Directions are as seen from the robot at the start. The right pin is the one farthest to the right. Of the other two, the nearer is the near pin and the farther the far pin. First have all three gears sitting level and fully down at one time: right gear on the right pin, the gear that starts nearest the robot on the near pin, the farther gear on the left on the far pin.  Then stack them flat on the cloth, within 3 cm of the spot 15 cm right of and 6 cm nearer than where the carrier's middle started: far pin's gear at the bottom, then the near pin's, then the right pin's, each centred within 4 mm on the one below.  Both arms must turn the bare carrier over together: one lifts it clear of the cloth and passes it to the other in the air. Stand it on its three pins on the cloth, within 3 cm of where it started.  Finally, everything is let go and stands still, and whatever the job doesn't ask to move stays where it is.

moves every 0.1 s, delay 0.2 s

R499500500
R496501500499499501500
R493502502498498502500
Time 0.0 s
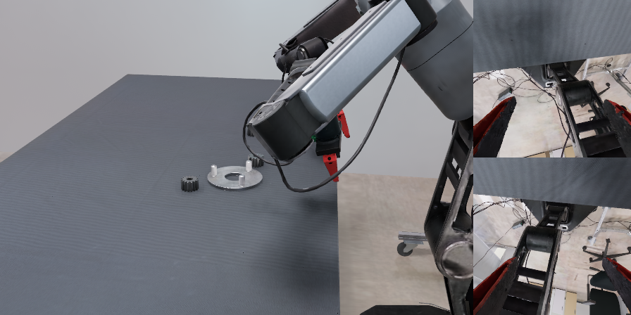C522 R573624608539589476516519597085 L554623540531593517517477596086

R488504504498497504500
R483505507497496505500
R480506508496495506500
R476507510497495507500
R473507512496494509500
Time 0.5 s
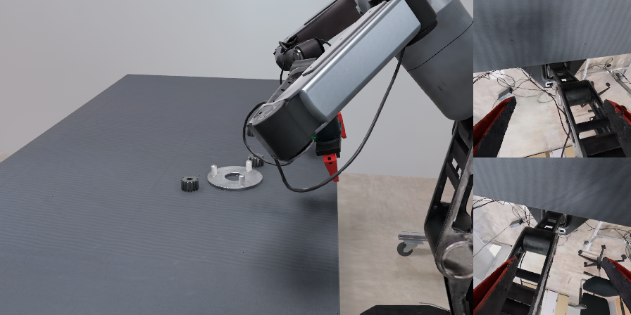C522 R568626610537589474506525597085 L554623540531593517517477596086

R470506514496493510500
R468506517496492510500
R465506518496491511500
R463506522497492512500
R462505524497491513500
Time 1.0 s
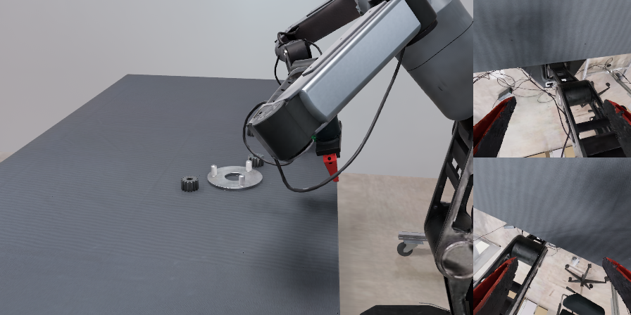C522 R555630617527592472484533593085 L554623540531593517517477596086

R461503526497491514500
R461502528498491515500
R461500531499491515500
R461499532500491515500
R462497533500491515500
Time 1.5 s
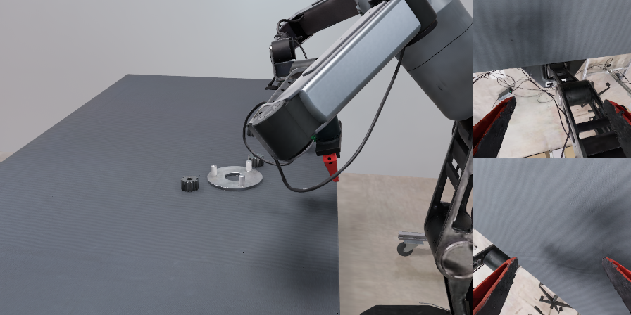C522 R537631628512595470456532584085 L554623540531593517517477596086

R464496533501491515500
R466494534502491515500
R468493533502491514500
R471492532503493513500
R474492530503494512500
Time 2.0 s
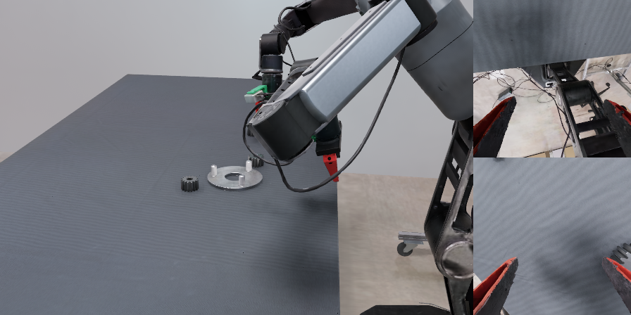C522 R520630644494595471433518572085 L554623540531593517517477596086

R478492526503494511500
R481492524503495509500
R484493519502496507500
R487494514502498506500
R493496509501499504500
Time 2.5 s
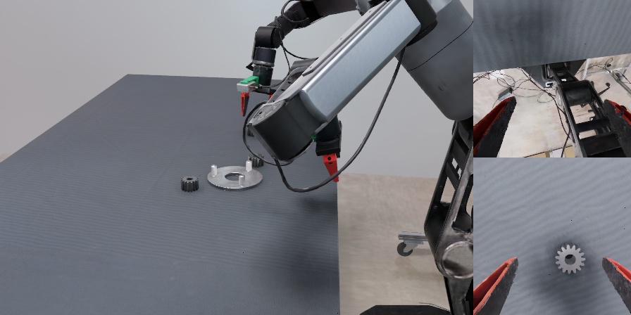C522 R511627655482595474423503564085 L554623540531593517517477596086

R496497504
R496498502
R496498500
R497498500
R497498499
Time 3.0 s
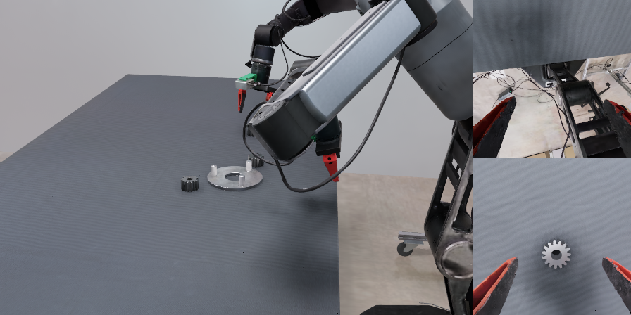C522 R510626658480594474423500563085 L554623540531593517517477596086

R497498499
R498498499
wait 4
R500506499
R502516497
R505521496
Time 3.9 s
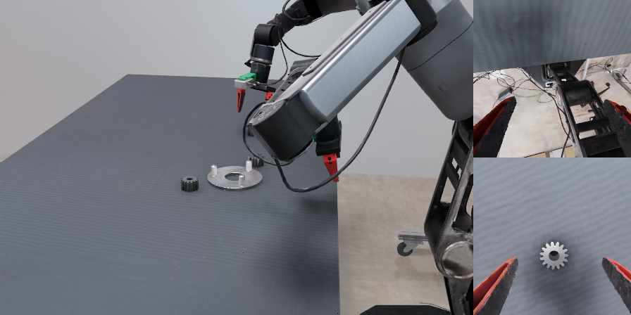C522 R508626658478594474422499563085 L554623540531593517517477596086

R506515496
R503506498
R502503500
R502502500
R502502500
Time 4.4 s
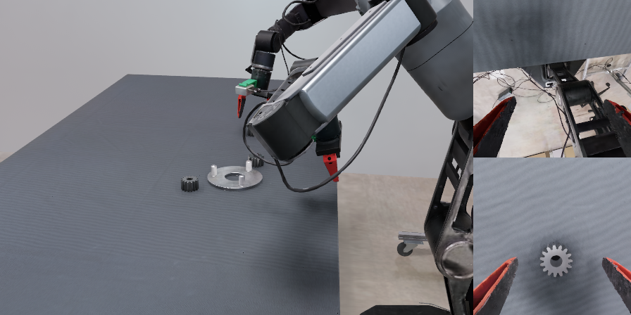C522 R509631657478594475422499563085 L554623540531593517517477596086

R502503500
R502502500
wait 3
R500506499500500499484
R500511498500500499484
R500514498500500500483
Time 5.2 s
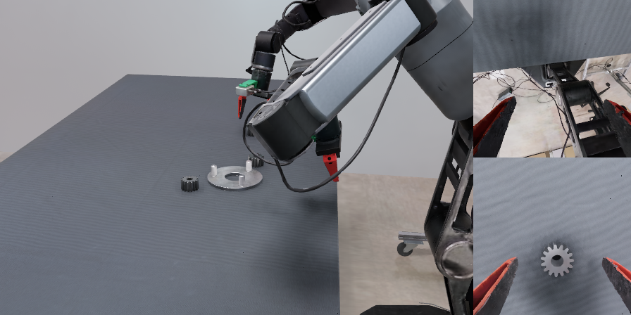C522 R510632657479594475423499563078 L554623540531593517517477596086

R501514498500500500490
R501515500500500500489
R500515500500500500493
R500510500500499500492
R500505499500499500495
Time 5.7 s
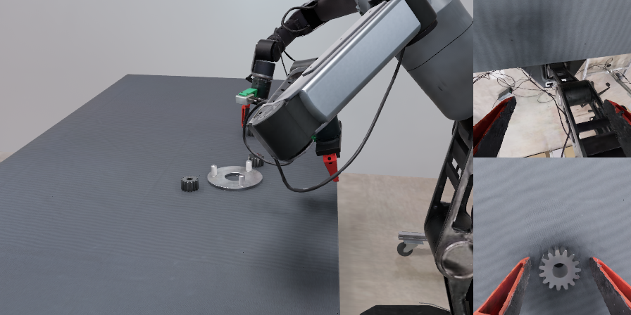C522 R510639657479594475423499563056 L554623540531593517517477596086

R499501500500500500476
R500501500500500500478
R500500500500500500488
R500500500500500500488
R500500500500500500487
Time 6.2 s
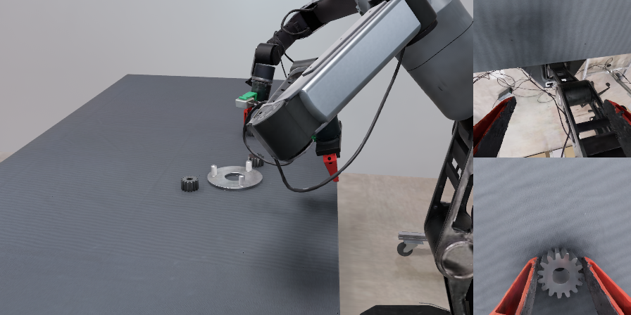C522 R510640657479594475423499563042 L554623540531593517517477596086

R500482500
R500464500
R497469499
R495485503
R499496502
R498496500
R498496500
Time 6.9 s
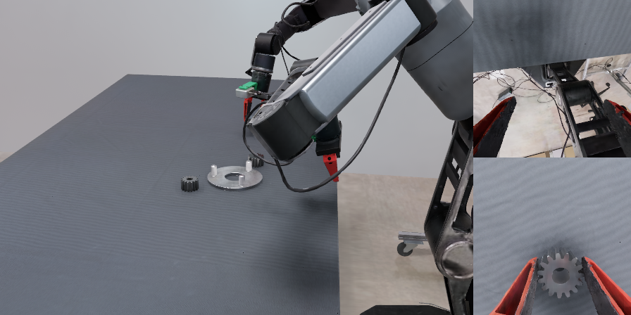C522 R510632656479595475422500563042 L554623540531593517517477596086

R499496500
R499497500
hold
hold
hold
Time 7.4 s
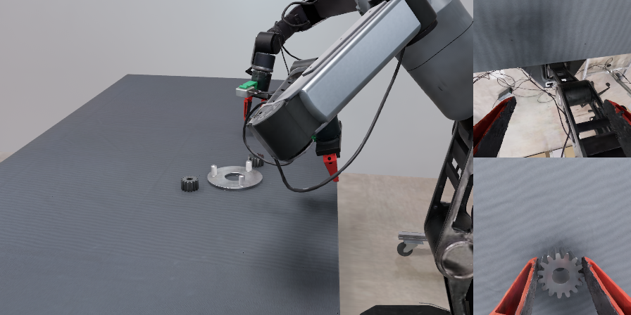C522 R510632656479594475422499563042 L554623540531593517517477596086

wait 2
R499501496
R495502486500500499490
R491504471499499498490
R486505454499497498490
R483504441500496499490
R483502430500496499490
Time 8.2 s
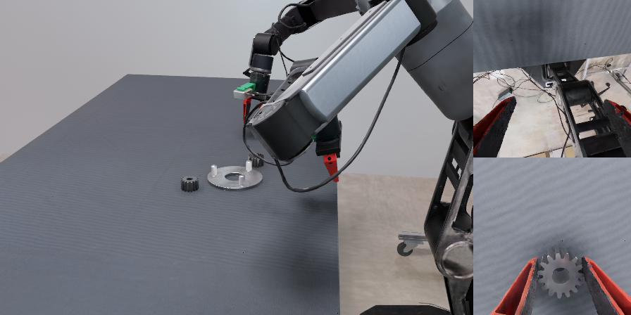C522 R508633648482595475423502564042 L554623540531593517517477596086

R485499422499496500490
R488495416499496501490
R492491414499497502490
R497488415499497503490
R501486419499496503490
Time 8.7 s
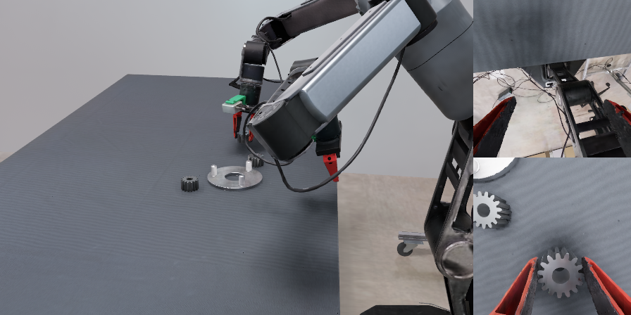C522 R502632614483596476424503564042 L554623540531593517517477596086

R505485428499497503490
R506485439498498504490
R506487453498498503490
R504492470
R500496486
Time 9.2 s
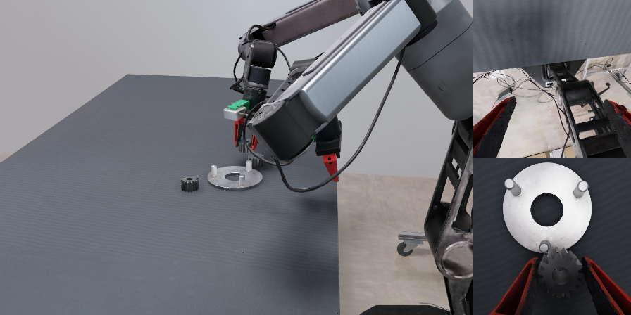C522 R504626584480595474422501563042 L554623540531593517517477596086

R499499495
R498501499
R498501500
R498500500
hold
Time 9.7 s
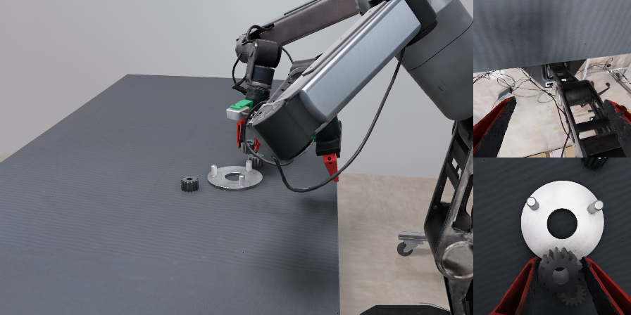C522 R505625580480594474422500562042 L554623540531593517517477596086

hold
R501504503
R502507506
R503507506
R504508504
R503507500
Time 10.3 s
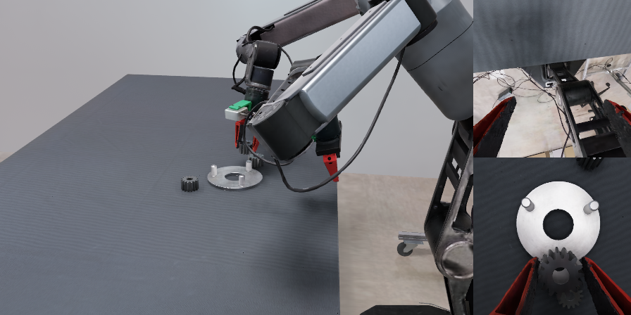C522 R504626582479594474423500563042 L554623540531593517517477596086

R503507499
R504508499
R503508500
R503508500
R502505500
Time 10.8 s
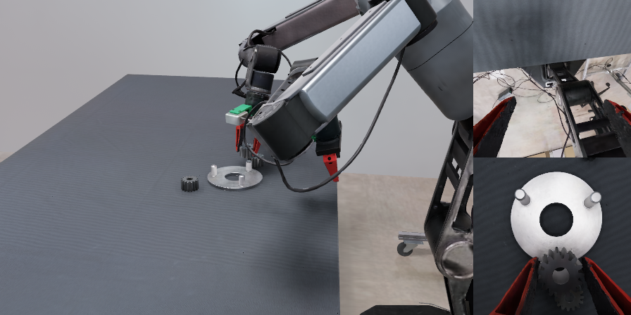C522 R504629583478594475423499563042 L554623540531593517517477596086

R502503500
R502502500
R502502499
R502502499
R502502500
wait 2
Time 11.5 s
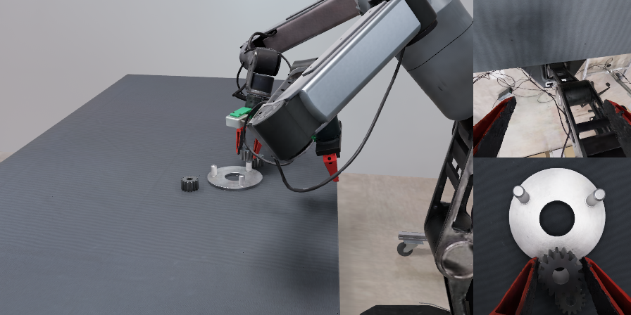C522 R504630583479594475422499563042 L554623540531593517517477596086

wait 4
R501500498
R501501497
R500502499
R500503499
R500503499
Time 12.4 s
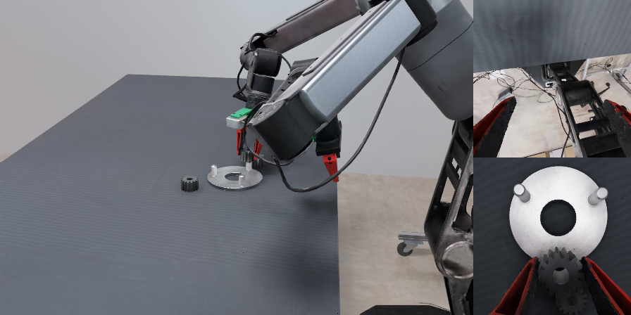C522 R505631583479594475423500563042 L554623540531593517517477596086

R501502499
R501502499
R500502499
R501505499
R501507499
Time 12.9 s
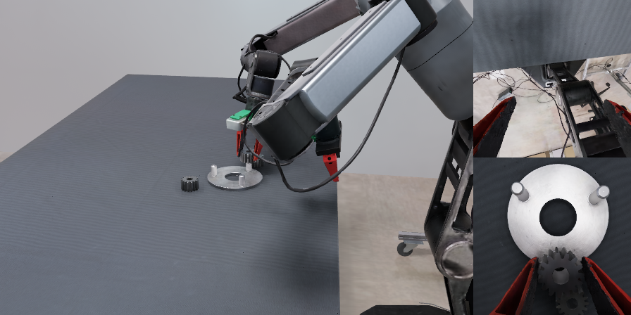C522 R504632583479594475422499563042 L554623540531593517517477596086

R502507500
R502509500
R502511500
R500500500500500500490
R500500500
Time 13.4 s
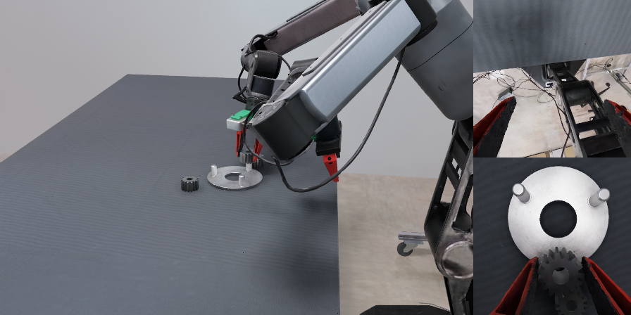C522 R504632582478594474421499562042 L554623540531593517517477596086

R499496499
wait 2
R500501500
R500504500
R500506500
R500508500
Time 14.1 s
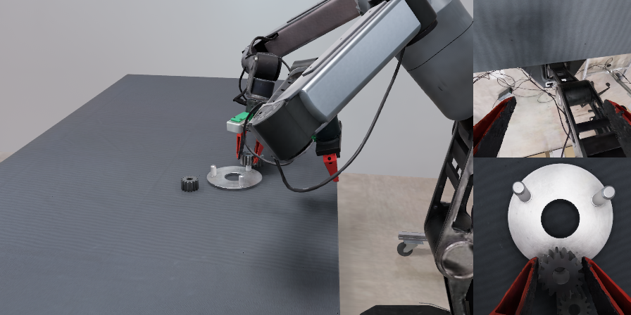C522 R504633582478594474422499562042 L554623540531593517517477596086

R500508501
R500507500
R500505500
R500506500
R500507500
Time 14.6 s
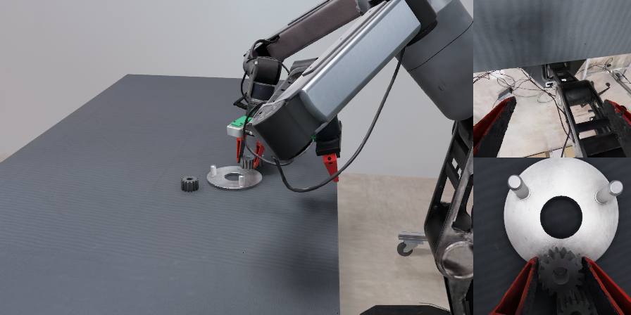C522 R505636582478594475422499562042 L554623540531593517517477596086

R500505500
R500503500
hold
hold
hold
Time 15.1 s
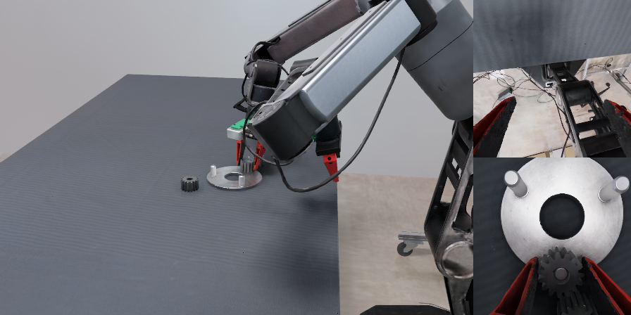C522 R505637582478594475422499562042 L554623540531593517517477596086

R500501500499500500527
R500501500499500500527
R501501500500500500519
hold
hold
hold
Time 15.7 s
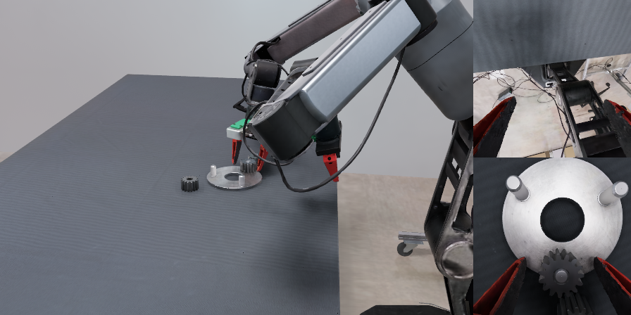C522 R504637581478594473421499562068 L554623540531593517517477596086

hold
R501494502
R501488503
R500484504
R497483506
R498484506
R498484505
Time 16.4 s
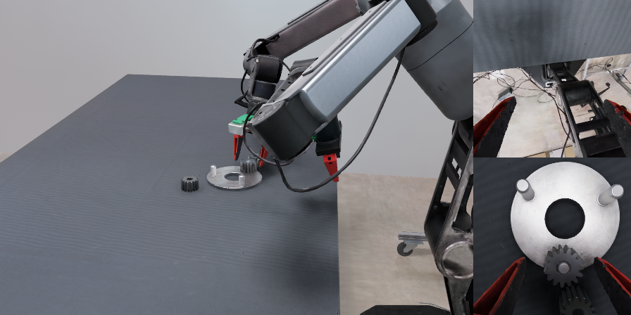C522 R505633582479594472421500561068 L554623540531593517517477596086

R498486504
R499488508
R500490513
R500491516
R500491516
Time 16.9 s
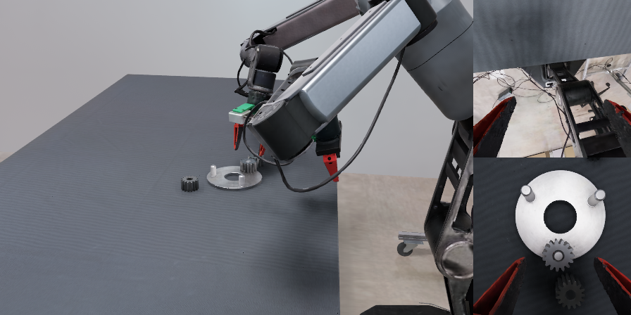C522 R506627584478594472421500561068 L554623540531593517517477596086

R500490515
R500490514
R500490514
R501491514
R500490514
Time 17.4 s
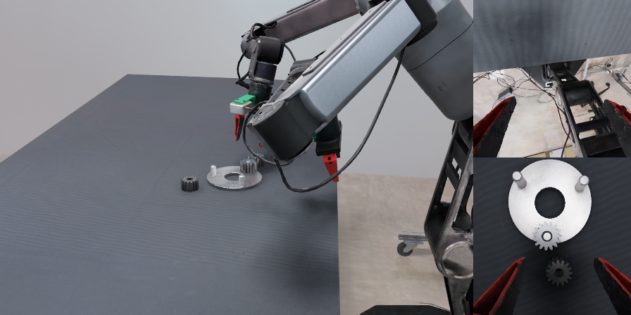C522 R506623591478594474421499561068 L554623540531593517517477596086

R500490515
R500490514
R501490514
R501490514
R500490514
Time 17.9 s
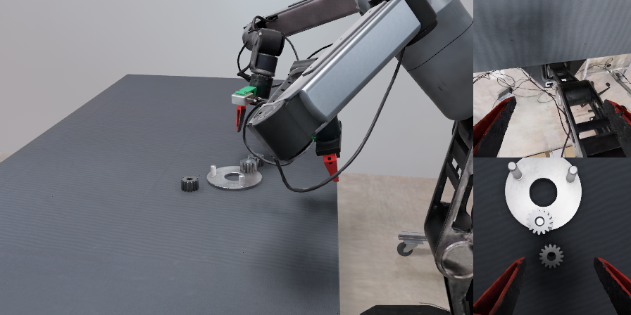C522 R507620598478594473421499561068 L554623540531593517517477596086

R500490514 L499499502500501501500
R500490514 L498497503501503501500
R501490515 L497496505501504501500
R501490515 L496496505501503502500
R501490515 L497496506502504502500
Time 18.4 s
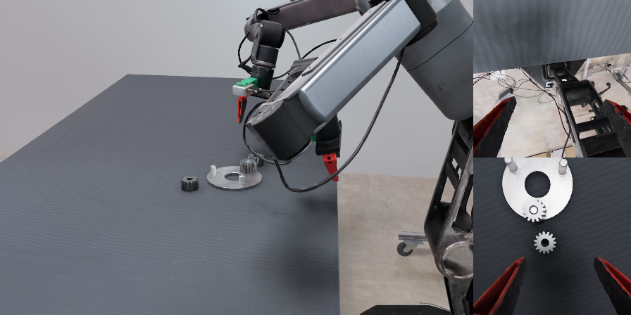C522 R508616604478594473421499562068 L554622541531594517519476595086

R501490514 L497496505502504502500
R501490514 L497495505501504502500
R500490514 L497495505501504502492
R500490514 L497495506502504502492
R501490514 L497496505502504502495
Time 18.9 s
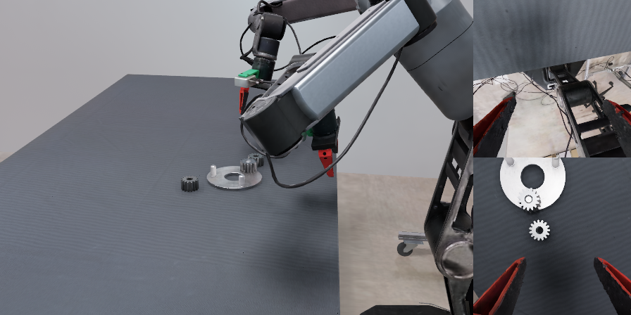C522 R509612610478594473421499562068 L552621543529594517525475594083

R501490514 L498495505501504502500
R501490514 L498495505501504502500
R501490514 L498495506502504502500
R501490514 L498496505501504502500
R501490514 L498495505501504502500
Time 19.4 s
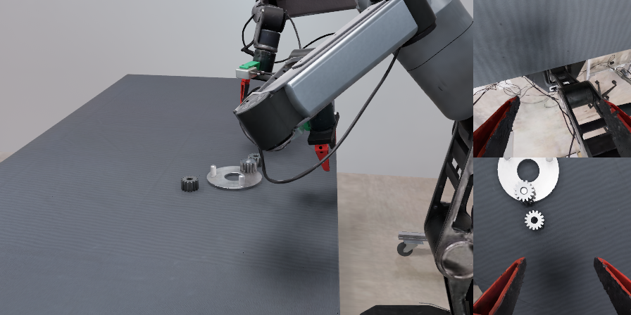C522 R510608616478594473421499562068 L551619546527595518530474592078

R501490514 L497495505502504502500
R501490514 L497495505502504502500
R501490514 L498495504501504502500
R501490514 L498495505501505502500
R501490513 L498495506501504502500
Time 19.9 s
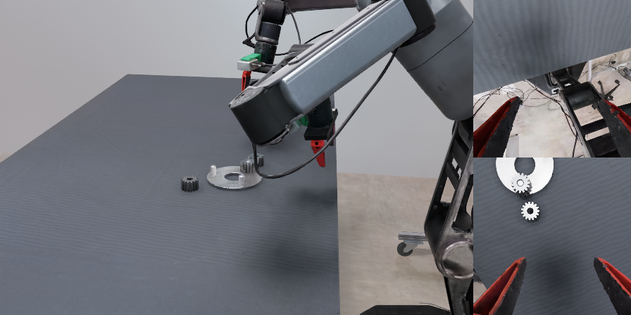C522 R511604623478594473421499562068 L549617548525595518536474590078

R501491513 L497496505501504502500
R501493509 L498497503501503501500
R501493508 L498498503501502501492
R501493507 L498498503501502501492
R500493508 L499497503501503501500
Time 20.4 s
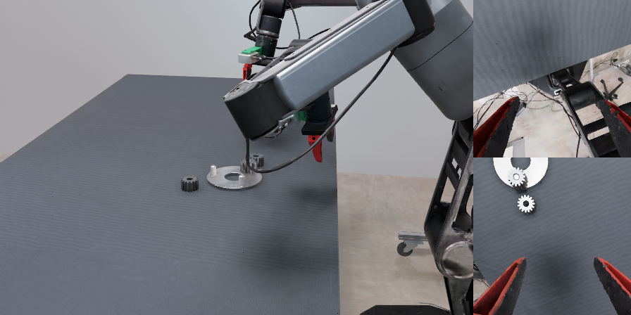C522 R511601628478594474421499562068 L548616549523595518541473587075

R501494508 L499497503501503501500
R501494507 L499497503
R501494506 L499498503501502501500
R500494506 L499498503
R501495505 L499498503
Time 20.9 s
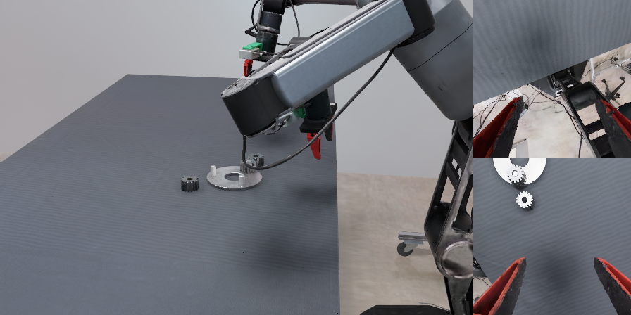C522 R512599631478594474422499562068 L548615550523596519544473586071

R500495505 L498498503500502501500
R501495504 L499498502
R500495504 L499498502501502501500
R501496504 L499499502
R501496504 L498499502
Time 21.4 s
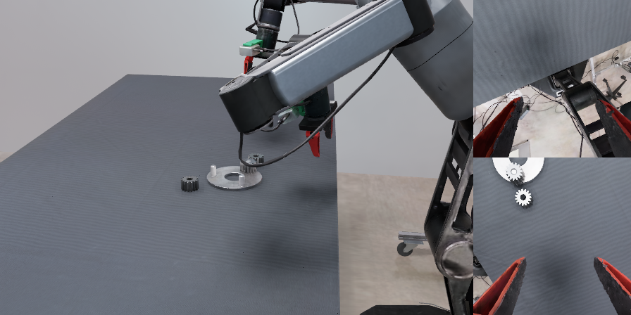C522 R512597633478594474422499562068 L547614551522596519546473585071

R501496504 L499499502
R500495504 L498498503501502501500
R500495504 L499498503
R500495504 L499498502
R500496504 L499499502
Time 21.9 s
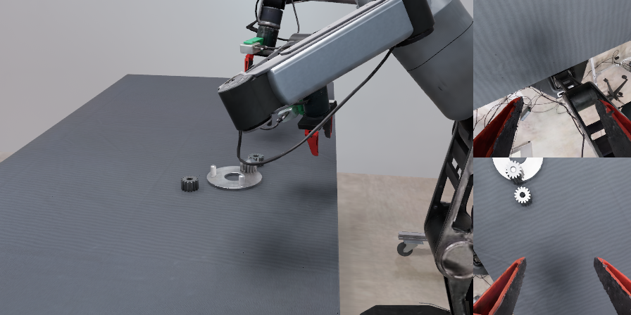C522 R512596635478594474421499562068 L547613552521596519548473584071

R500497502
R500498501
R500498500
R500498500
R500498500
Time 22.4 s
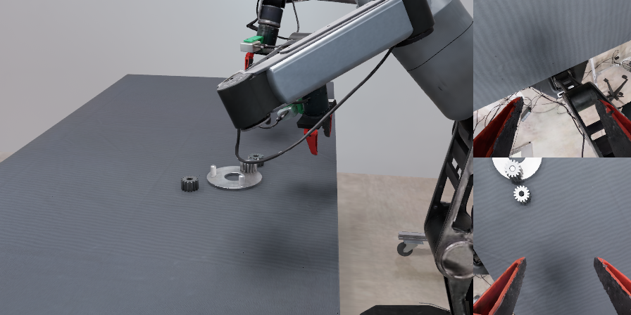C522 R512595636478594474422499562068 L547613552521596519548473583071

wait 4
L499500501500501501500
L497501505501503502500
L493503511503506502500
L489506516505508503500
L486508521506509504500
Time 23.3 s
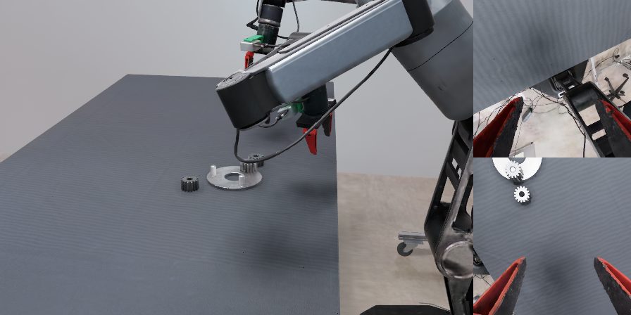C522 R512595636478594474422499562068 L546614554521596520553472580071

L485509525506511505500
L482509529506513506500
L481510531507514507500
L479511533508515508500
L479512533507516508500
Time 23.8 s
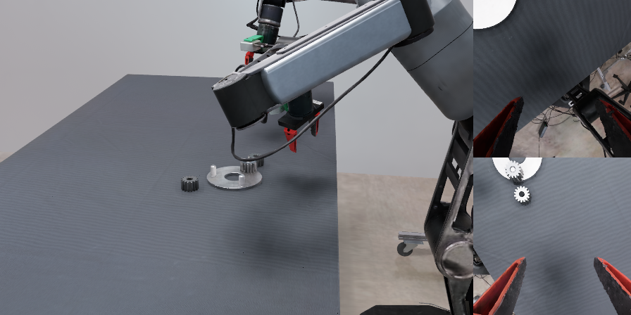C522 R512595636478594474422499562068 L536617566515595527573471562071

L478513533507516509500
L478512533507516510500
L479512531506516510500
L479512530505515510500
L480511529504514510500
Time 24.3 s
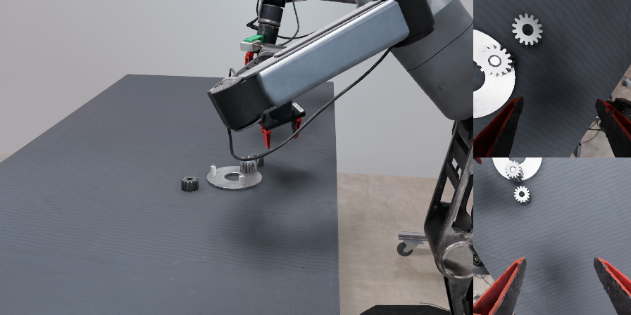C522 R512595636478594474422499562068 L523623582508593535592480532071

L482510526504514509500
L485509523504512509500
L486508519503510508500
L490507515502509506500
L492505512501506505500
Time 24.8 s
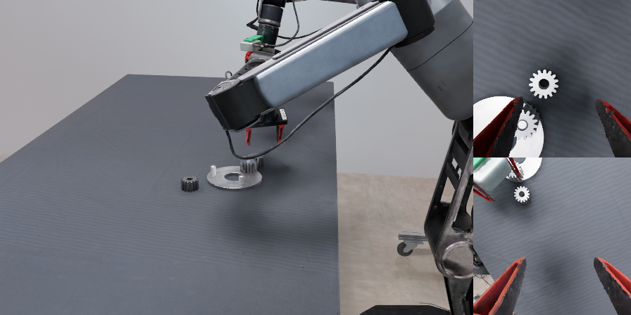C522 R512595636478594474422499562068 L513628594501592540600495508071

L496503507500503503500
L500502503
hold
hold
hold
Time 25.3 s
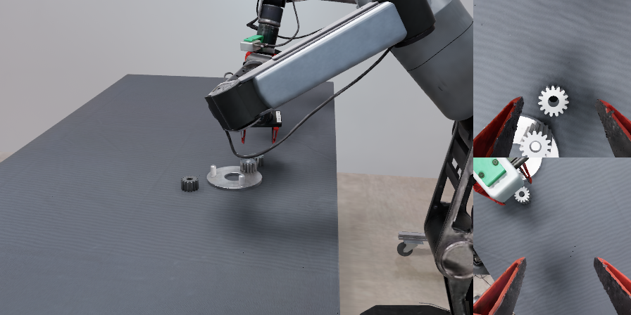C522 R512595636478594474422499562068 L511629597499591541600500502071

hold
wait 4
L499506500
L497511500
L499509500
L499510500
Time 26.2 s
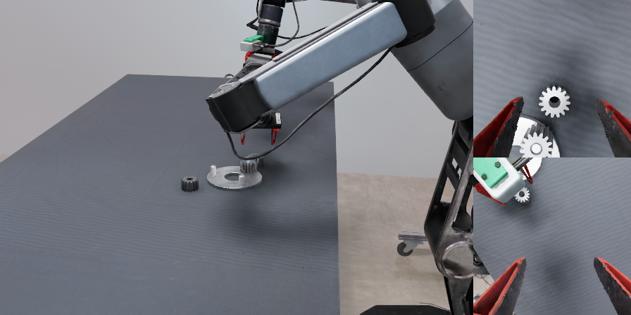C522 R512595636478594474422499562068 L510631597499591541600501502071

L497512500
L499510500
L500510499500499499491
L499512500501500499491
L499510499500500499495
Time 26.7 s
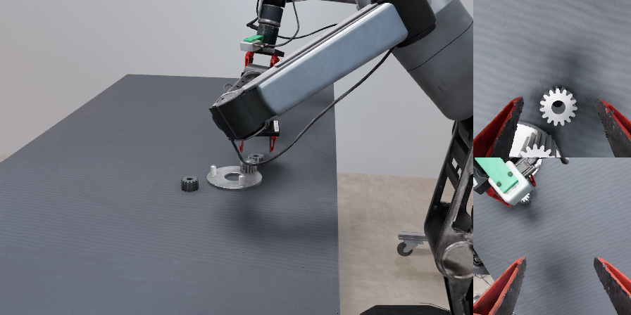C522 R512595636478594473422499562068 L510636597499591541600500502067

L500510499500499499492
L500512500500500500492
L501510499
L502506499500499499495
L500502500
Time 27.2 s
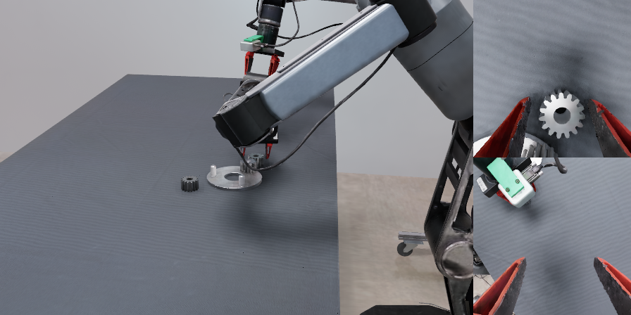C522 R512595636478594473422499562068 L510641597500591541600500501055

L500501500501500500476
L500501500501500500477
L500501500500500500487
L500500500500500500487
L500500499500500500487
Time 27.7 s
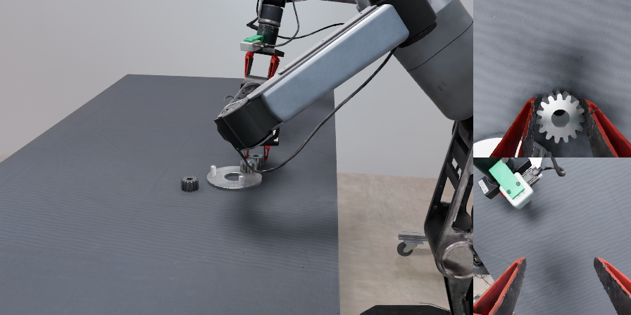C522 R512595636478594473422499562068 L510641598500591541600500501042

L500477499
L500452500
L497459502
L491478504502501504490
L497494501
L502498500
L501497501
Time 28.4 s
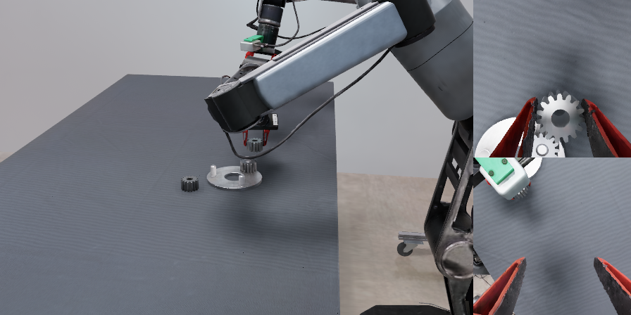C522 R512595636478594473422499562068 L509631597499591541600500502042

L500496501
L499497501
hold
hold
hold
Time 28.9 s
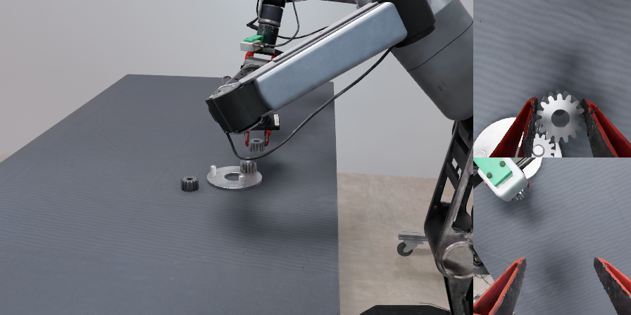C522 R512595636478594473422499562068 L510631597500591541600500502042

L497500492
L490501470499500499490
L481502444
L474501422
L476498416499497501490
L482496425499497501490
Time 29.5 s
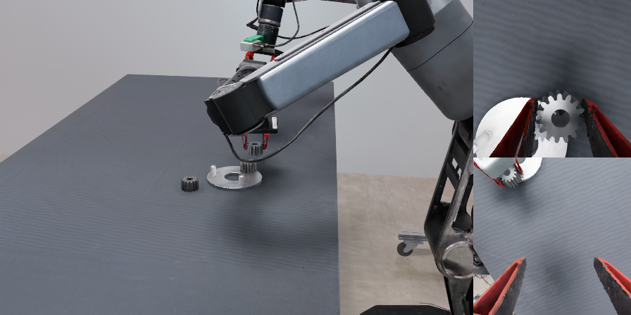C522 R512595636478594473422499562068 L507630582502591542600498499042

L489496448499496500490
L494498474499497500490
L498499493
hold
hold
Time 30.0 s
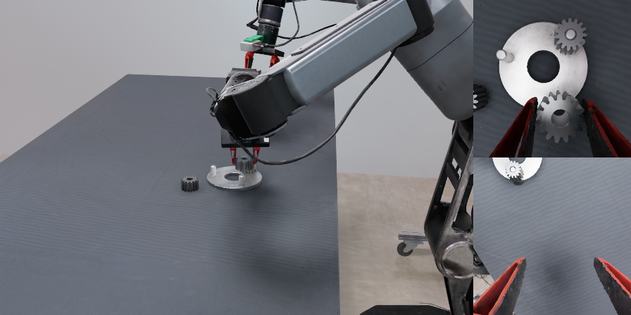C522 R512595636478594473422499562068 L502629560500591541600499503042

hold
L499500500
L497501499
L495502498
L496503499
L497505499
L499506499
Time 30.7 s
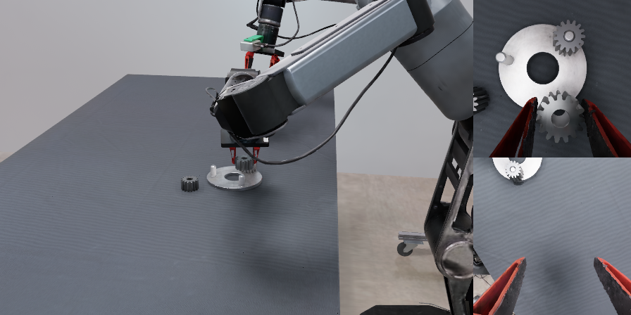C522 R512595636478594473422499562068 L501629561500591541600499501042

L500506499
L500506500
L499506500
L500507499
L500506499
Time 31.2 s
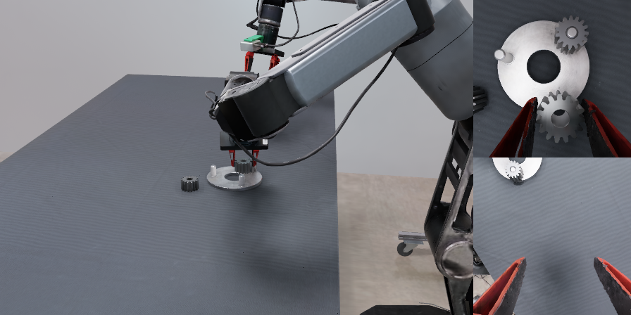C522 R512595636478594473422499562068 L501631560500591541600499502042

L500504499
L499503499
L499502499
L499502500
hold
hold
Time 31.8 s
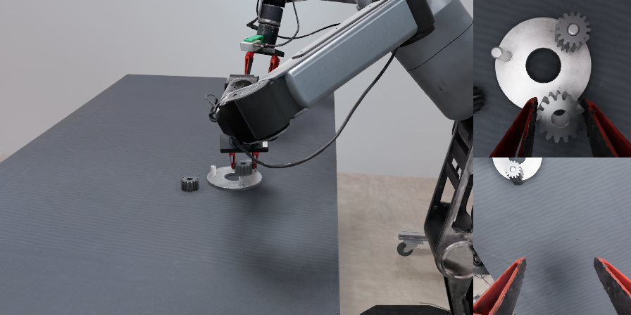C522 R512595636478594473422499562068 L501632560500591541600499502042

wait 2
L499501500
L498502500
L499503500
L500503500
L501503501
L500503501
L500502501
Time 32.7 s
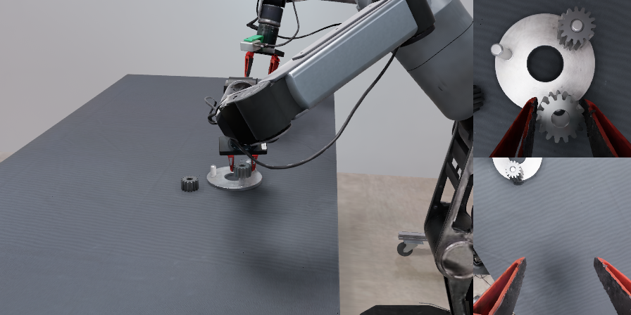C522 R512595636478594473422499562068 L501633560500591541600499502042

L501503500
L501504500
L501505500
L501505500
L501505500
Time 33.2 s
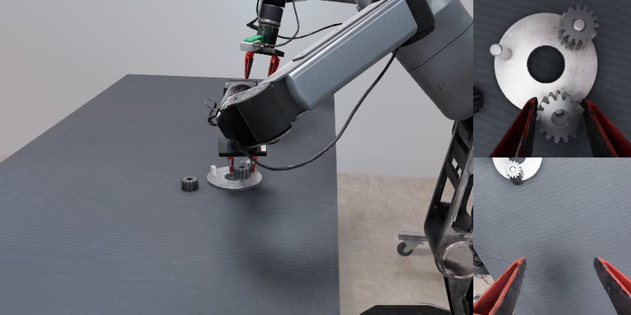C522 R512595636478594473422499562068 L500635560500591541600499502042

L501505500
L501505500
L501505500
L501504500
L501504500
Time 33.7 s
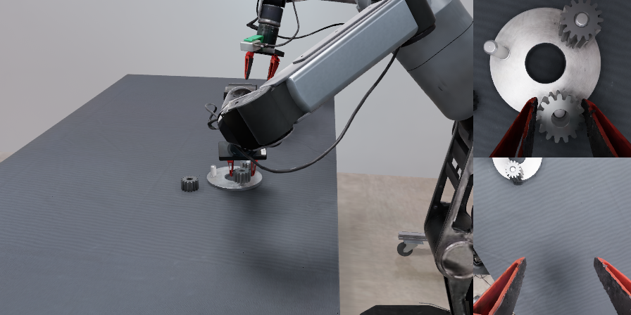C522 R512595636478594473422499562068 L500637560500591541600499502042

L501505500
L501505500
L501505500
L501505500
L501505500
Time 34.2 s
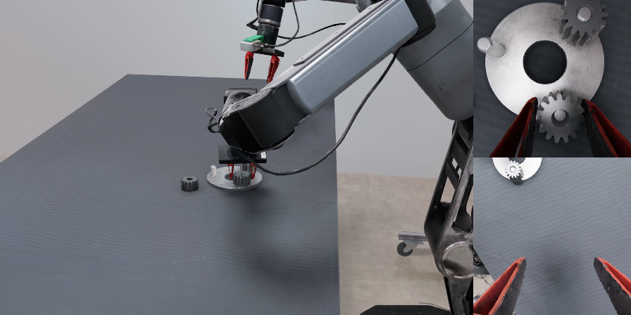C522 R512595636478594473422499562068 L501639560500591541600499502042

L501503500
hold
hold
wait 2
L500501500500500500527
L500501500500500500527
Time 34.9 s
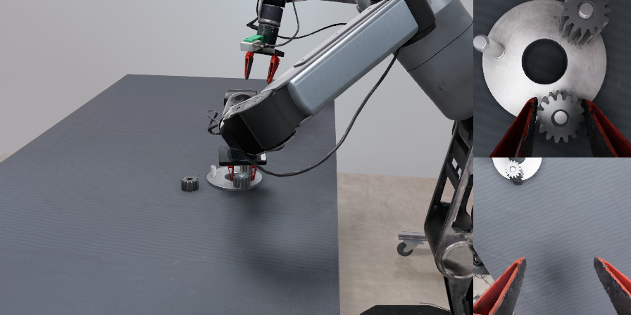C522 R512595636478594473422499562068 L500640560500591541600499502042

L500500500500500500519
hold
hold
hold
hold
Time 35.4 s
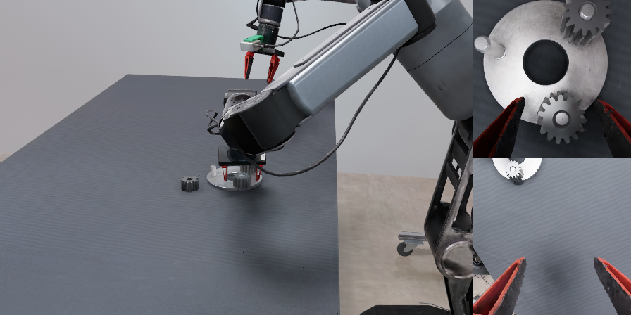C522 R512595636478594473422499562068 L500640560500591541600499502068

L500480500
L500460500
L497467500
L494486498
L499498496
L501501497
L501500497
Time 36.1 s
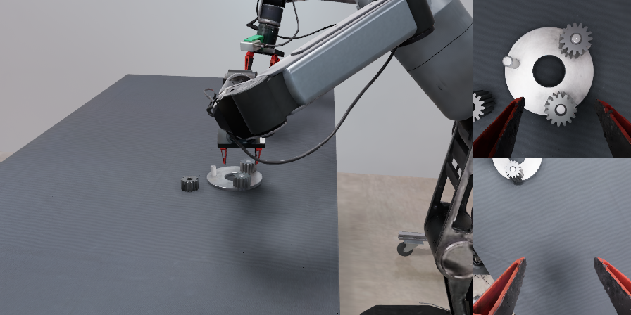C522 R512595636478594473422499562068 L500629561499591542600501500068

L501500498
hold
hold
hold
hold
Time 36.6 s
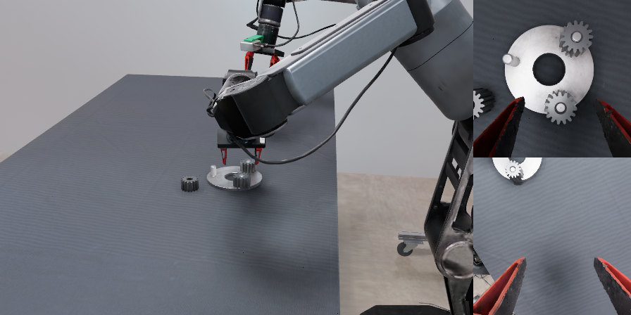C522 R512595636478594473422499562068 L500629561499591542600500501068

hold
L494502500
L477507500499501500500
L455510500
L440510502499499500500
L435504504
L441500504501499502500
L460497505502499502500
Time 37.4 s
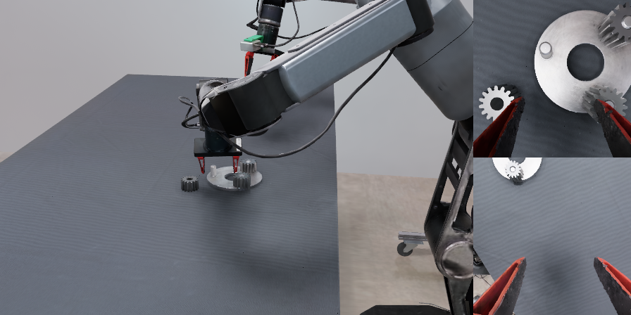C522 R512595636478594473422499562068 L481635559502592540600497501068

L482497505
L494498504
L498499503
L498499503
L498499503
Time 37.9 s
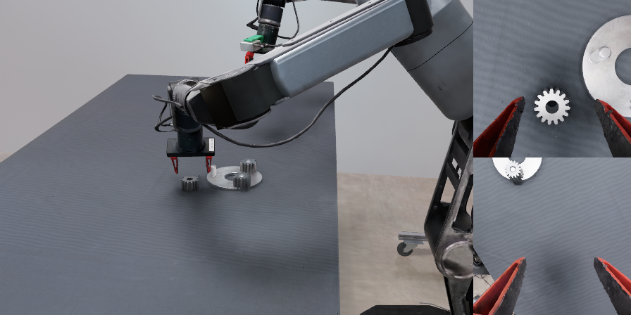C522 R512595636478594473422499562068 L471634559500591541600499502068

L498499503
L498500502
hold
hold
hold
hold
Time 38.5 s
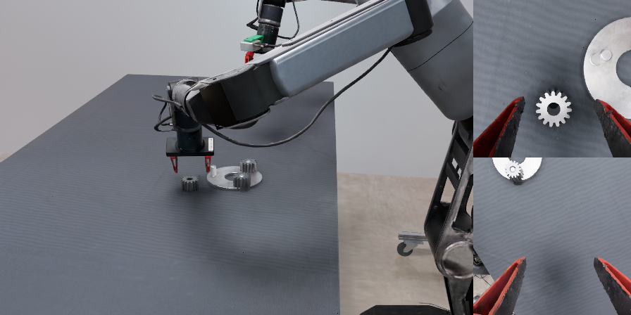C522 R512595636478594473422499562068 L471634560500591541600499502068

L498504498
L496509496
L497513497500499500492
L499514498500499500492
L503516500500500499489
L503516500500500499493
L502511500
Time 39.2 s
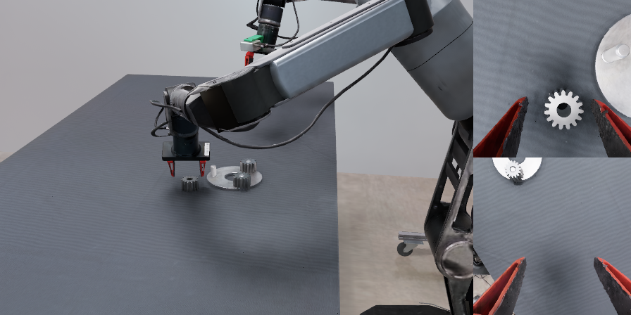C522 R512595636478594473422499562068 L468638559499591542600500502058

L503507500499500499495
L502504500
L502503500500500500476
L501503499500500500478
L501503498500500500488
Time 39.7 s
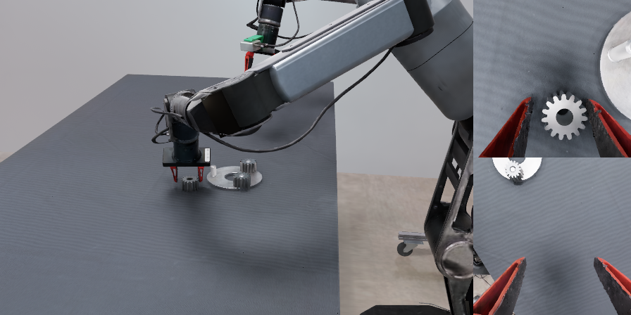C522 R512595636478594473422499562068 L468640560499591542600500502041

L501503498500500500488
L501503498500500500488
L501481499
L502460499
L500466500
L491479500
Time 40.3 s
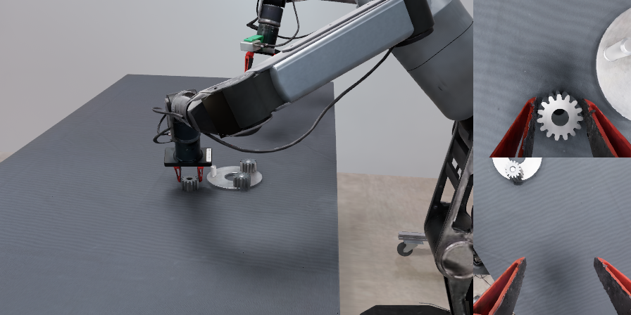C522 R512595636478594473422499562068 L472637559502591541600498501042

L496493499
L499496499
L499496500
L499496500
L499497501
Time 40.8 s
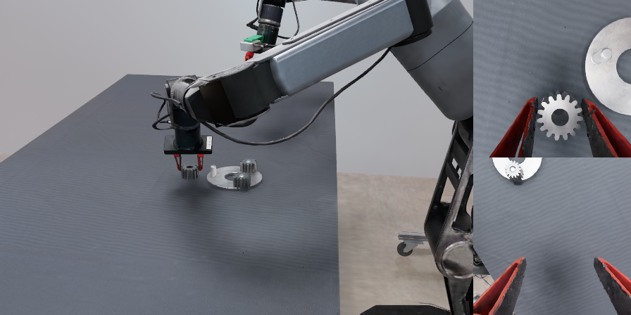C522 R512595636478594473422499562068 L470632559500591541600500501042

L499498501
hold
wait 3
L501500501499501500490
L503500503499505500490
L505500507499510500490
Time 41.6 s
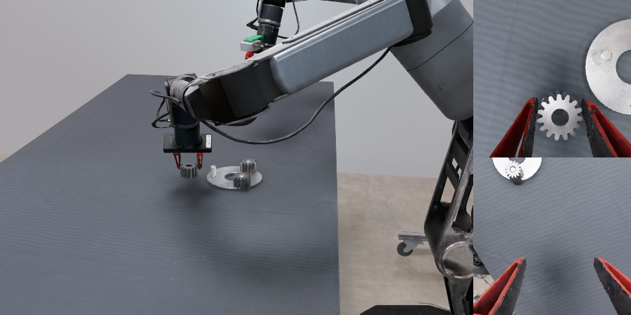C522 R512595636478594473422499562068 L469632559500591541600500501042

L506500511498515500490
L508499515497519501490
L510498518498522501490
L512497520499524500490
L513496520499525499490
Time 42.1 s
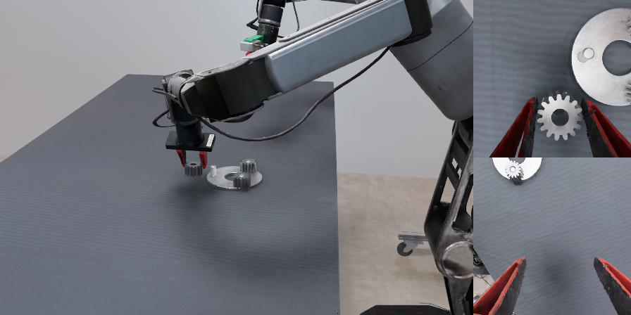C522 R512595636478594473422499562068 L473631563510593537596500473042

L514495520500526499490
L515494520501526499490
L515493519501524499490
L513493517501521499490
L511494515502518498490
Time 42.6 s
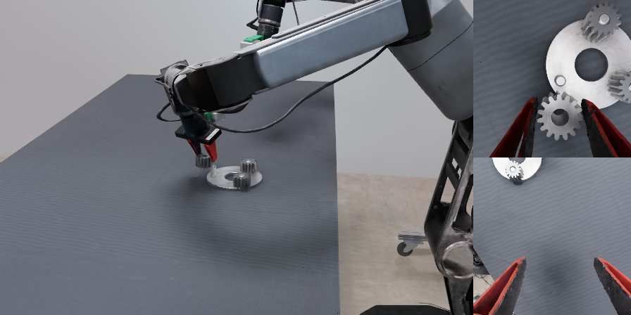C522 R512595636478594473422499562068 L480629570526592529575500433042

L509496511502514498490
L505498507501508499490
L503499503500503500490
hold
hold
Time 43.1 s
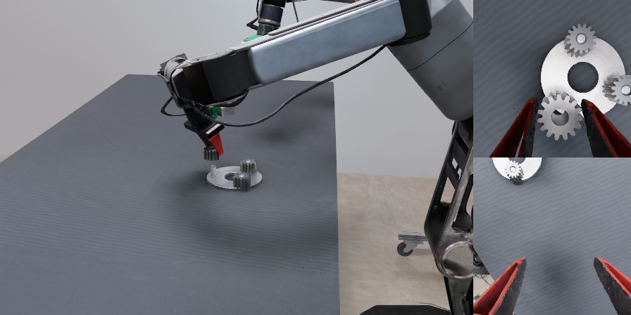C522 R512595636478594473422499562068 L484627575533591526560501420042

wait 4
L501501500
L503502500
L504502499
L503504499
L501506499
L501507499
L501506499
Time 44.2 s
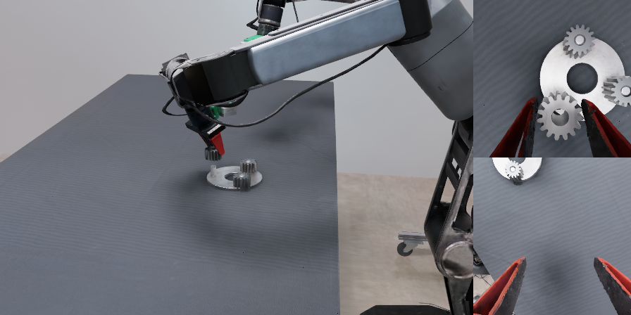C522 R512595636478594473422499562068 L485628575533591525559501419042

L500506499
L499506499
L500507500
L500506500
L501504500
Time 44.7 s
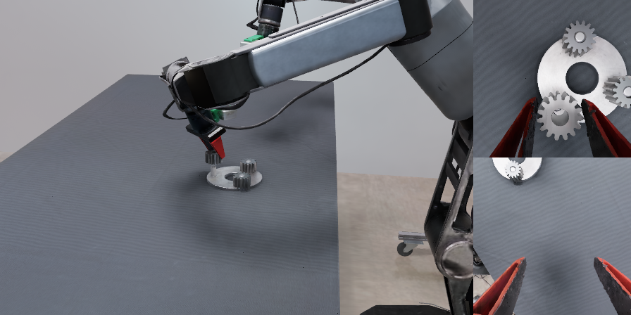C522 R512595636478594473422499562068 L485630574533591525559500420042

L500502500
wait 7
L499501500
L499503500
L499503500
L500503501
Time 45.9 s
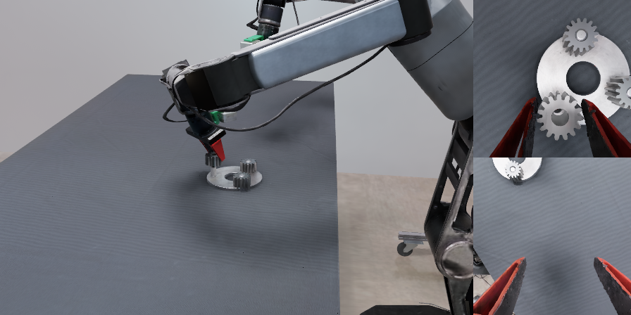C522 R512595636478594473422499562068 L484631574533591525560500420042

L501502501
L501502502
L501503501
L501503501
L501503501
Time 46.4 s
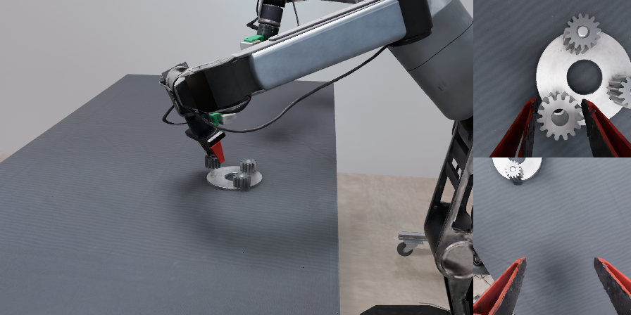C522 R512595636478594473422499562068 L484632574533591525560500420042

L501505501
L501505500
L501505500
L501505500
L501505501
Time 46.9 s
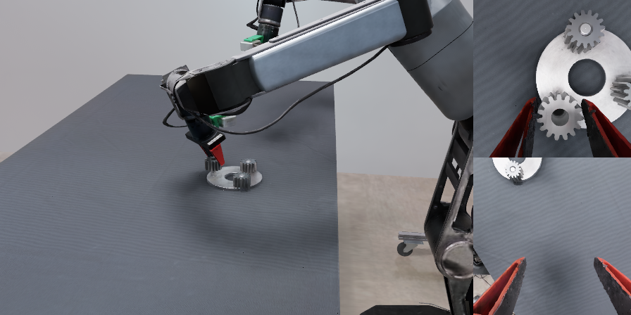C522 R512595636478594473422499562068 L484634574533591525560500420042

L501505501
L501504501
L501504501
L501504500
L501504500
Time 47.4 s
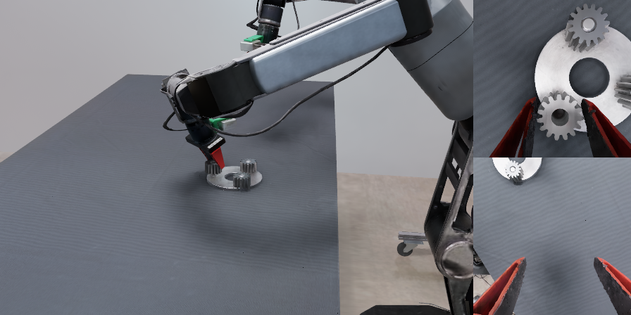C522 R512595636478594473422499562068 L484636574533591525560500420042

L501504501
L501505501
L501505500
L501503500
hold
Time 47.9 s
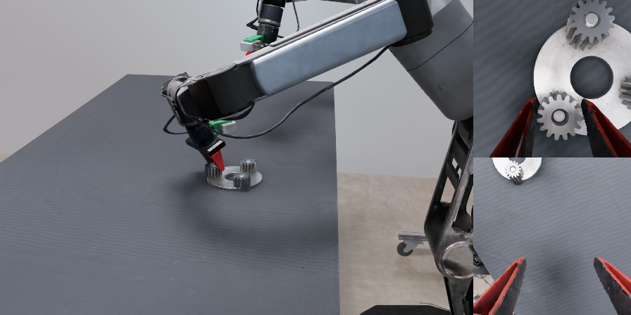C522 R512595636478594473422499562068 L484638574533591525560500420042

hold
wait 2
L500500501500501500527
L500500501500501500527
L500500500500500500519
hold
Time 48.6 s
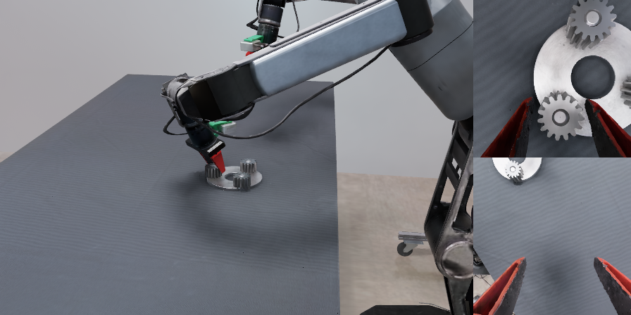C522 R512595636478594473422499562068 L484638575533591525559501419064

hold
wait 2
L501480493500497500500
L501459486500495500500
L496454467500491501500
L492461451499486502500
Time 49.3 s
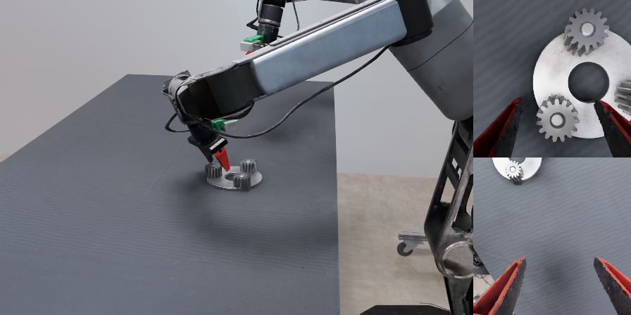C522 R512595636478594473422499562068 L487632574534590526561500421068

L494467442499483501500
L496467441500482501500
L497467442500482501500
L496467442500483501500
L496466443500483501500
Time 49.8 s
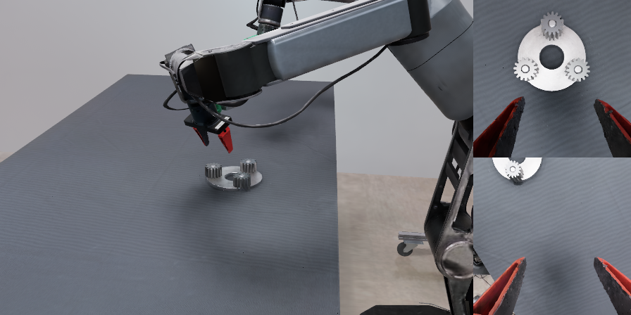C522 R512595636478594473422499562068 L486615551526591533579499439068

L497466443500482501500
L497466444500482501500
L498466444500482501500
L498478464500488501500
L498491484500495501500
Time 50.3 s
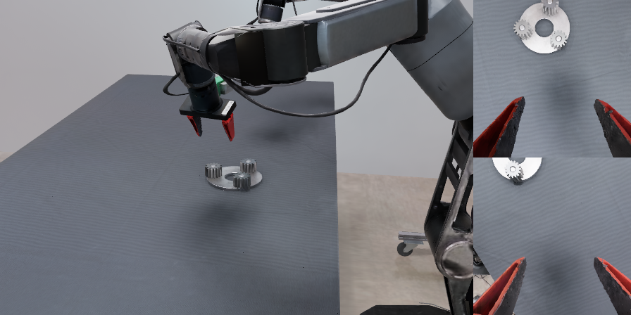C522 R512595636478594473422499562068 L486599526516591539593499463068

L500498498
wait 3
R496501497
R486506490500498500500
R472514479500496500500
R462524464499494500500
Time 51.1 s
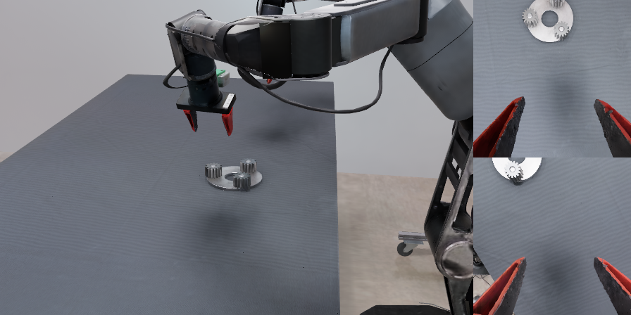C522 R510595636478594474422499562068 L485596521513591540595501467068

R458532449498492500500
R459538437498491499500
R463542426498490499500
R470544418498490500500
R481543415497490500500
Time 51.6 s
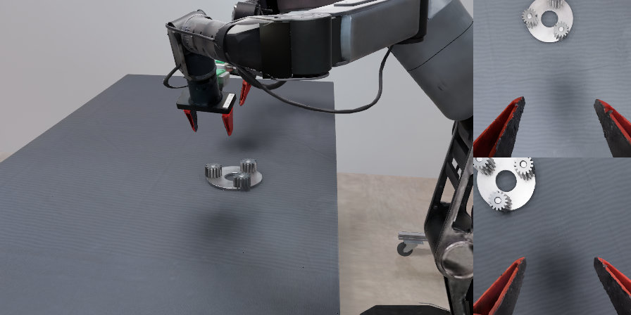C522 R489610614479593470415498553068 L485596521513591540594501467068

R490539417497491499500
R497533426498493499500
R501524440498494500500
R504515461498496500500
R504507482
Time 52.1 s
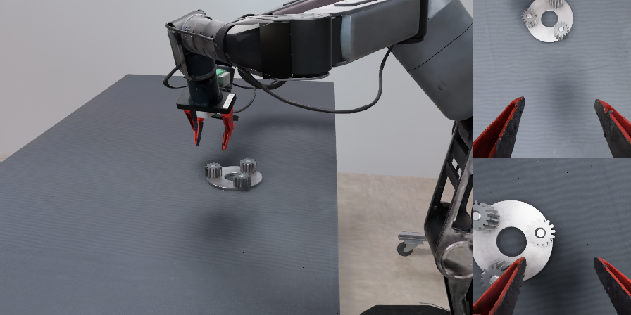C522 R482627579483592465409499542068 L485596521513591540594501467068

R501504496
R500502499
R500502500
R501502500
R501502500
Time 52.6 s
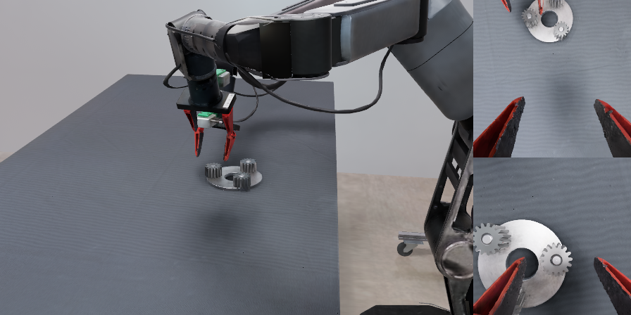C522 R482629574483592464409499541068 L485596521513591540594501467068

R501502500
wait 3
R500506498
R500511497
R501515497500500499493
R502514496500500499493
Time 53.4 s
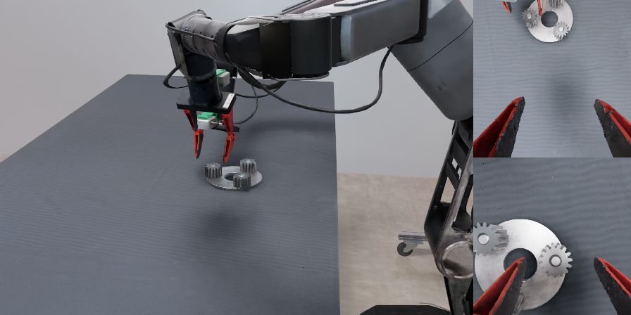C522 R482631575483592464409499542068 L485596521513591540594501467068

R501514498500500500489
R501514498500499500492
R501510499500500500492
R501504498500500500495
R501501499500500500476
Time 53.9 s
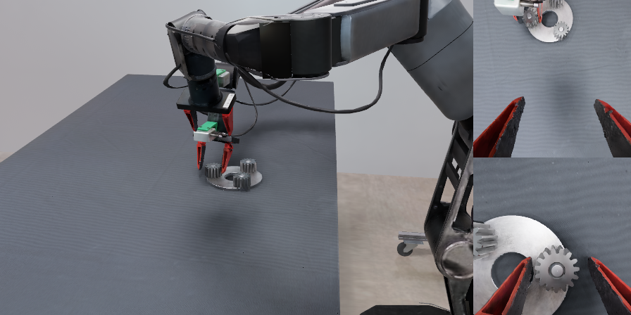C522 R482638574483592464409499541053 L485596521513591540594501467068

R501500499500500500478
R500500500500500500488
R500500500500500500488
R500500500500500500488
R499496500
R499492500
R499488500
R498484500
R498481500
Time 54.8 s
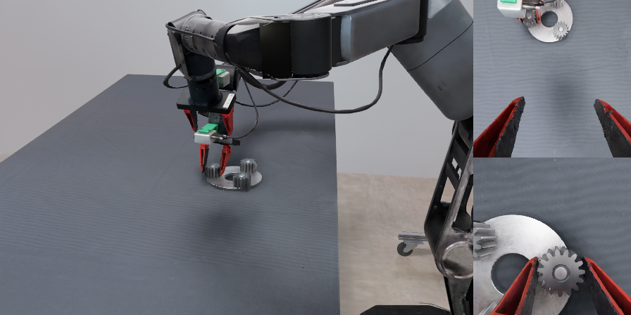C522 R483638574484592465409500541042 L485596521513591540594501467068

R498481500
R498468499
R498455499
R497446499
R496447500
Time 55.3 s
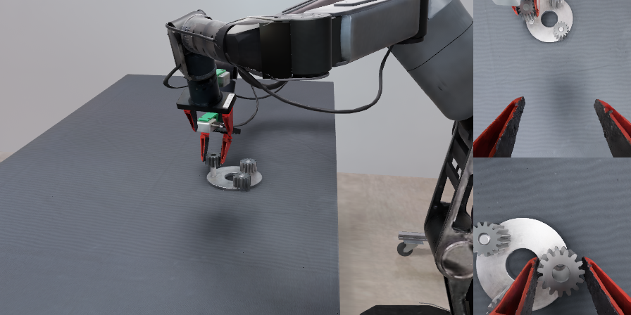C522 R483626574485592465409501542042 L485596521513591540594501467068

R497467500
R497486500
R500497500
R501498500
R501498500
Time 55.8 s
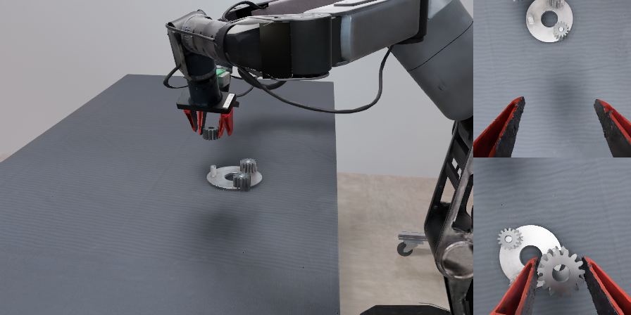C522 R482613574484592464409499541042 L485596521513591540594501467068

R501498500
R500498500
hold
R499498500
hold
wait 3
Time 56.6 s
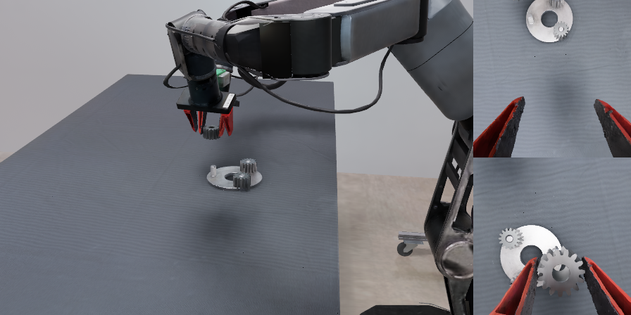C522 R482613574483592464409499541042 L485596521513591540594501467068

R505508508
R520527529
R541549555
R564561572500501497490
R575554575501502497490
R572538564501502498490
R550521542
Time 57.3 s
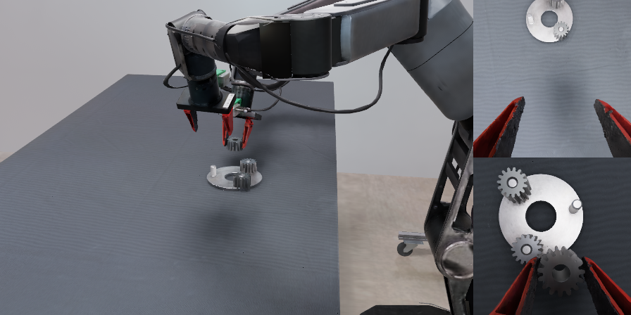C522 R504631597483592464408499540042 L485596521513591540594501467068

R523509519
R505503505
hold
R502501499
R502501499
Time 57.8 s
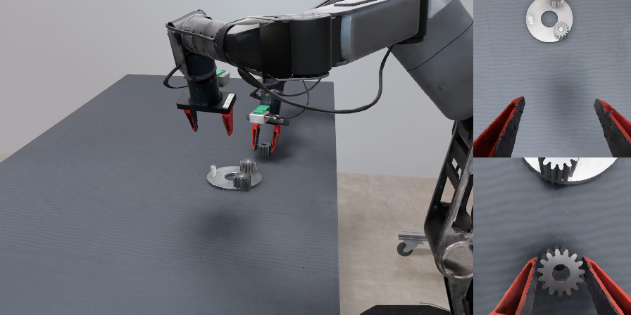C522 R516637608484592465409500542042 L485596521513591540594501467068

R502501499
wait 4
R500503499
R500507500
R500509500
R499510501
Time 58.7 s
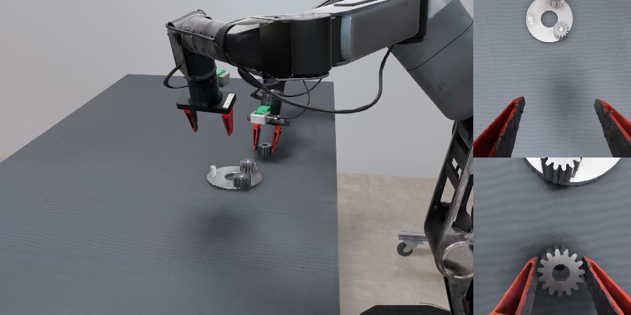C522 R516637607483592464409499541042 L485596521513591540594501467068

R499507500
R499505500
R499503499500500500524
R499502499500501500524
R500501500500501500516
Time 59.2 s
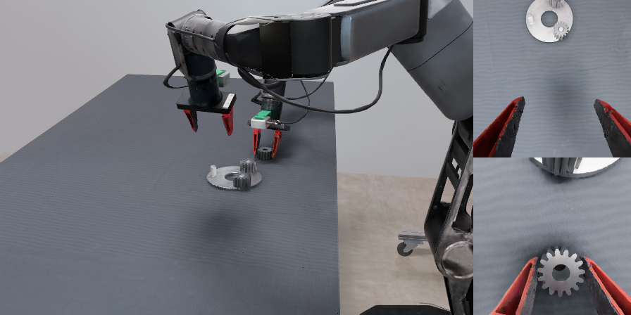C522 R516640608483592464409499541048 L485596521513591540594501467068

R500502501
R501502502
R501502501
R500502501
R500488501
R500474501
R498465500
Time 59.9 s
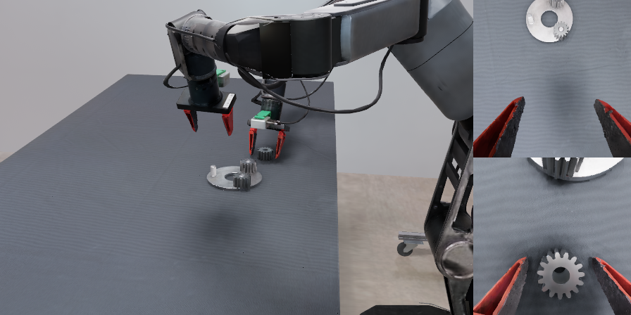C522 R517639607484592463409500541064 L485596521513591540594501467068

R496464501
R497478501
R497491502
R499499502
hold
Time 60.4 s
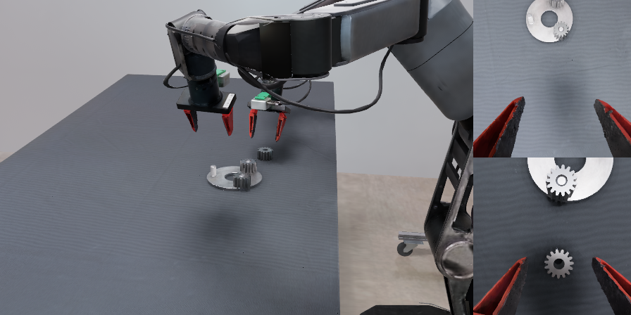C522 R516627606483591463408499540064 L485596521513591540594501467068

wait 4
R496501496
R488504483
R478507466
R473506444
R473504430
R476501420
R482497418499497500500
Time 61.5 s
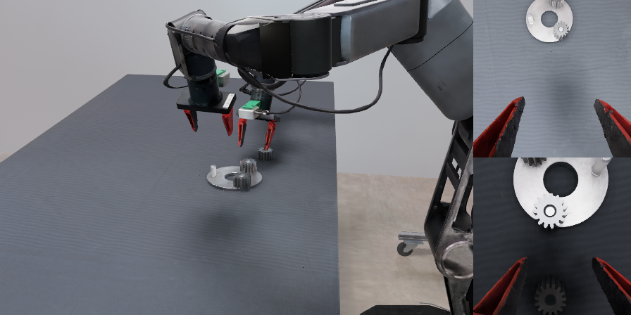C522 R506631590483592465410499543064 L485596521513591540594501467068

R489494423499497500500
R495493437
R500494458
R502496480
R499499495
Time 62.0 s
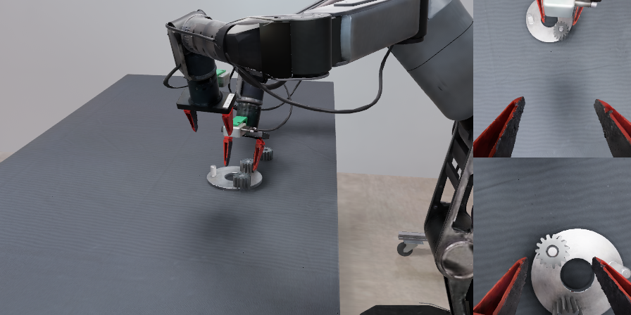C522 R501629559484591463408500540064 L485596521513591540594501467068

hold
hold
hold
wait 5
R500505501
R500511501
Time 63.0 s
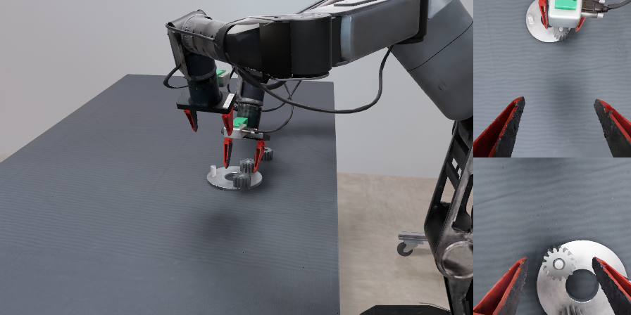C522 R500629558484592463409500541064 L485596521513591540594501467068

R501515500
R503517500
R503516500500500500490
R502516500499500500490
R502511500499500499490
R502507501500501499495
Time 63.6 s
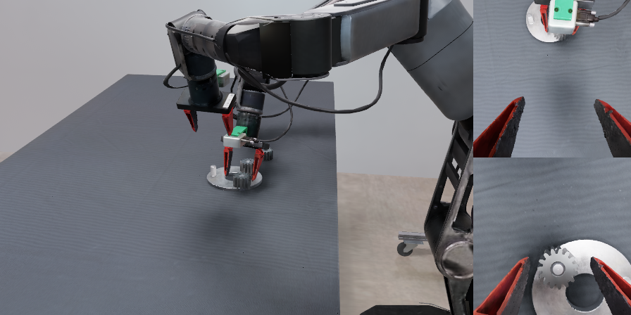C522 R500635559483592464409499540058 L485596521513591540594501467068

R501503500500500500476
R502503499500500500478
R501502499500500500488
R501502499499500500488
R501502499499500500488
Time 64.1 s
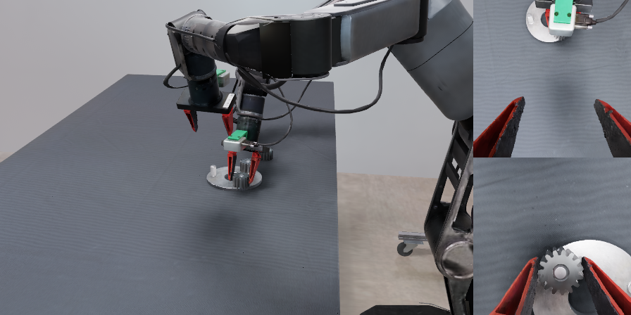C522 R500637559484592464409500541042 L485596521513591540594501467068

R501498500
R501494500
R500490500
R500487499
R499483499
R499482498
R498475499
R499469499
R498477499
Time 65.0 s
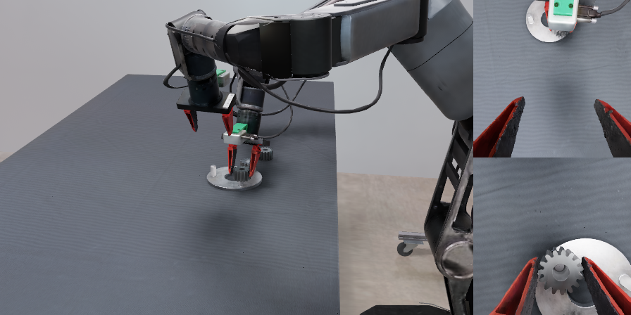C522 R500631559484592464409501541042 L485596521513591540594501467068

R498489498
R501497498
R501497499
R501497499
R501497499
R500497499
R500498499
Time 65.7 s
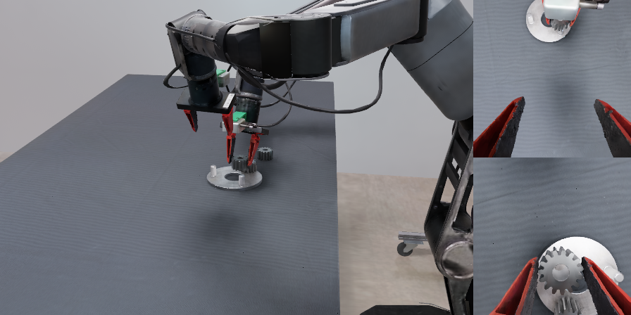C522 R500626560483592464409499541042 L485596521513591540594501467068

R500498499
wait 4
R500501506
R502504522
R505507542
R508511564
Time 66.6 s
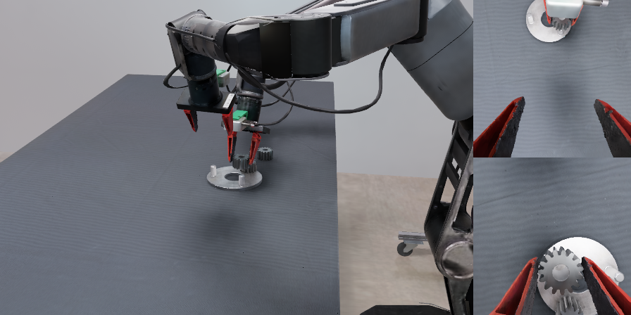C522 R501625561484591463408500540042 L485596521513591540594501467068

R514512575
R522509578
R526506575
R528503566
R525501551
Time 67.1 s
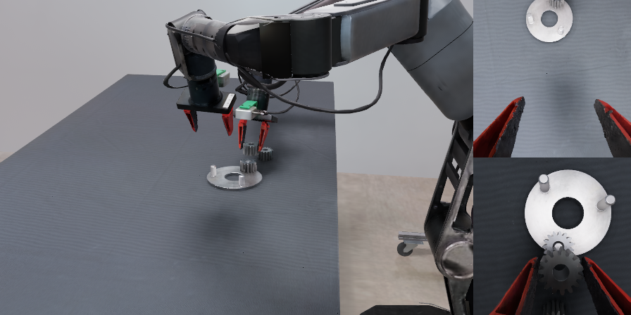C522 R509627593484591463408500540042 L485596521513591540594501467068

R517500532
R508501514
R502502504
R502502500
R502502500
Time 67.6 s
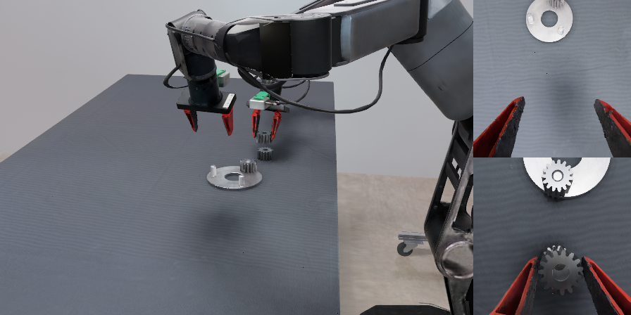C522 R516627607483592464409500542042 L485596521513591540594501467068

R502502500
R502502500
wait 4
R500505500
R500510500
R500514500
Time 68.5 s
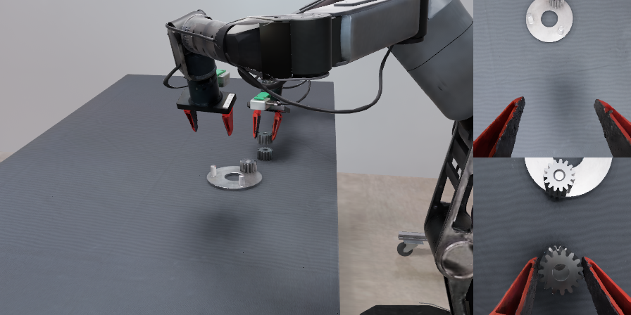C522 R516628607483592464409499541042 L485596521513591540594501467068

R499514501
R499510501
R499506500
R499503500500501500524
R499501500500500500524
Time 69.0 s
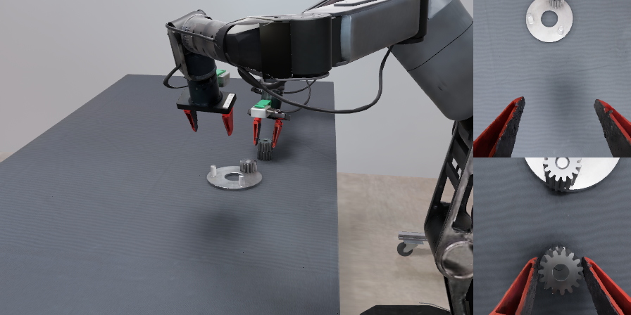C522 R517633607484592464409500541042 L485596521513591540594501467068

R500501500500500499516
R500502501
R500502501
hold
hold
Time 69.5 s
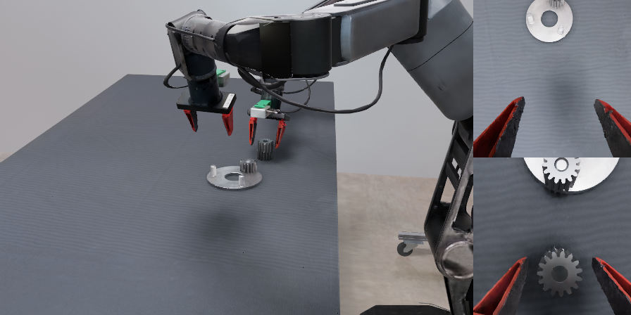C522 R516633607483592464409499541064 L485596521513591540594501467068

R500483500
R500466500
R496471500
R497489501
hold
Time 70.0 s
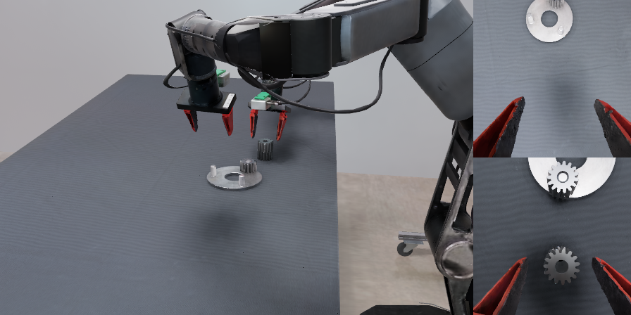C522 R516624606483591463409500540064 L485596521513591540594501467068

hold
R496501494
R486506477
R475511455
R472511439
R478507436
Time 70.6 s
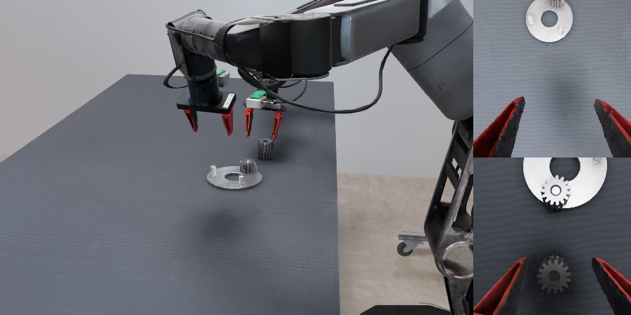C522 R510627600484592464409500542064 L485596521513591540594501467068

R487503452
R495500476
R498500494
R498501502
R498500501
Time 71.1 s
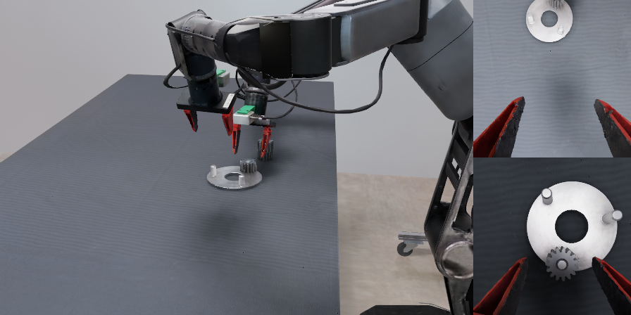C522 R505629581485591462408501539064 L485596521513591540594501467068

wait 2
R499506501
R499512502
R501516502
R502516501
R501515500500500500490
R502515499500500500490
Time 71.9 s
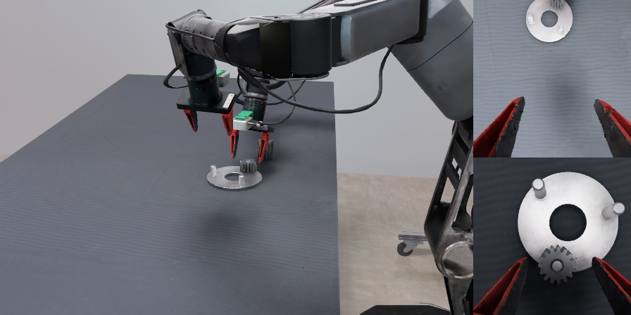C522 R504634582483592464409499541064 L485596521513591540594501467068

R502510499500500499491
R502505498499499499495
R501501498499499500475
R502501499500500500477
R501500499500500500488
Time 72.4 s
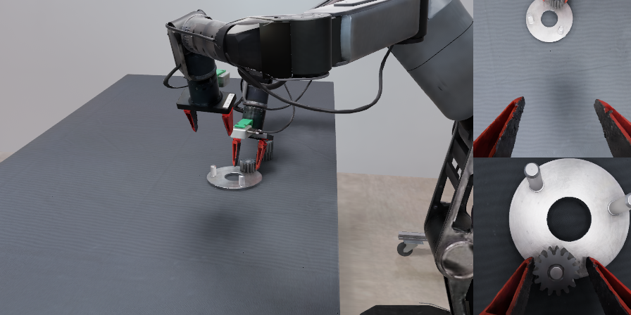C522 R504638582484592463409500541042 L485596521513591540594501467068

R501500499500499500488
R500500499500500500488
R500496499
R500492500
R500489501
R498485500
R498483500
R499483499
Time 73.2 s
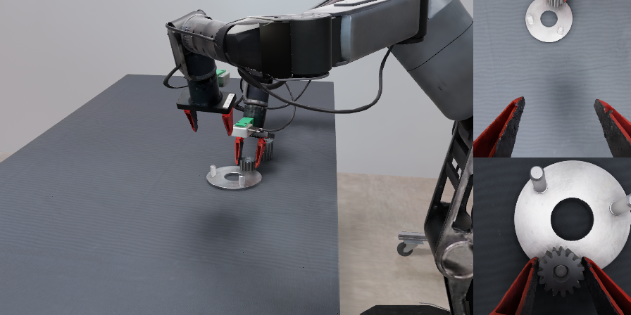C522 R504636582484592464409500541042 L485596521513591540594501467068

R499475499
R499467499
R497475499
R497489499
R501497499
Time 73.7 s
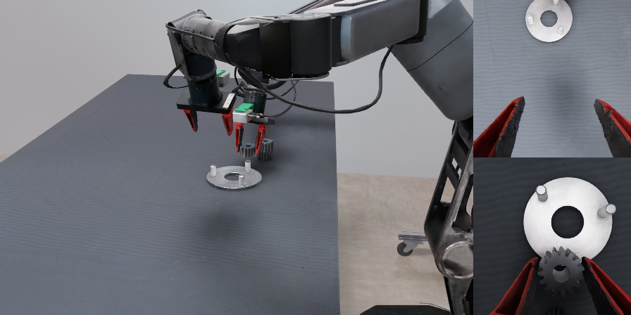C522 R504626583483592464409499541042 L485596521513591540594501467068

R501498499
R501498500
R501498500
R501497499
R500498499
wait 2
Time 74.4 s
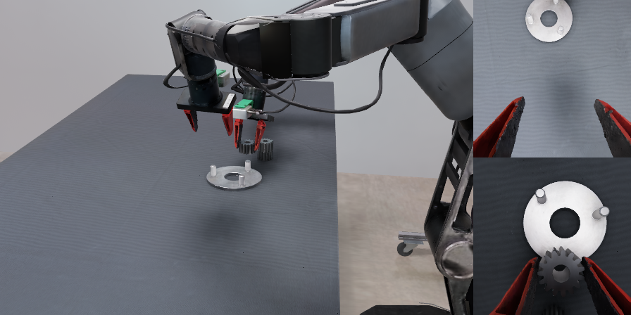C522 R504625583484592465409500541042 L485596521513591540594501467068

hold
R502500508
R510500527
R520500549
R527500562
R529500559
R521500541
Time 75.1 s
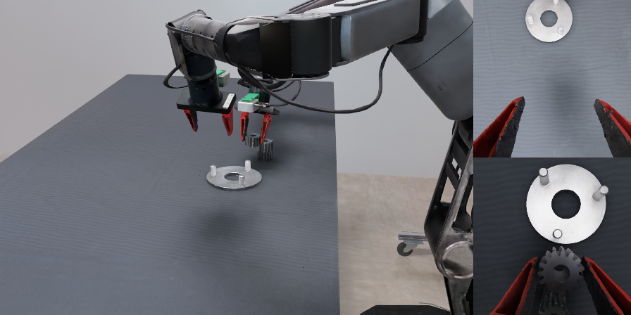C522 R511624597484592464408500540042 L485596521513591540594501467068

R510501519
R503501503
R502501499
R502501499
R501501499
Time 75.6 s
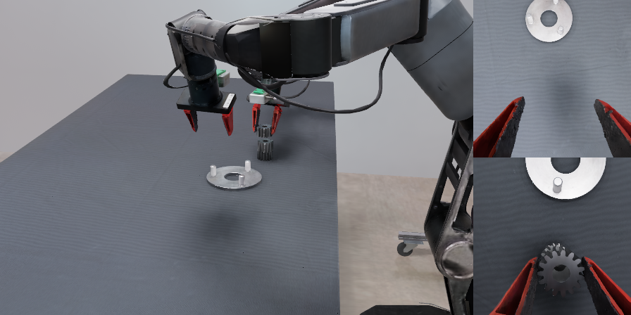C522 R516623608483592465409500542042 L485596521513591540594501467068

R501502499
hold
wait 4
R500503500
R500507500
R500509500
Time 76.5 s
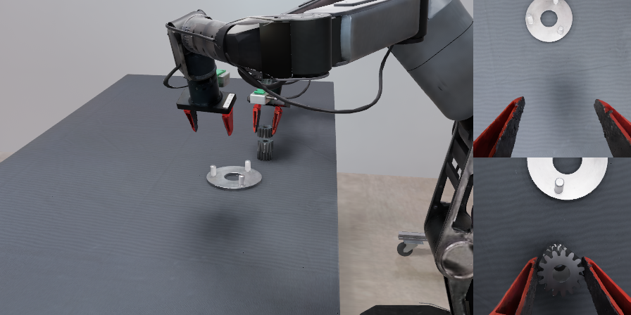C522 R516624607483592464409500541042 L485596521513591540594501467068

R500509500
R500506500
R500504500
R500502500500500500524
R500501500500500500524
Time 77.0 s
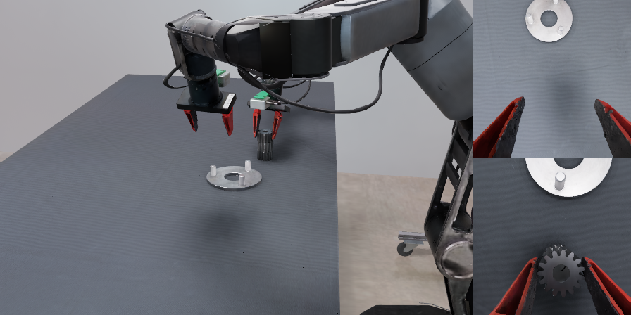C522 R516627607484592464409500542042 L485596521513591540594501467068

R500501500500500500515
R501502501
R501502501
hold
hold
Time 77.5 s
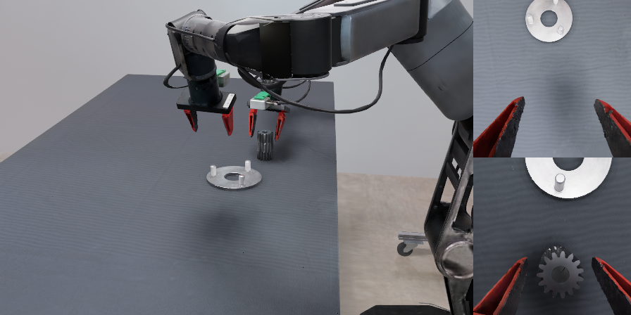C522 R516627607483592464409500541064 L485596521513591540594501467068

R500488501
R500475501
R498466500
R497466500
R498479500
R498491500
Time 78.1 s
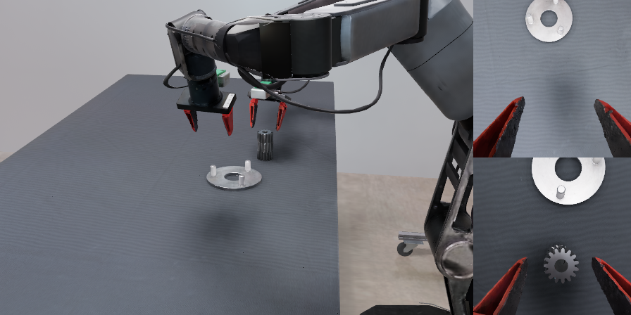C522 R516617607484592463409501541064 L485596521513591540594501467068

hold
hold
hold
hold
hold
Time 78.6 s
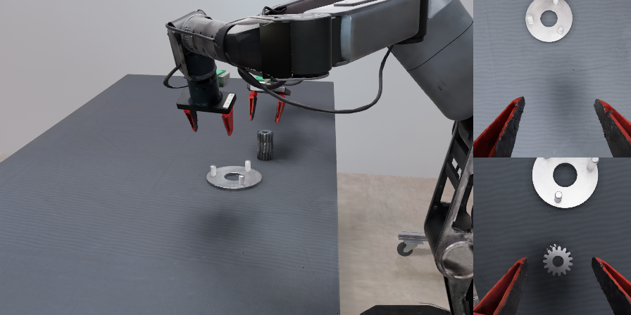C522 R516615607483591463409500541064 L485596521513591540594501467068

hold
R497502499
R488506494502498500500
R477512487504496500500
R467516478505495500500
R462518471506493499500
R460519465506492498500
R460518460506492498500
R464516457506492498500
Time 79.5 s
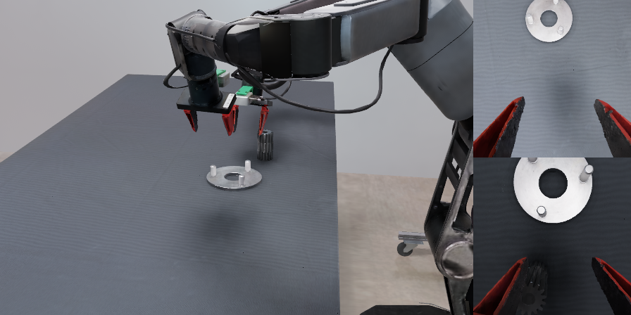C522 R500623597488595471405498532064 L485596521513591540594501467068

R470514456505492498500
R476511457504492498500
R482508463504494498500
R488505471503495498500
R493502481501497499500
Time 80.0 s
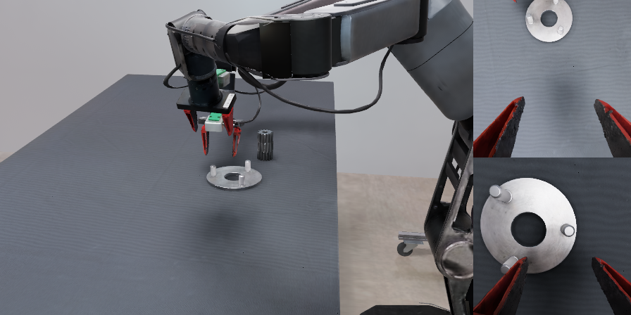C522 R486630579495598479402499519064 L485596521513591540594501467068

R497501492
hold
R498501501
R498501502
R498501502
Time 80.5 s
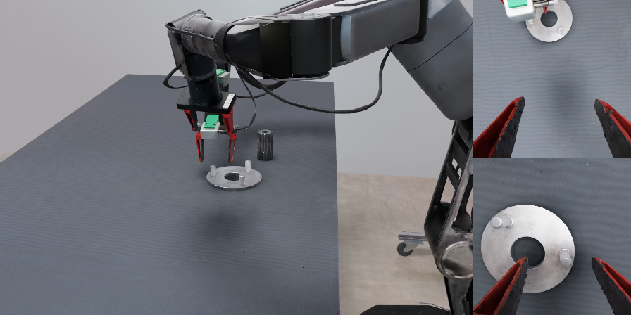C522 R484630573497598480401500516064 L485596521513591540594501467068

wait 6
R500507500
R500514500
R501518500
R503520498
R503519498
R503519498
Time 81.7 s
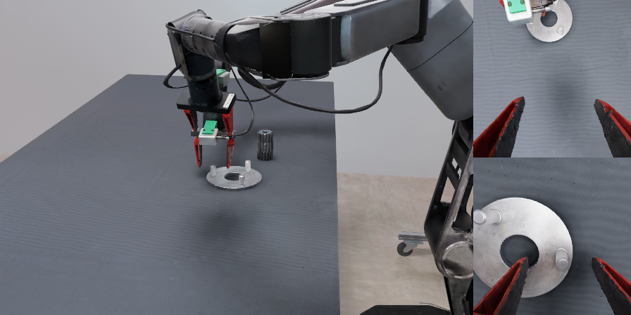C522 R483636575496598481401499516064 L485596521513591540594501467068

R503513497500499499494
R503508497500500500494
R502503496499500500493
R503503497
R503502497499500499474
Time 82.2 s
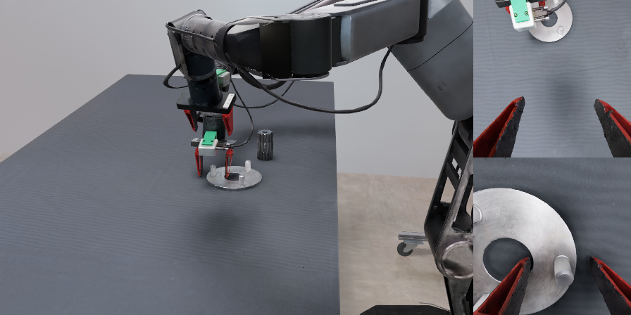C522 R483641575496598481401499516057 L485596521513591540594501467068

R503502498500500500475
R500501499500500501487
R500501498500500501487
R500501499500500501487
R500486499
R500471499
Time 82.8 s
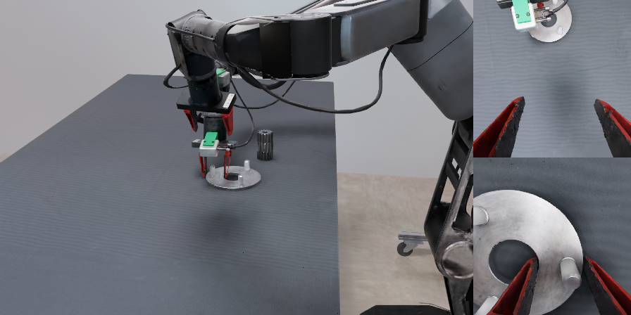C522 R484641575497598481401500516045 L485596521513591540594501467068

R500474499
R496483498
R500493499
R501495499
R501495499
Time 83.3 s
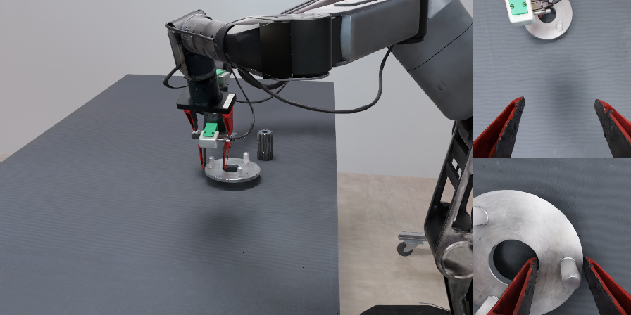C522 R484636575495598481401498516045 L485596521513591540594501467068

R501495499
R500495499
R500496499
hold
hold
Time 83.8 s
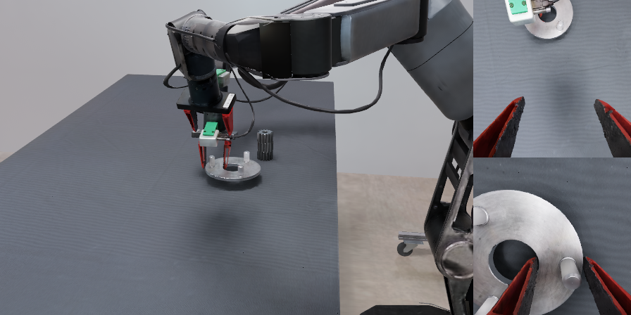C522 R484635575496598481401499516045 L485596521513591540594501467068

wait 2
R499496501495500500490 L502501506504499499500
R499493501489500501490 L504501512509499498500
R497491504487500502490 L506503514511498497500
R496496508493501502490 L504503507506498498500
R496495507493501502490 L504504506506499497500
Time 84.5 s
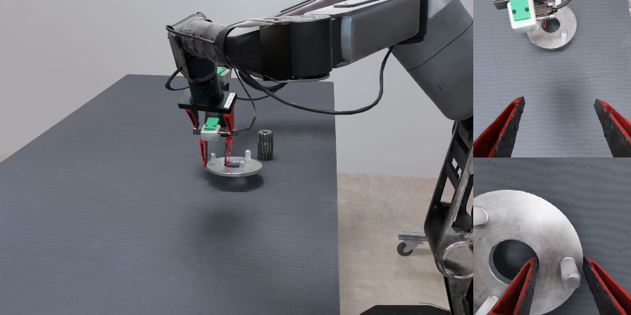C522 R484632573495595468401500516045 L486596526514586549595502468068

R497493503489500502490 L504502511509499497500
R498491502487499502490 L504504513511498497500
R498495505493500501490 L502503506507498498500
R497496506493501501490 L503504506506498497500
R497493503489500502490 L502503510509498497500
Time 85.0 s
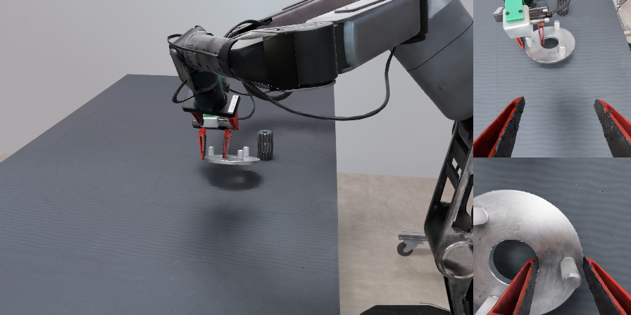C522 R483629576493589455401500516045 L488597531517578560595503470068

R499491502487500502490 L503504512510498496500
R500496504492501501490 L503504507506498497500
R501497504492501501490 L503504507506498498500
R500495503489500501490 L503502511509499498500
R500493502486500501490 L505504513511498496500
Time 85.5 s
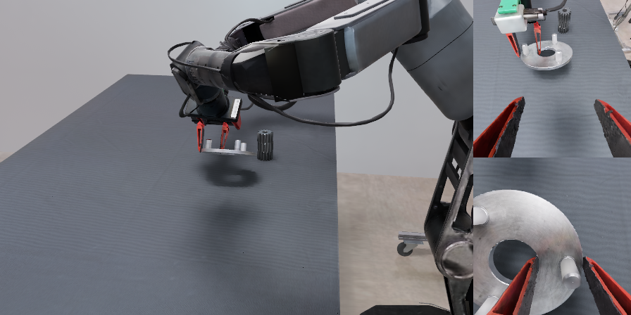C522 R481625577489580441401499516045 L489597537518568571596504472068

R501497503491501500490 L502504507507498497500
R501498504492501500490 L503505507506499497500
R500494502489500501490 L503503511509499497500
R500492502486500501490 L504504514510498496500
R501497502491501500490 L503504509506498497500
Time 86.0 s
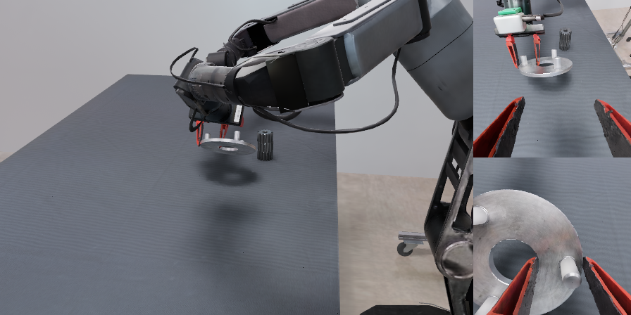C522 R481621577488567427401499515045 L491597542519555581596505474068

R500498503492502500490 L503504509506499497500
R499494502489501501490 L503503512509499497500
R499492502486501501490 L504505515511498496500
R498497504491502500490 L503505510507499497500
R498498504492502499490 L504505509506499497500
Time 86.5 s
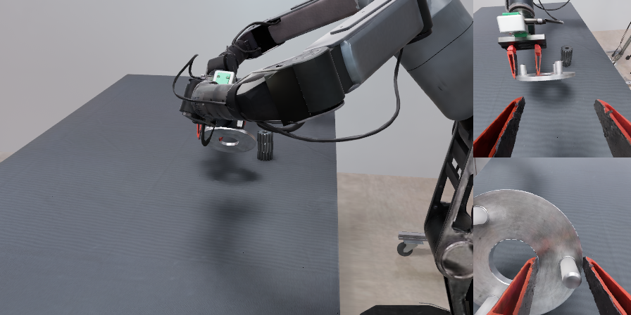C522 R481616578487551415401498514045 L493598548519541589597505477068

R498494503489501501490 L503503512509499497500
R498493503487502500490 L504505515510499496500
R498498504492502499490 L503505510506499497500
R497498504492502499490 L504504511506499497496
R498494502488501501490 L503503513509498497500
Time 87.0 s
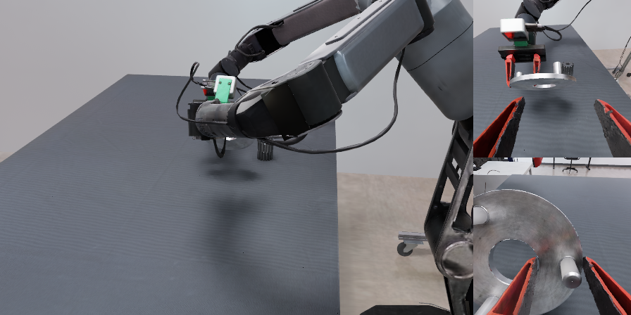C522 R480613579486537408401499515045 L494599553520528594598504479068

R498495503487502499490 L504505515510498496500
R498500504492502497490 L503505510506499497500
R499499504493502497490 L503505510506500497500
R500496502491500500490 L502503511508499497500
R501497502490500499490 L505504513509499496500
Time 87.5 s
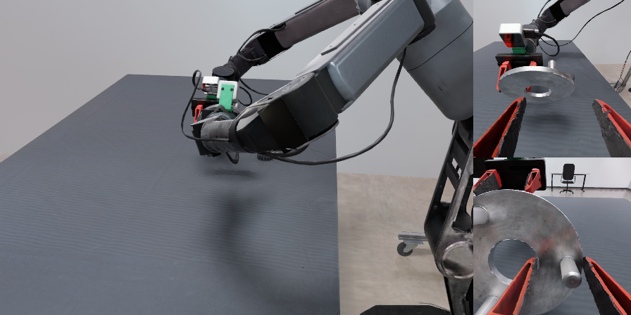C522 R478609580484520403401497516045 L495599558518514597598504482065

R501498502491500498490 L505504511508500497500
R503497500491499498490 L504505510506500497500
R503496500491499499490 L503504510506499497500
R504497499492499499490 L504503510506500497500
R504497499493498499490 L504503508505500498500
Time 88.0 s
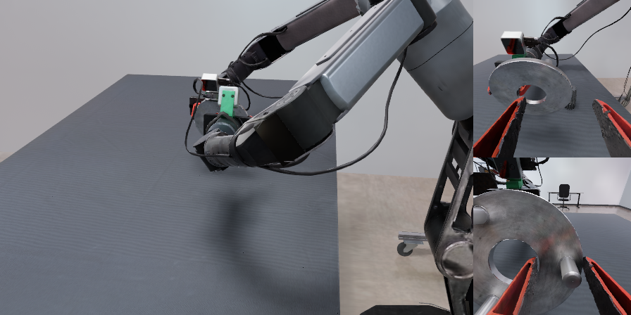C522 R477606582482505402402498518045 L496600563516500599599503484065

R504497498493498499490 L502502507505500498500
R504496498493499499490 L502502507505500498500
R504497498494499499490 L501503506503499499500
R504497498495498499490 L502502505503500499500
R504497498495498499490 L502502505503500499500
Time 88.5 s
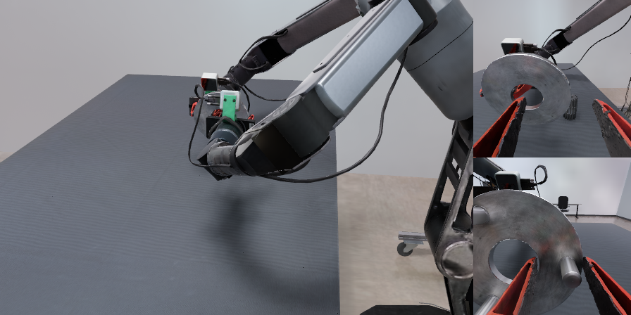C522 R477605582482496402402499518045 L498601566516492598599502484065

R504497498494499499490 L502502506503499498500
R504497498494499499490 L502502506504500498500
R504497499494498500490 L502502505504500499500
R504496499494498500490 L501502505503499499500
R504496499494499499490 L502502505503500498500
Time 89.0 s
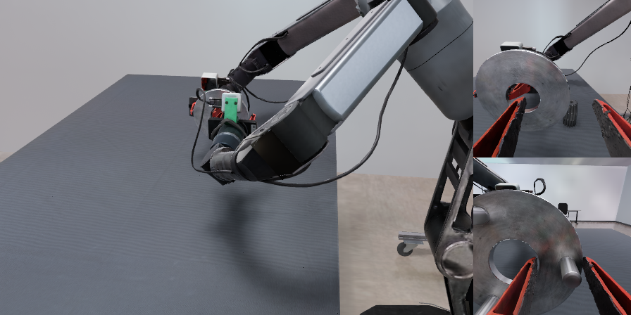C522 R476603583482489402402499518045 L498601568515486598599501485065

R504496498494499499490 L502502505503500498500
R504496498494498500490 L501502506503500499500
R504496499494498500490 L502502506504500499500
R504497499496499499490 L501502504
R504499498497499499490 L501502502
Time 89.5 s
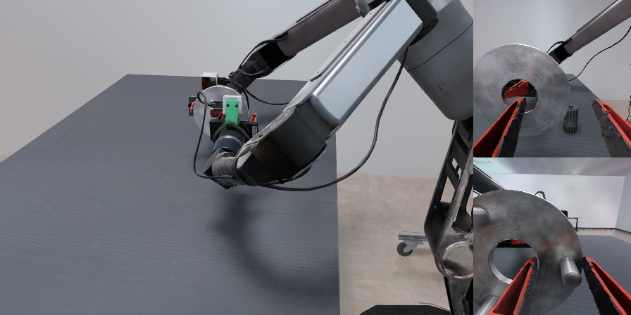C522 R476602583483483403402499518045 L499601570515480597599501485065

R504499498
R504499498
R504498498
R503499499
hold
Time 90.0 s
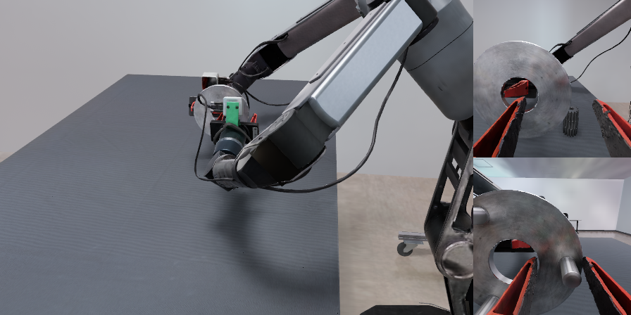C522 R477602583483481403402500517045 L499601571515479597599500485065

hold
hold
hold
L500500504
L501500508
L501499509
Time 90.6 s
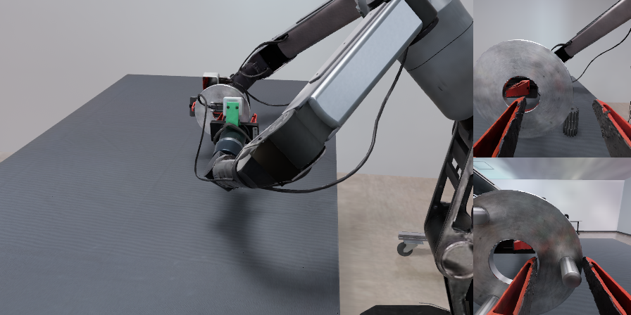C522 R477601583483480403401500517045 L499601571515479597599500485065

L501499509
L502499509
L502499509
L502498508
L502498507
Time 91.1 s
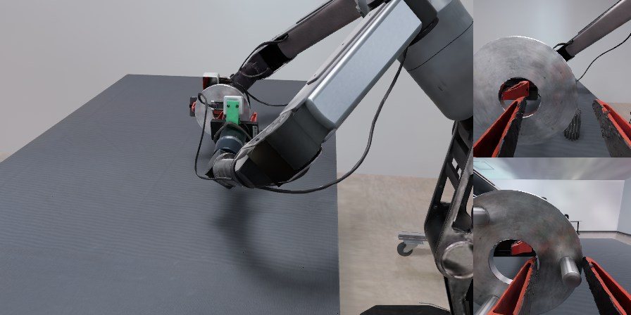C522 R477601583483480403401500517045 L499602575514479597599500486065

L502498506
L502498506
L502498506
L502498506
L501498505
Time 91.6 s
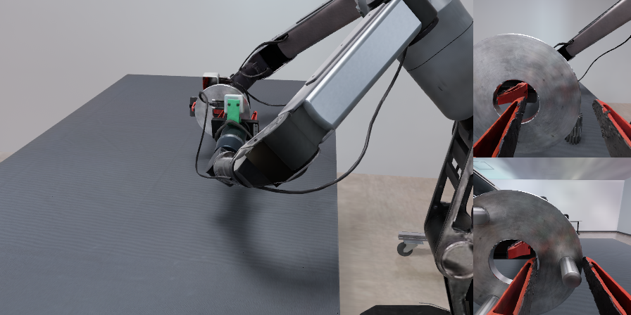C522 R477601583483480403401500517045 L499602577514479597599500485065

L501498505
L502498505
L502498506
L502498506
L502498506
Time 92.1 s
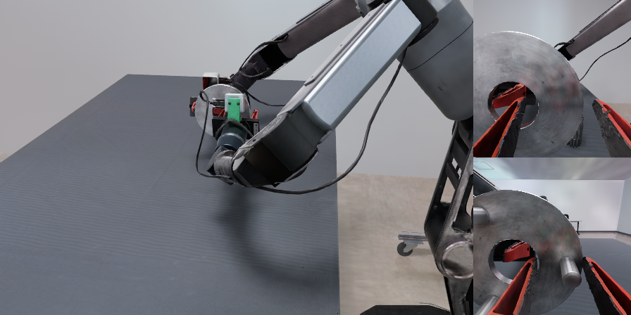C522 R477601583483480403401500517045 L500602579514479597599500485065

L502498506
L501498504500500500465
L501498502500500500466
L501498501500500500480
L501499501500500500487
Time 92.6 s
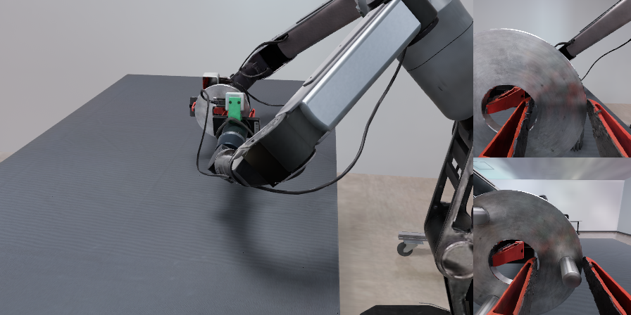C522 R477601583483480403401500517045 L500601581514479597599500485044

L501499501500500500487
L500499500500500500487
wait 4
R500500499500500500515
R500500499500500500515
R500502500501500501510
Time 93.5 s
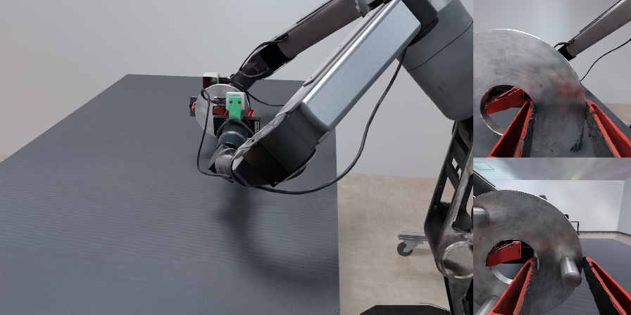C522 R477601583483480404401501517047 L500602581514480597599500486044

R497505503 L501496499
R496505504 L500495500
R498504503 L499497500
R499503507 L500498500
R501502511
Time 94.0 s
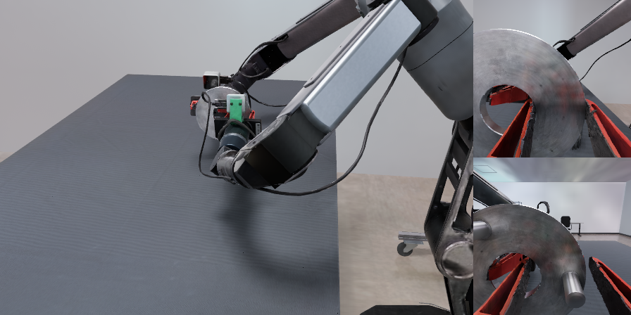C522 R478600582485479403401501516058 L501602581513480597599499486044

R501501514
R501501515
R504489524
R506478533
R505472541
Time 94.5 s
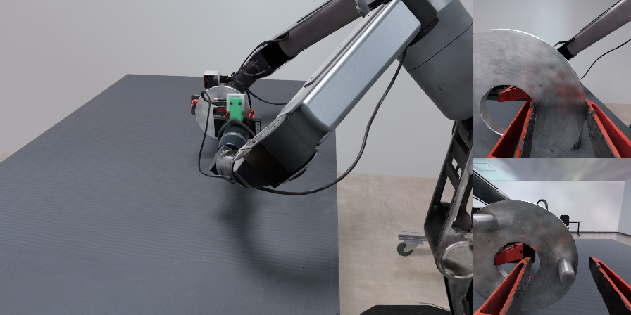C522 R479599588484479403401501516058 L501602581514479597599499486044

R504472543
R502484527
R500495512
hold
R502501499
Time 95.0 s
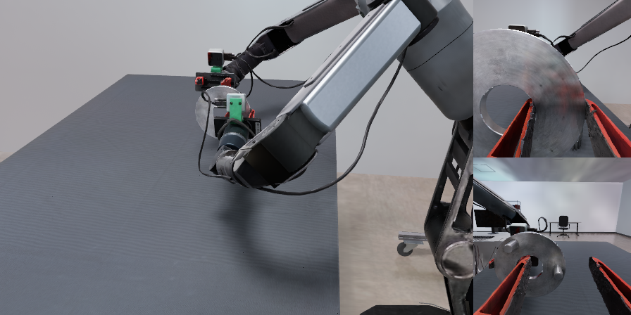C522 R480589603483480403401500517058 L501602581514479597599499486044

R502501499
R502501499
R502500499
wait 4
L500506499492500501490
L500513498483500503490
L499507497488500503490
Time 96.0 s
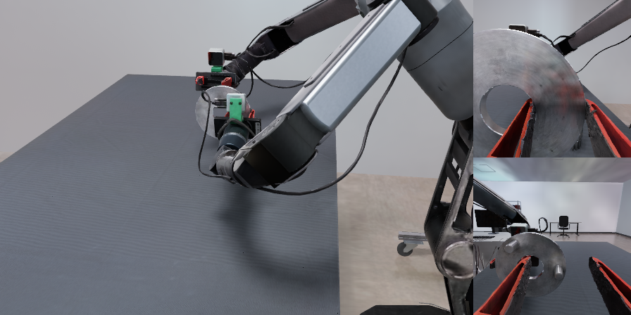C522 R480589603484480403401500517058 L501604582514483598599499486044

L497506495489499503490
L497513496483499502490
L499507497489499503490
L497505496489499504490
L498513496483499503490
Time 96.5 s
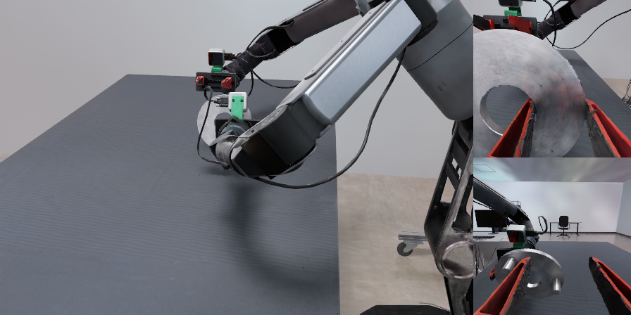C522 R480589603484480403401500517058 L501609581515508599599499485044

L496507497489499505490
L494505497490498505490
L495511496484497503490
L495505498490498505490
L495502499491499506490
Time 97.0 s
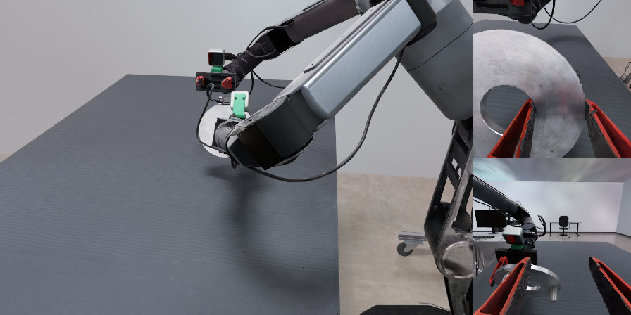C522 R480589603484480403401500517058 L503616579516535592599496484044

L496507497485498504490
L497502500491499504490
L498499504493500504490
L500504502488499503490
L500501503492500504490
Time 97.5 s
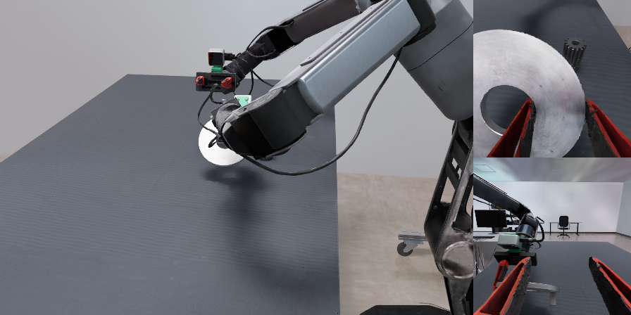C522 R480589603484480403401500517058 L503621576514556582599498485044

L501499505493501504490
L502504502489500503490
L502501504493500502490
L503500506494500502490
L503503503491500502490
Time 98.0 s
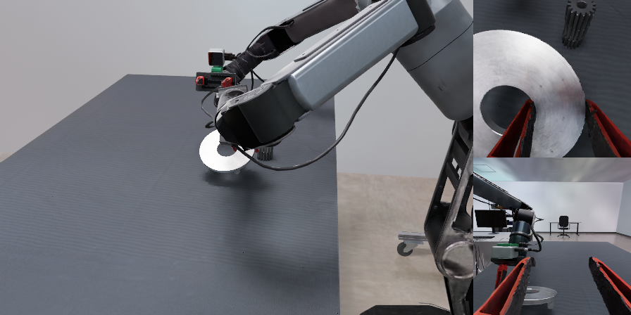C522 R480589603484480403401500517058 L504626574511574566599498485044

L504503503492501502490
L504501506494501502490
L503502505493500502490
L503502505494500502490
L504501506496501502490
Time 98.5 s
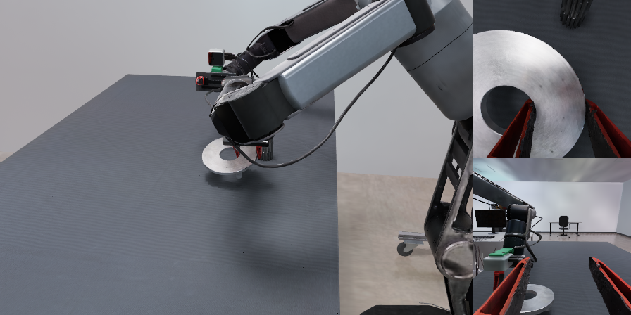C522 R480589603484480403401500517058 L505630571509586549599498485044

L504501505496500501490
L503502505496500501490
L502501505497500501490
L502501506497500501490
L502502505497499501490
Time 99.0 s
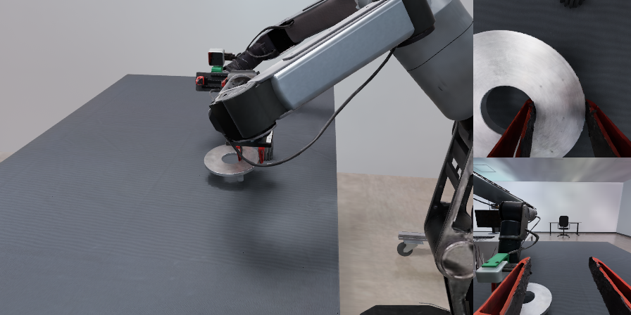C522 R480589603484480403401500517058 L506632571507592538599499484044

L502502505498499500490
L502501505
L501502504499499500490
L501503503497499500490
L502504504497499500490
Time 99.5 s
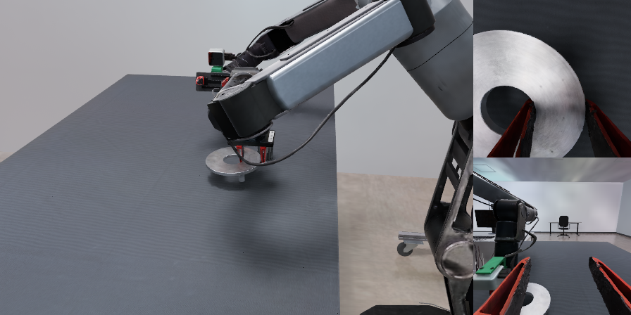C522 R480589603484480403401500517058 L507634570506595531599499483044

L503504504497499500490
L503504504497499500490
L502504504497499500490
L502505504497499501490
L502504504
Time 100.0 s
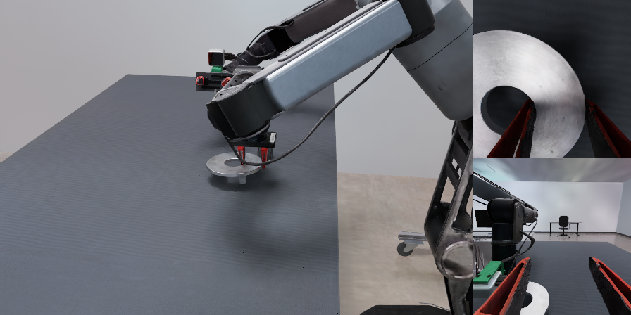C522 R480589603484480403401500517058 L508635569505598521599499483044

L502502505
L501501505
L500501504
L500501504
L500500503
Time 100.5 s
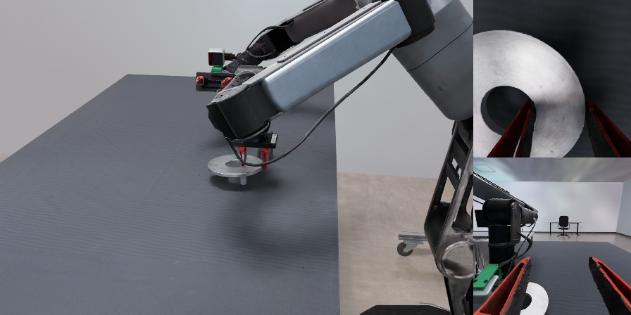C522 R480589603484480403401500517058 L508636569504598519599500483044

hold
hold
hold
hold
L500503500
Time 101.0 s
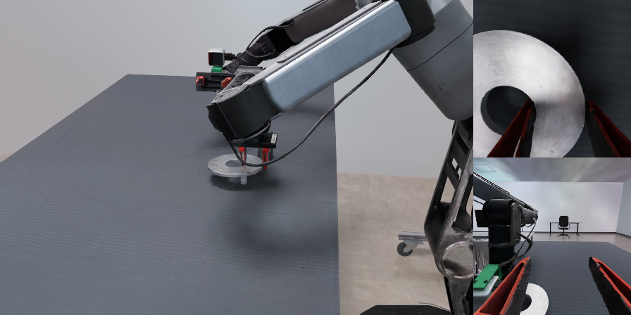C522 R480589603484480403401500517058 L508636570504598521599499484044

L500506500
L501508500
L501508500
L501506500
L503506500
L503505499500500499515
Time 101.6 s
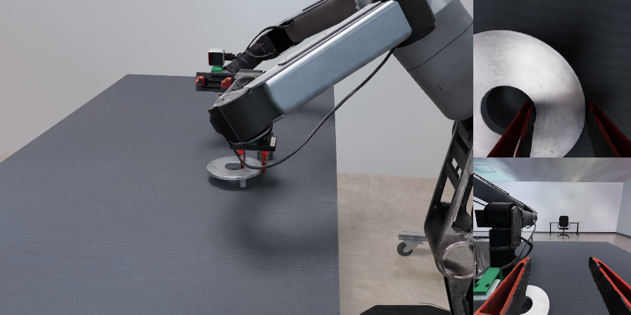C522 R480589603484480403401500517058 L507638571503598521599500485044

L502503499500500499515
L502503498499500499511
L502503497
L502503497
L502502498
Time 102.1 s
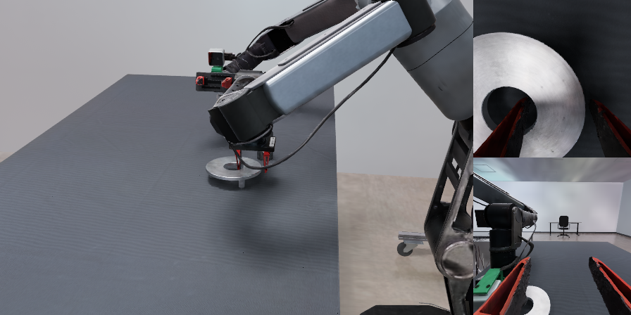C522 R480589603484480403401500517058 L507638571502598522599501485058

L502501499
L501480497
L500459495
L495446490
L490445483
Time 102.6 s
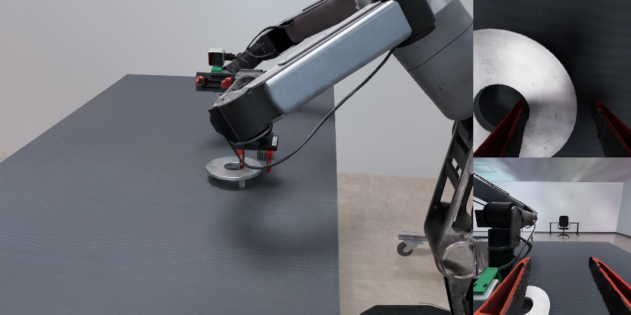C522 R480589603484480403401500517058 L510633570506598521599497484058

L490467486
L492486494
L498497499
L500499499
hold
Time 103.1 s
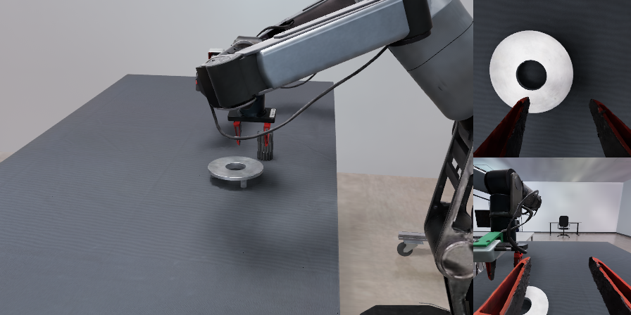C522 R480589603484480403401500517058 L507619566503598521599500484058

hold
hold
hold
hold
hold
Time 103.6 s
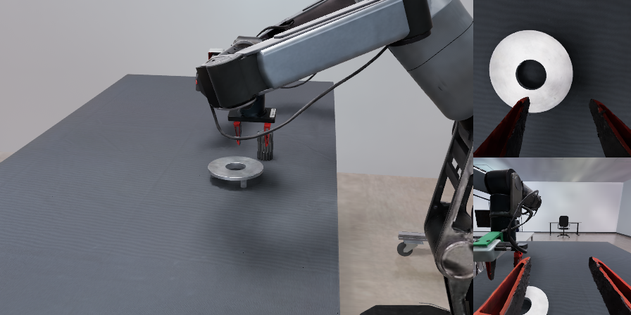C522 R480589603484480403401500517058 L507619566503598521599500484058

hold
hold
hold
hold
hold
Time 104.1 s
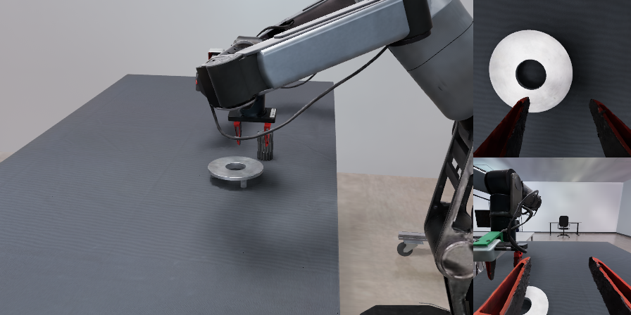C522 R480589603484480403401500517058 L507619566503598521599500484058

done
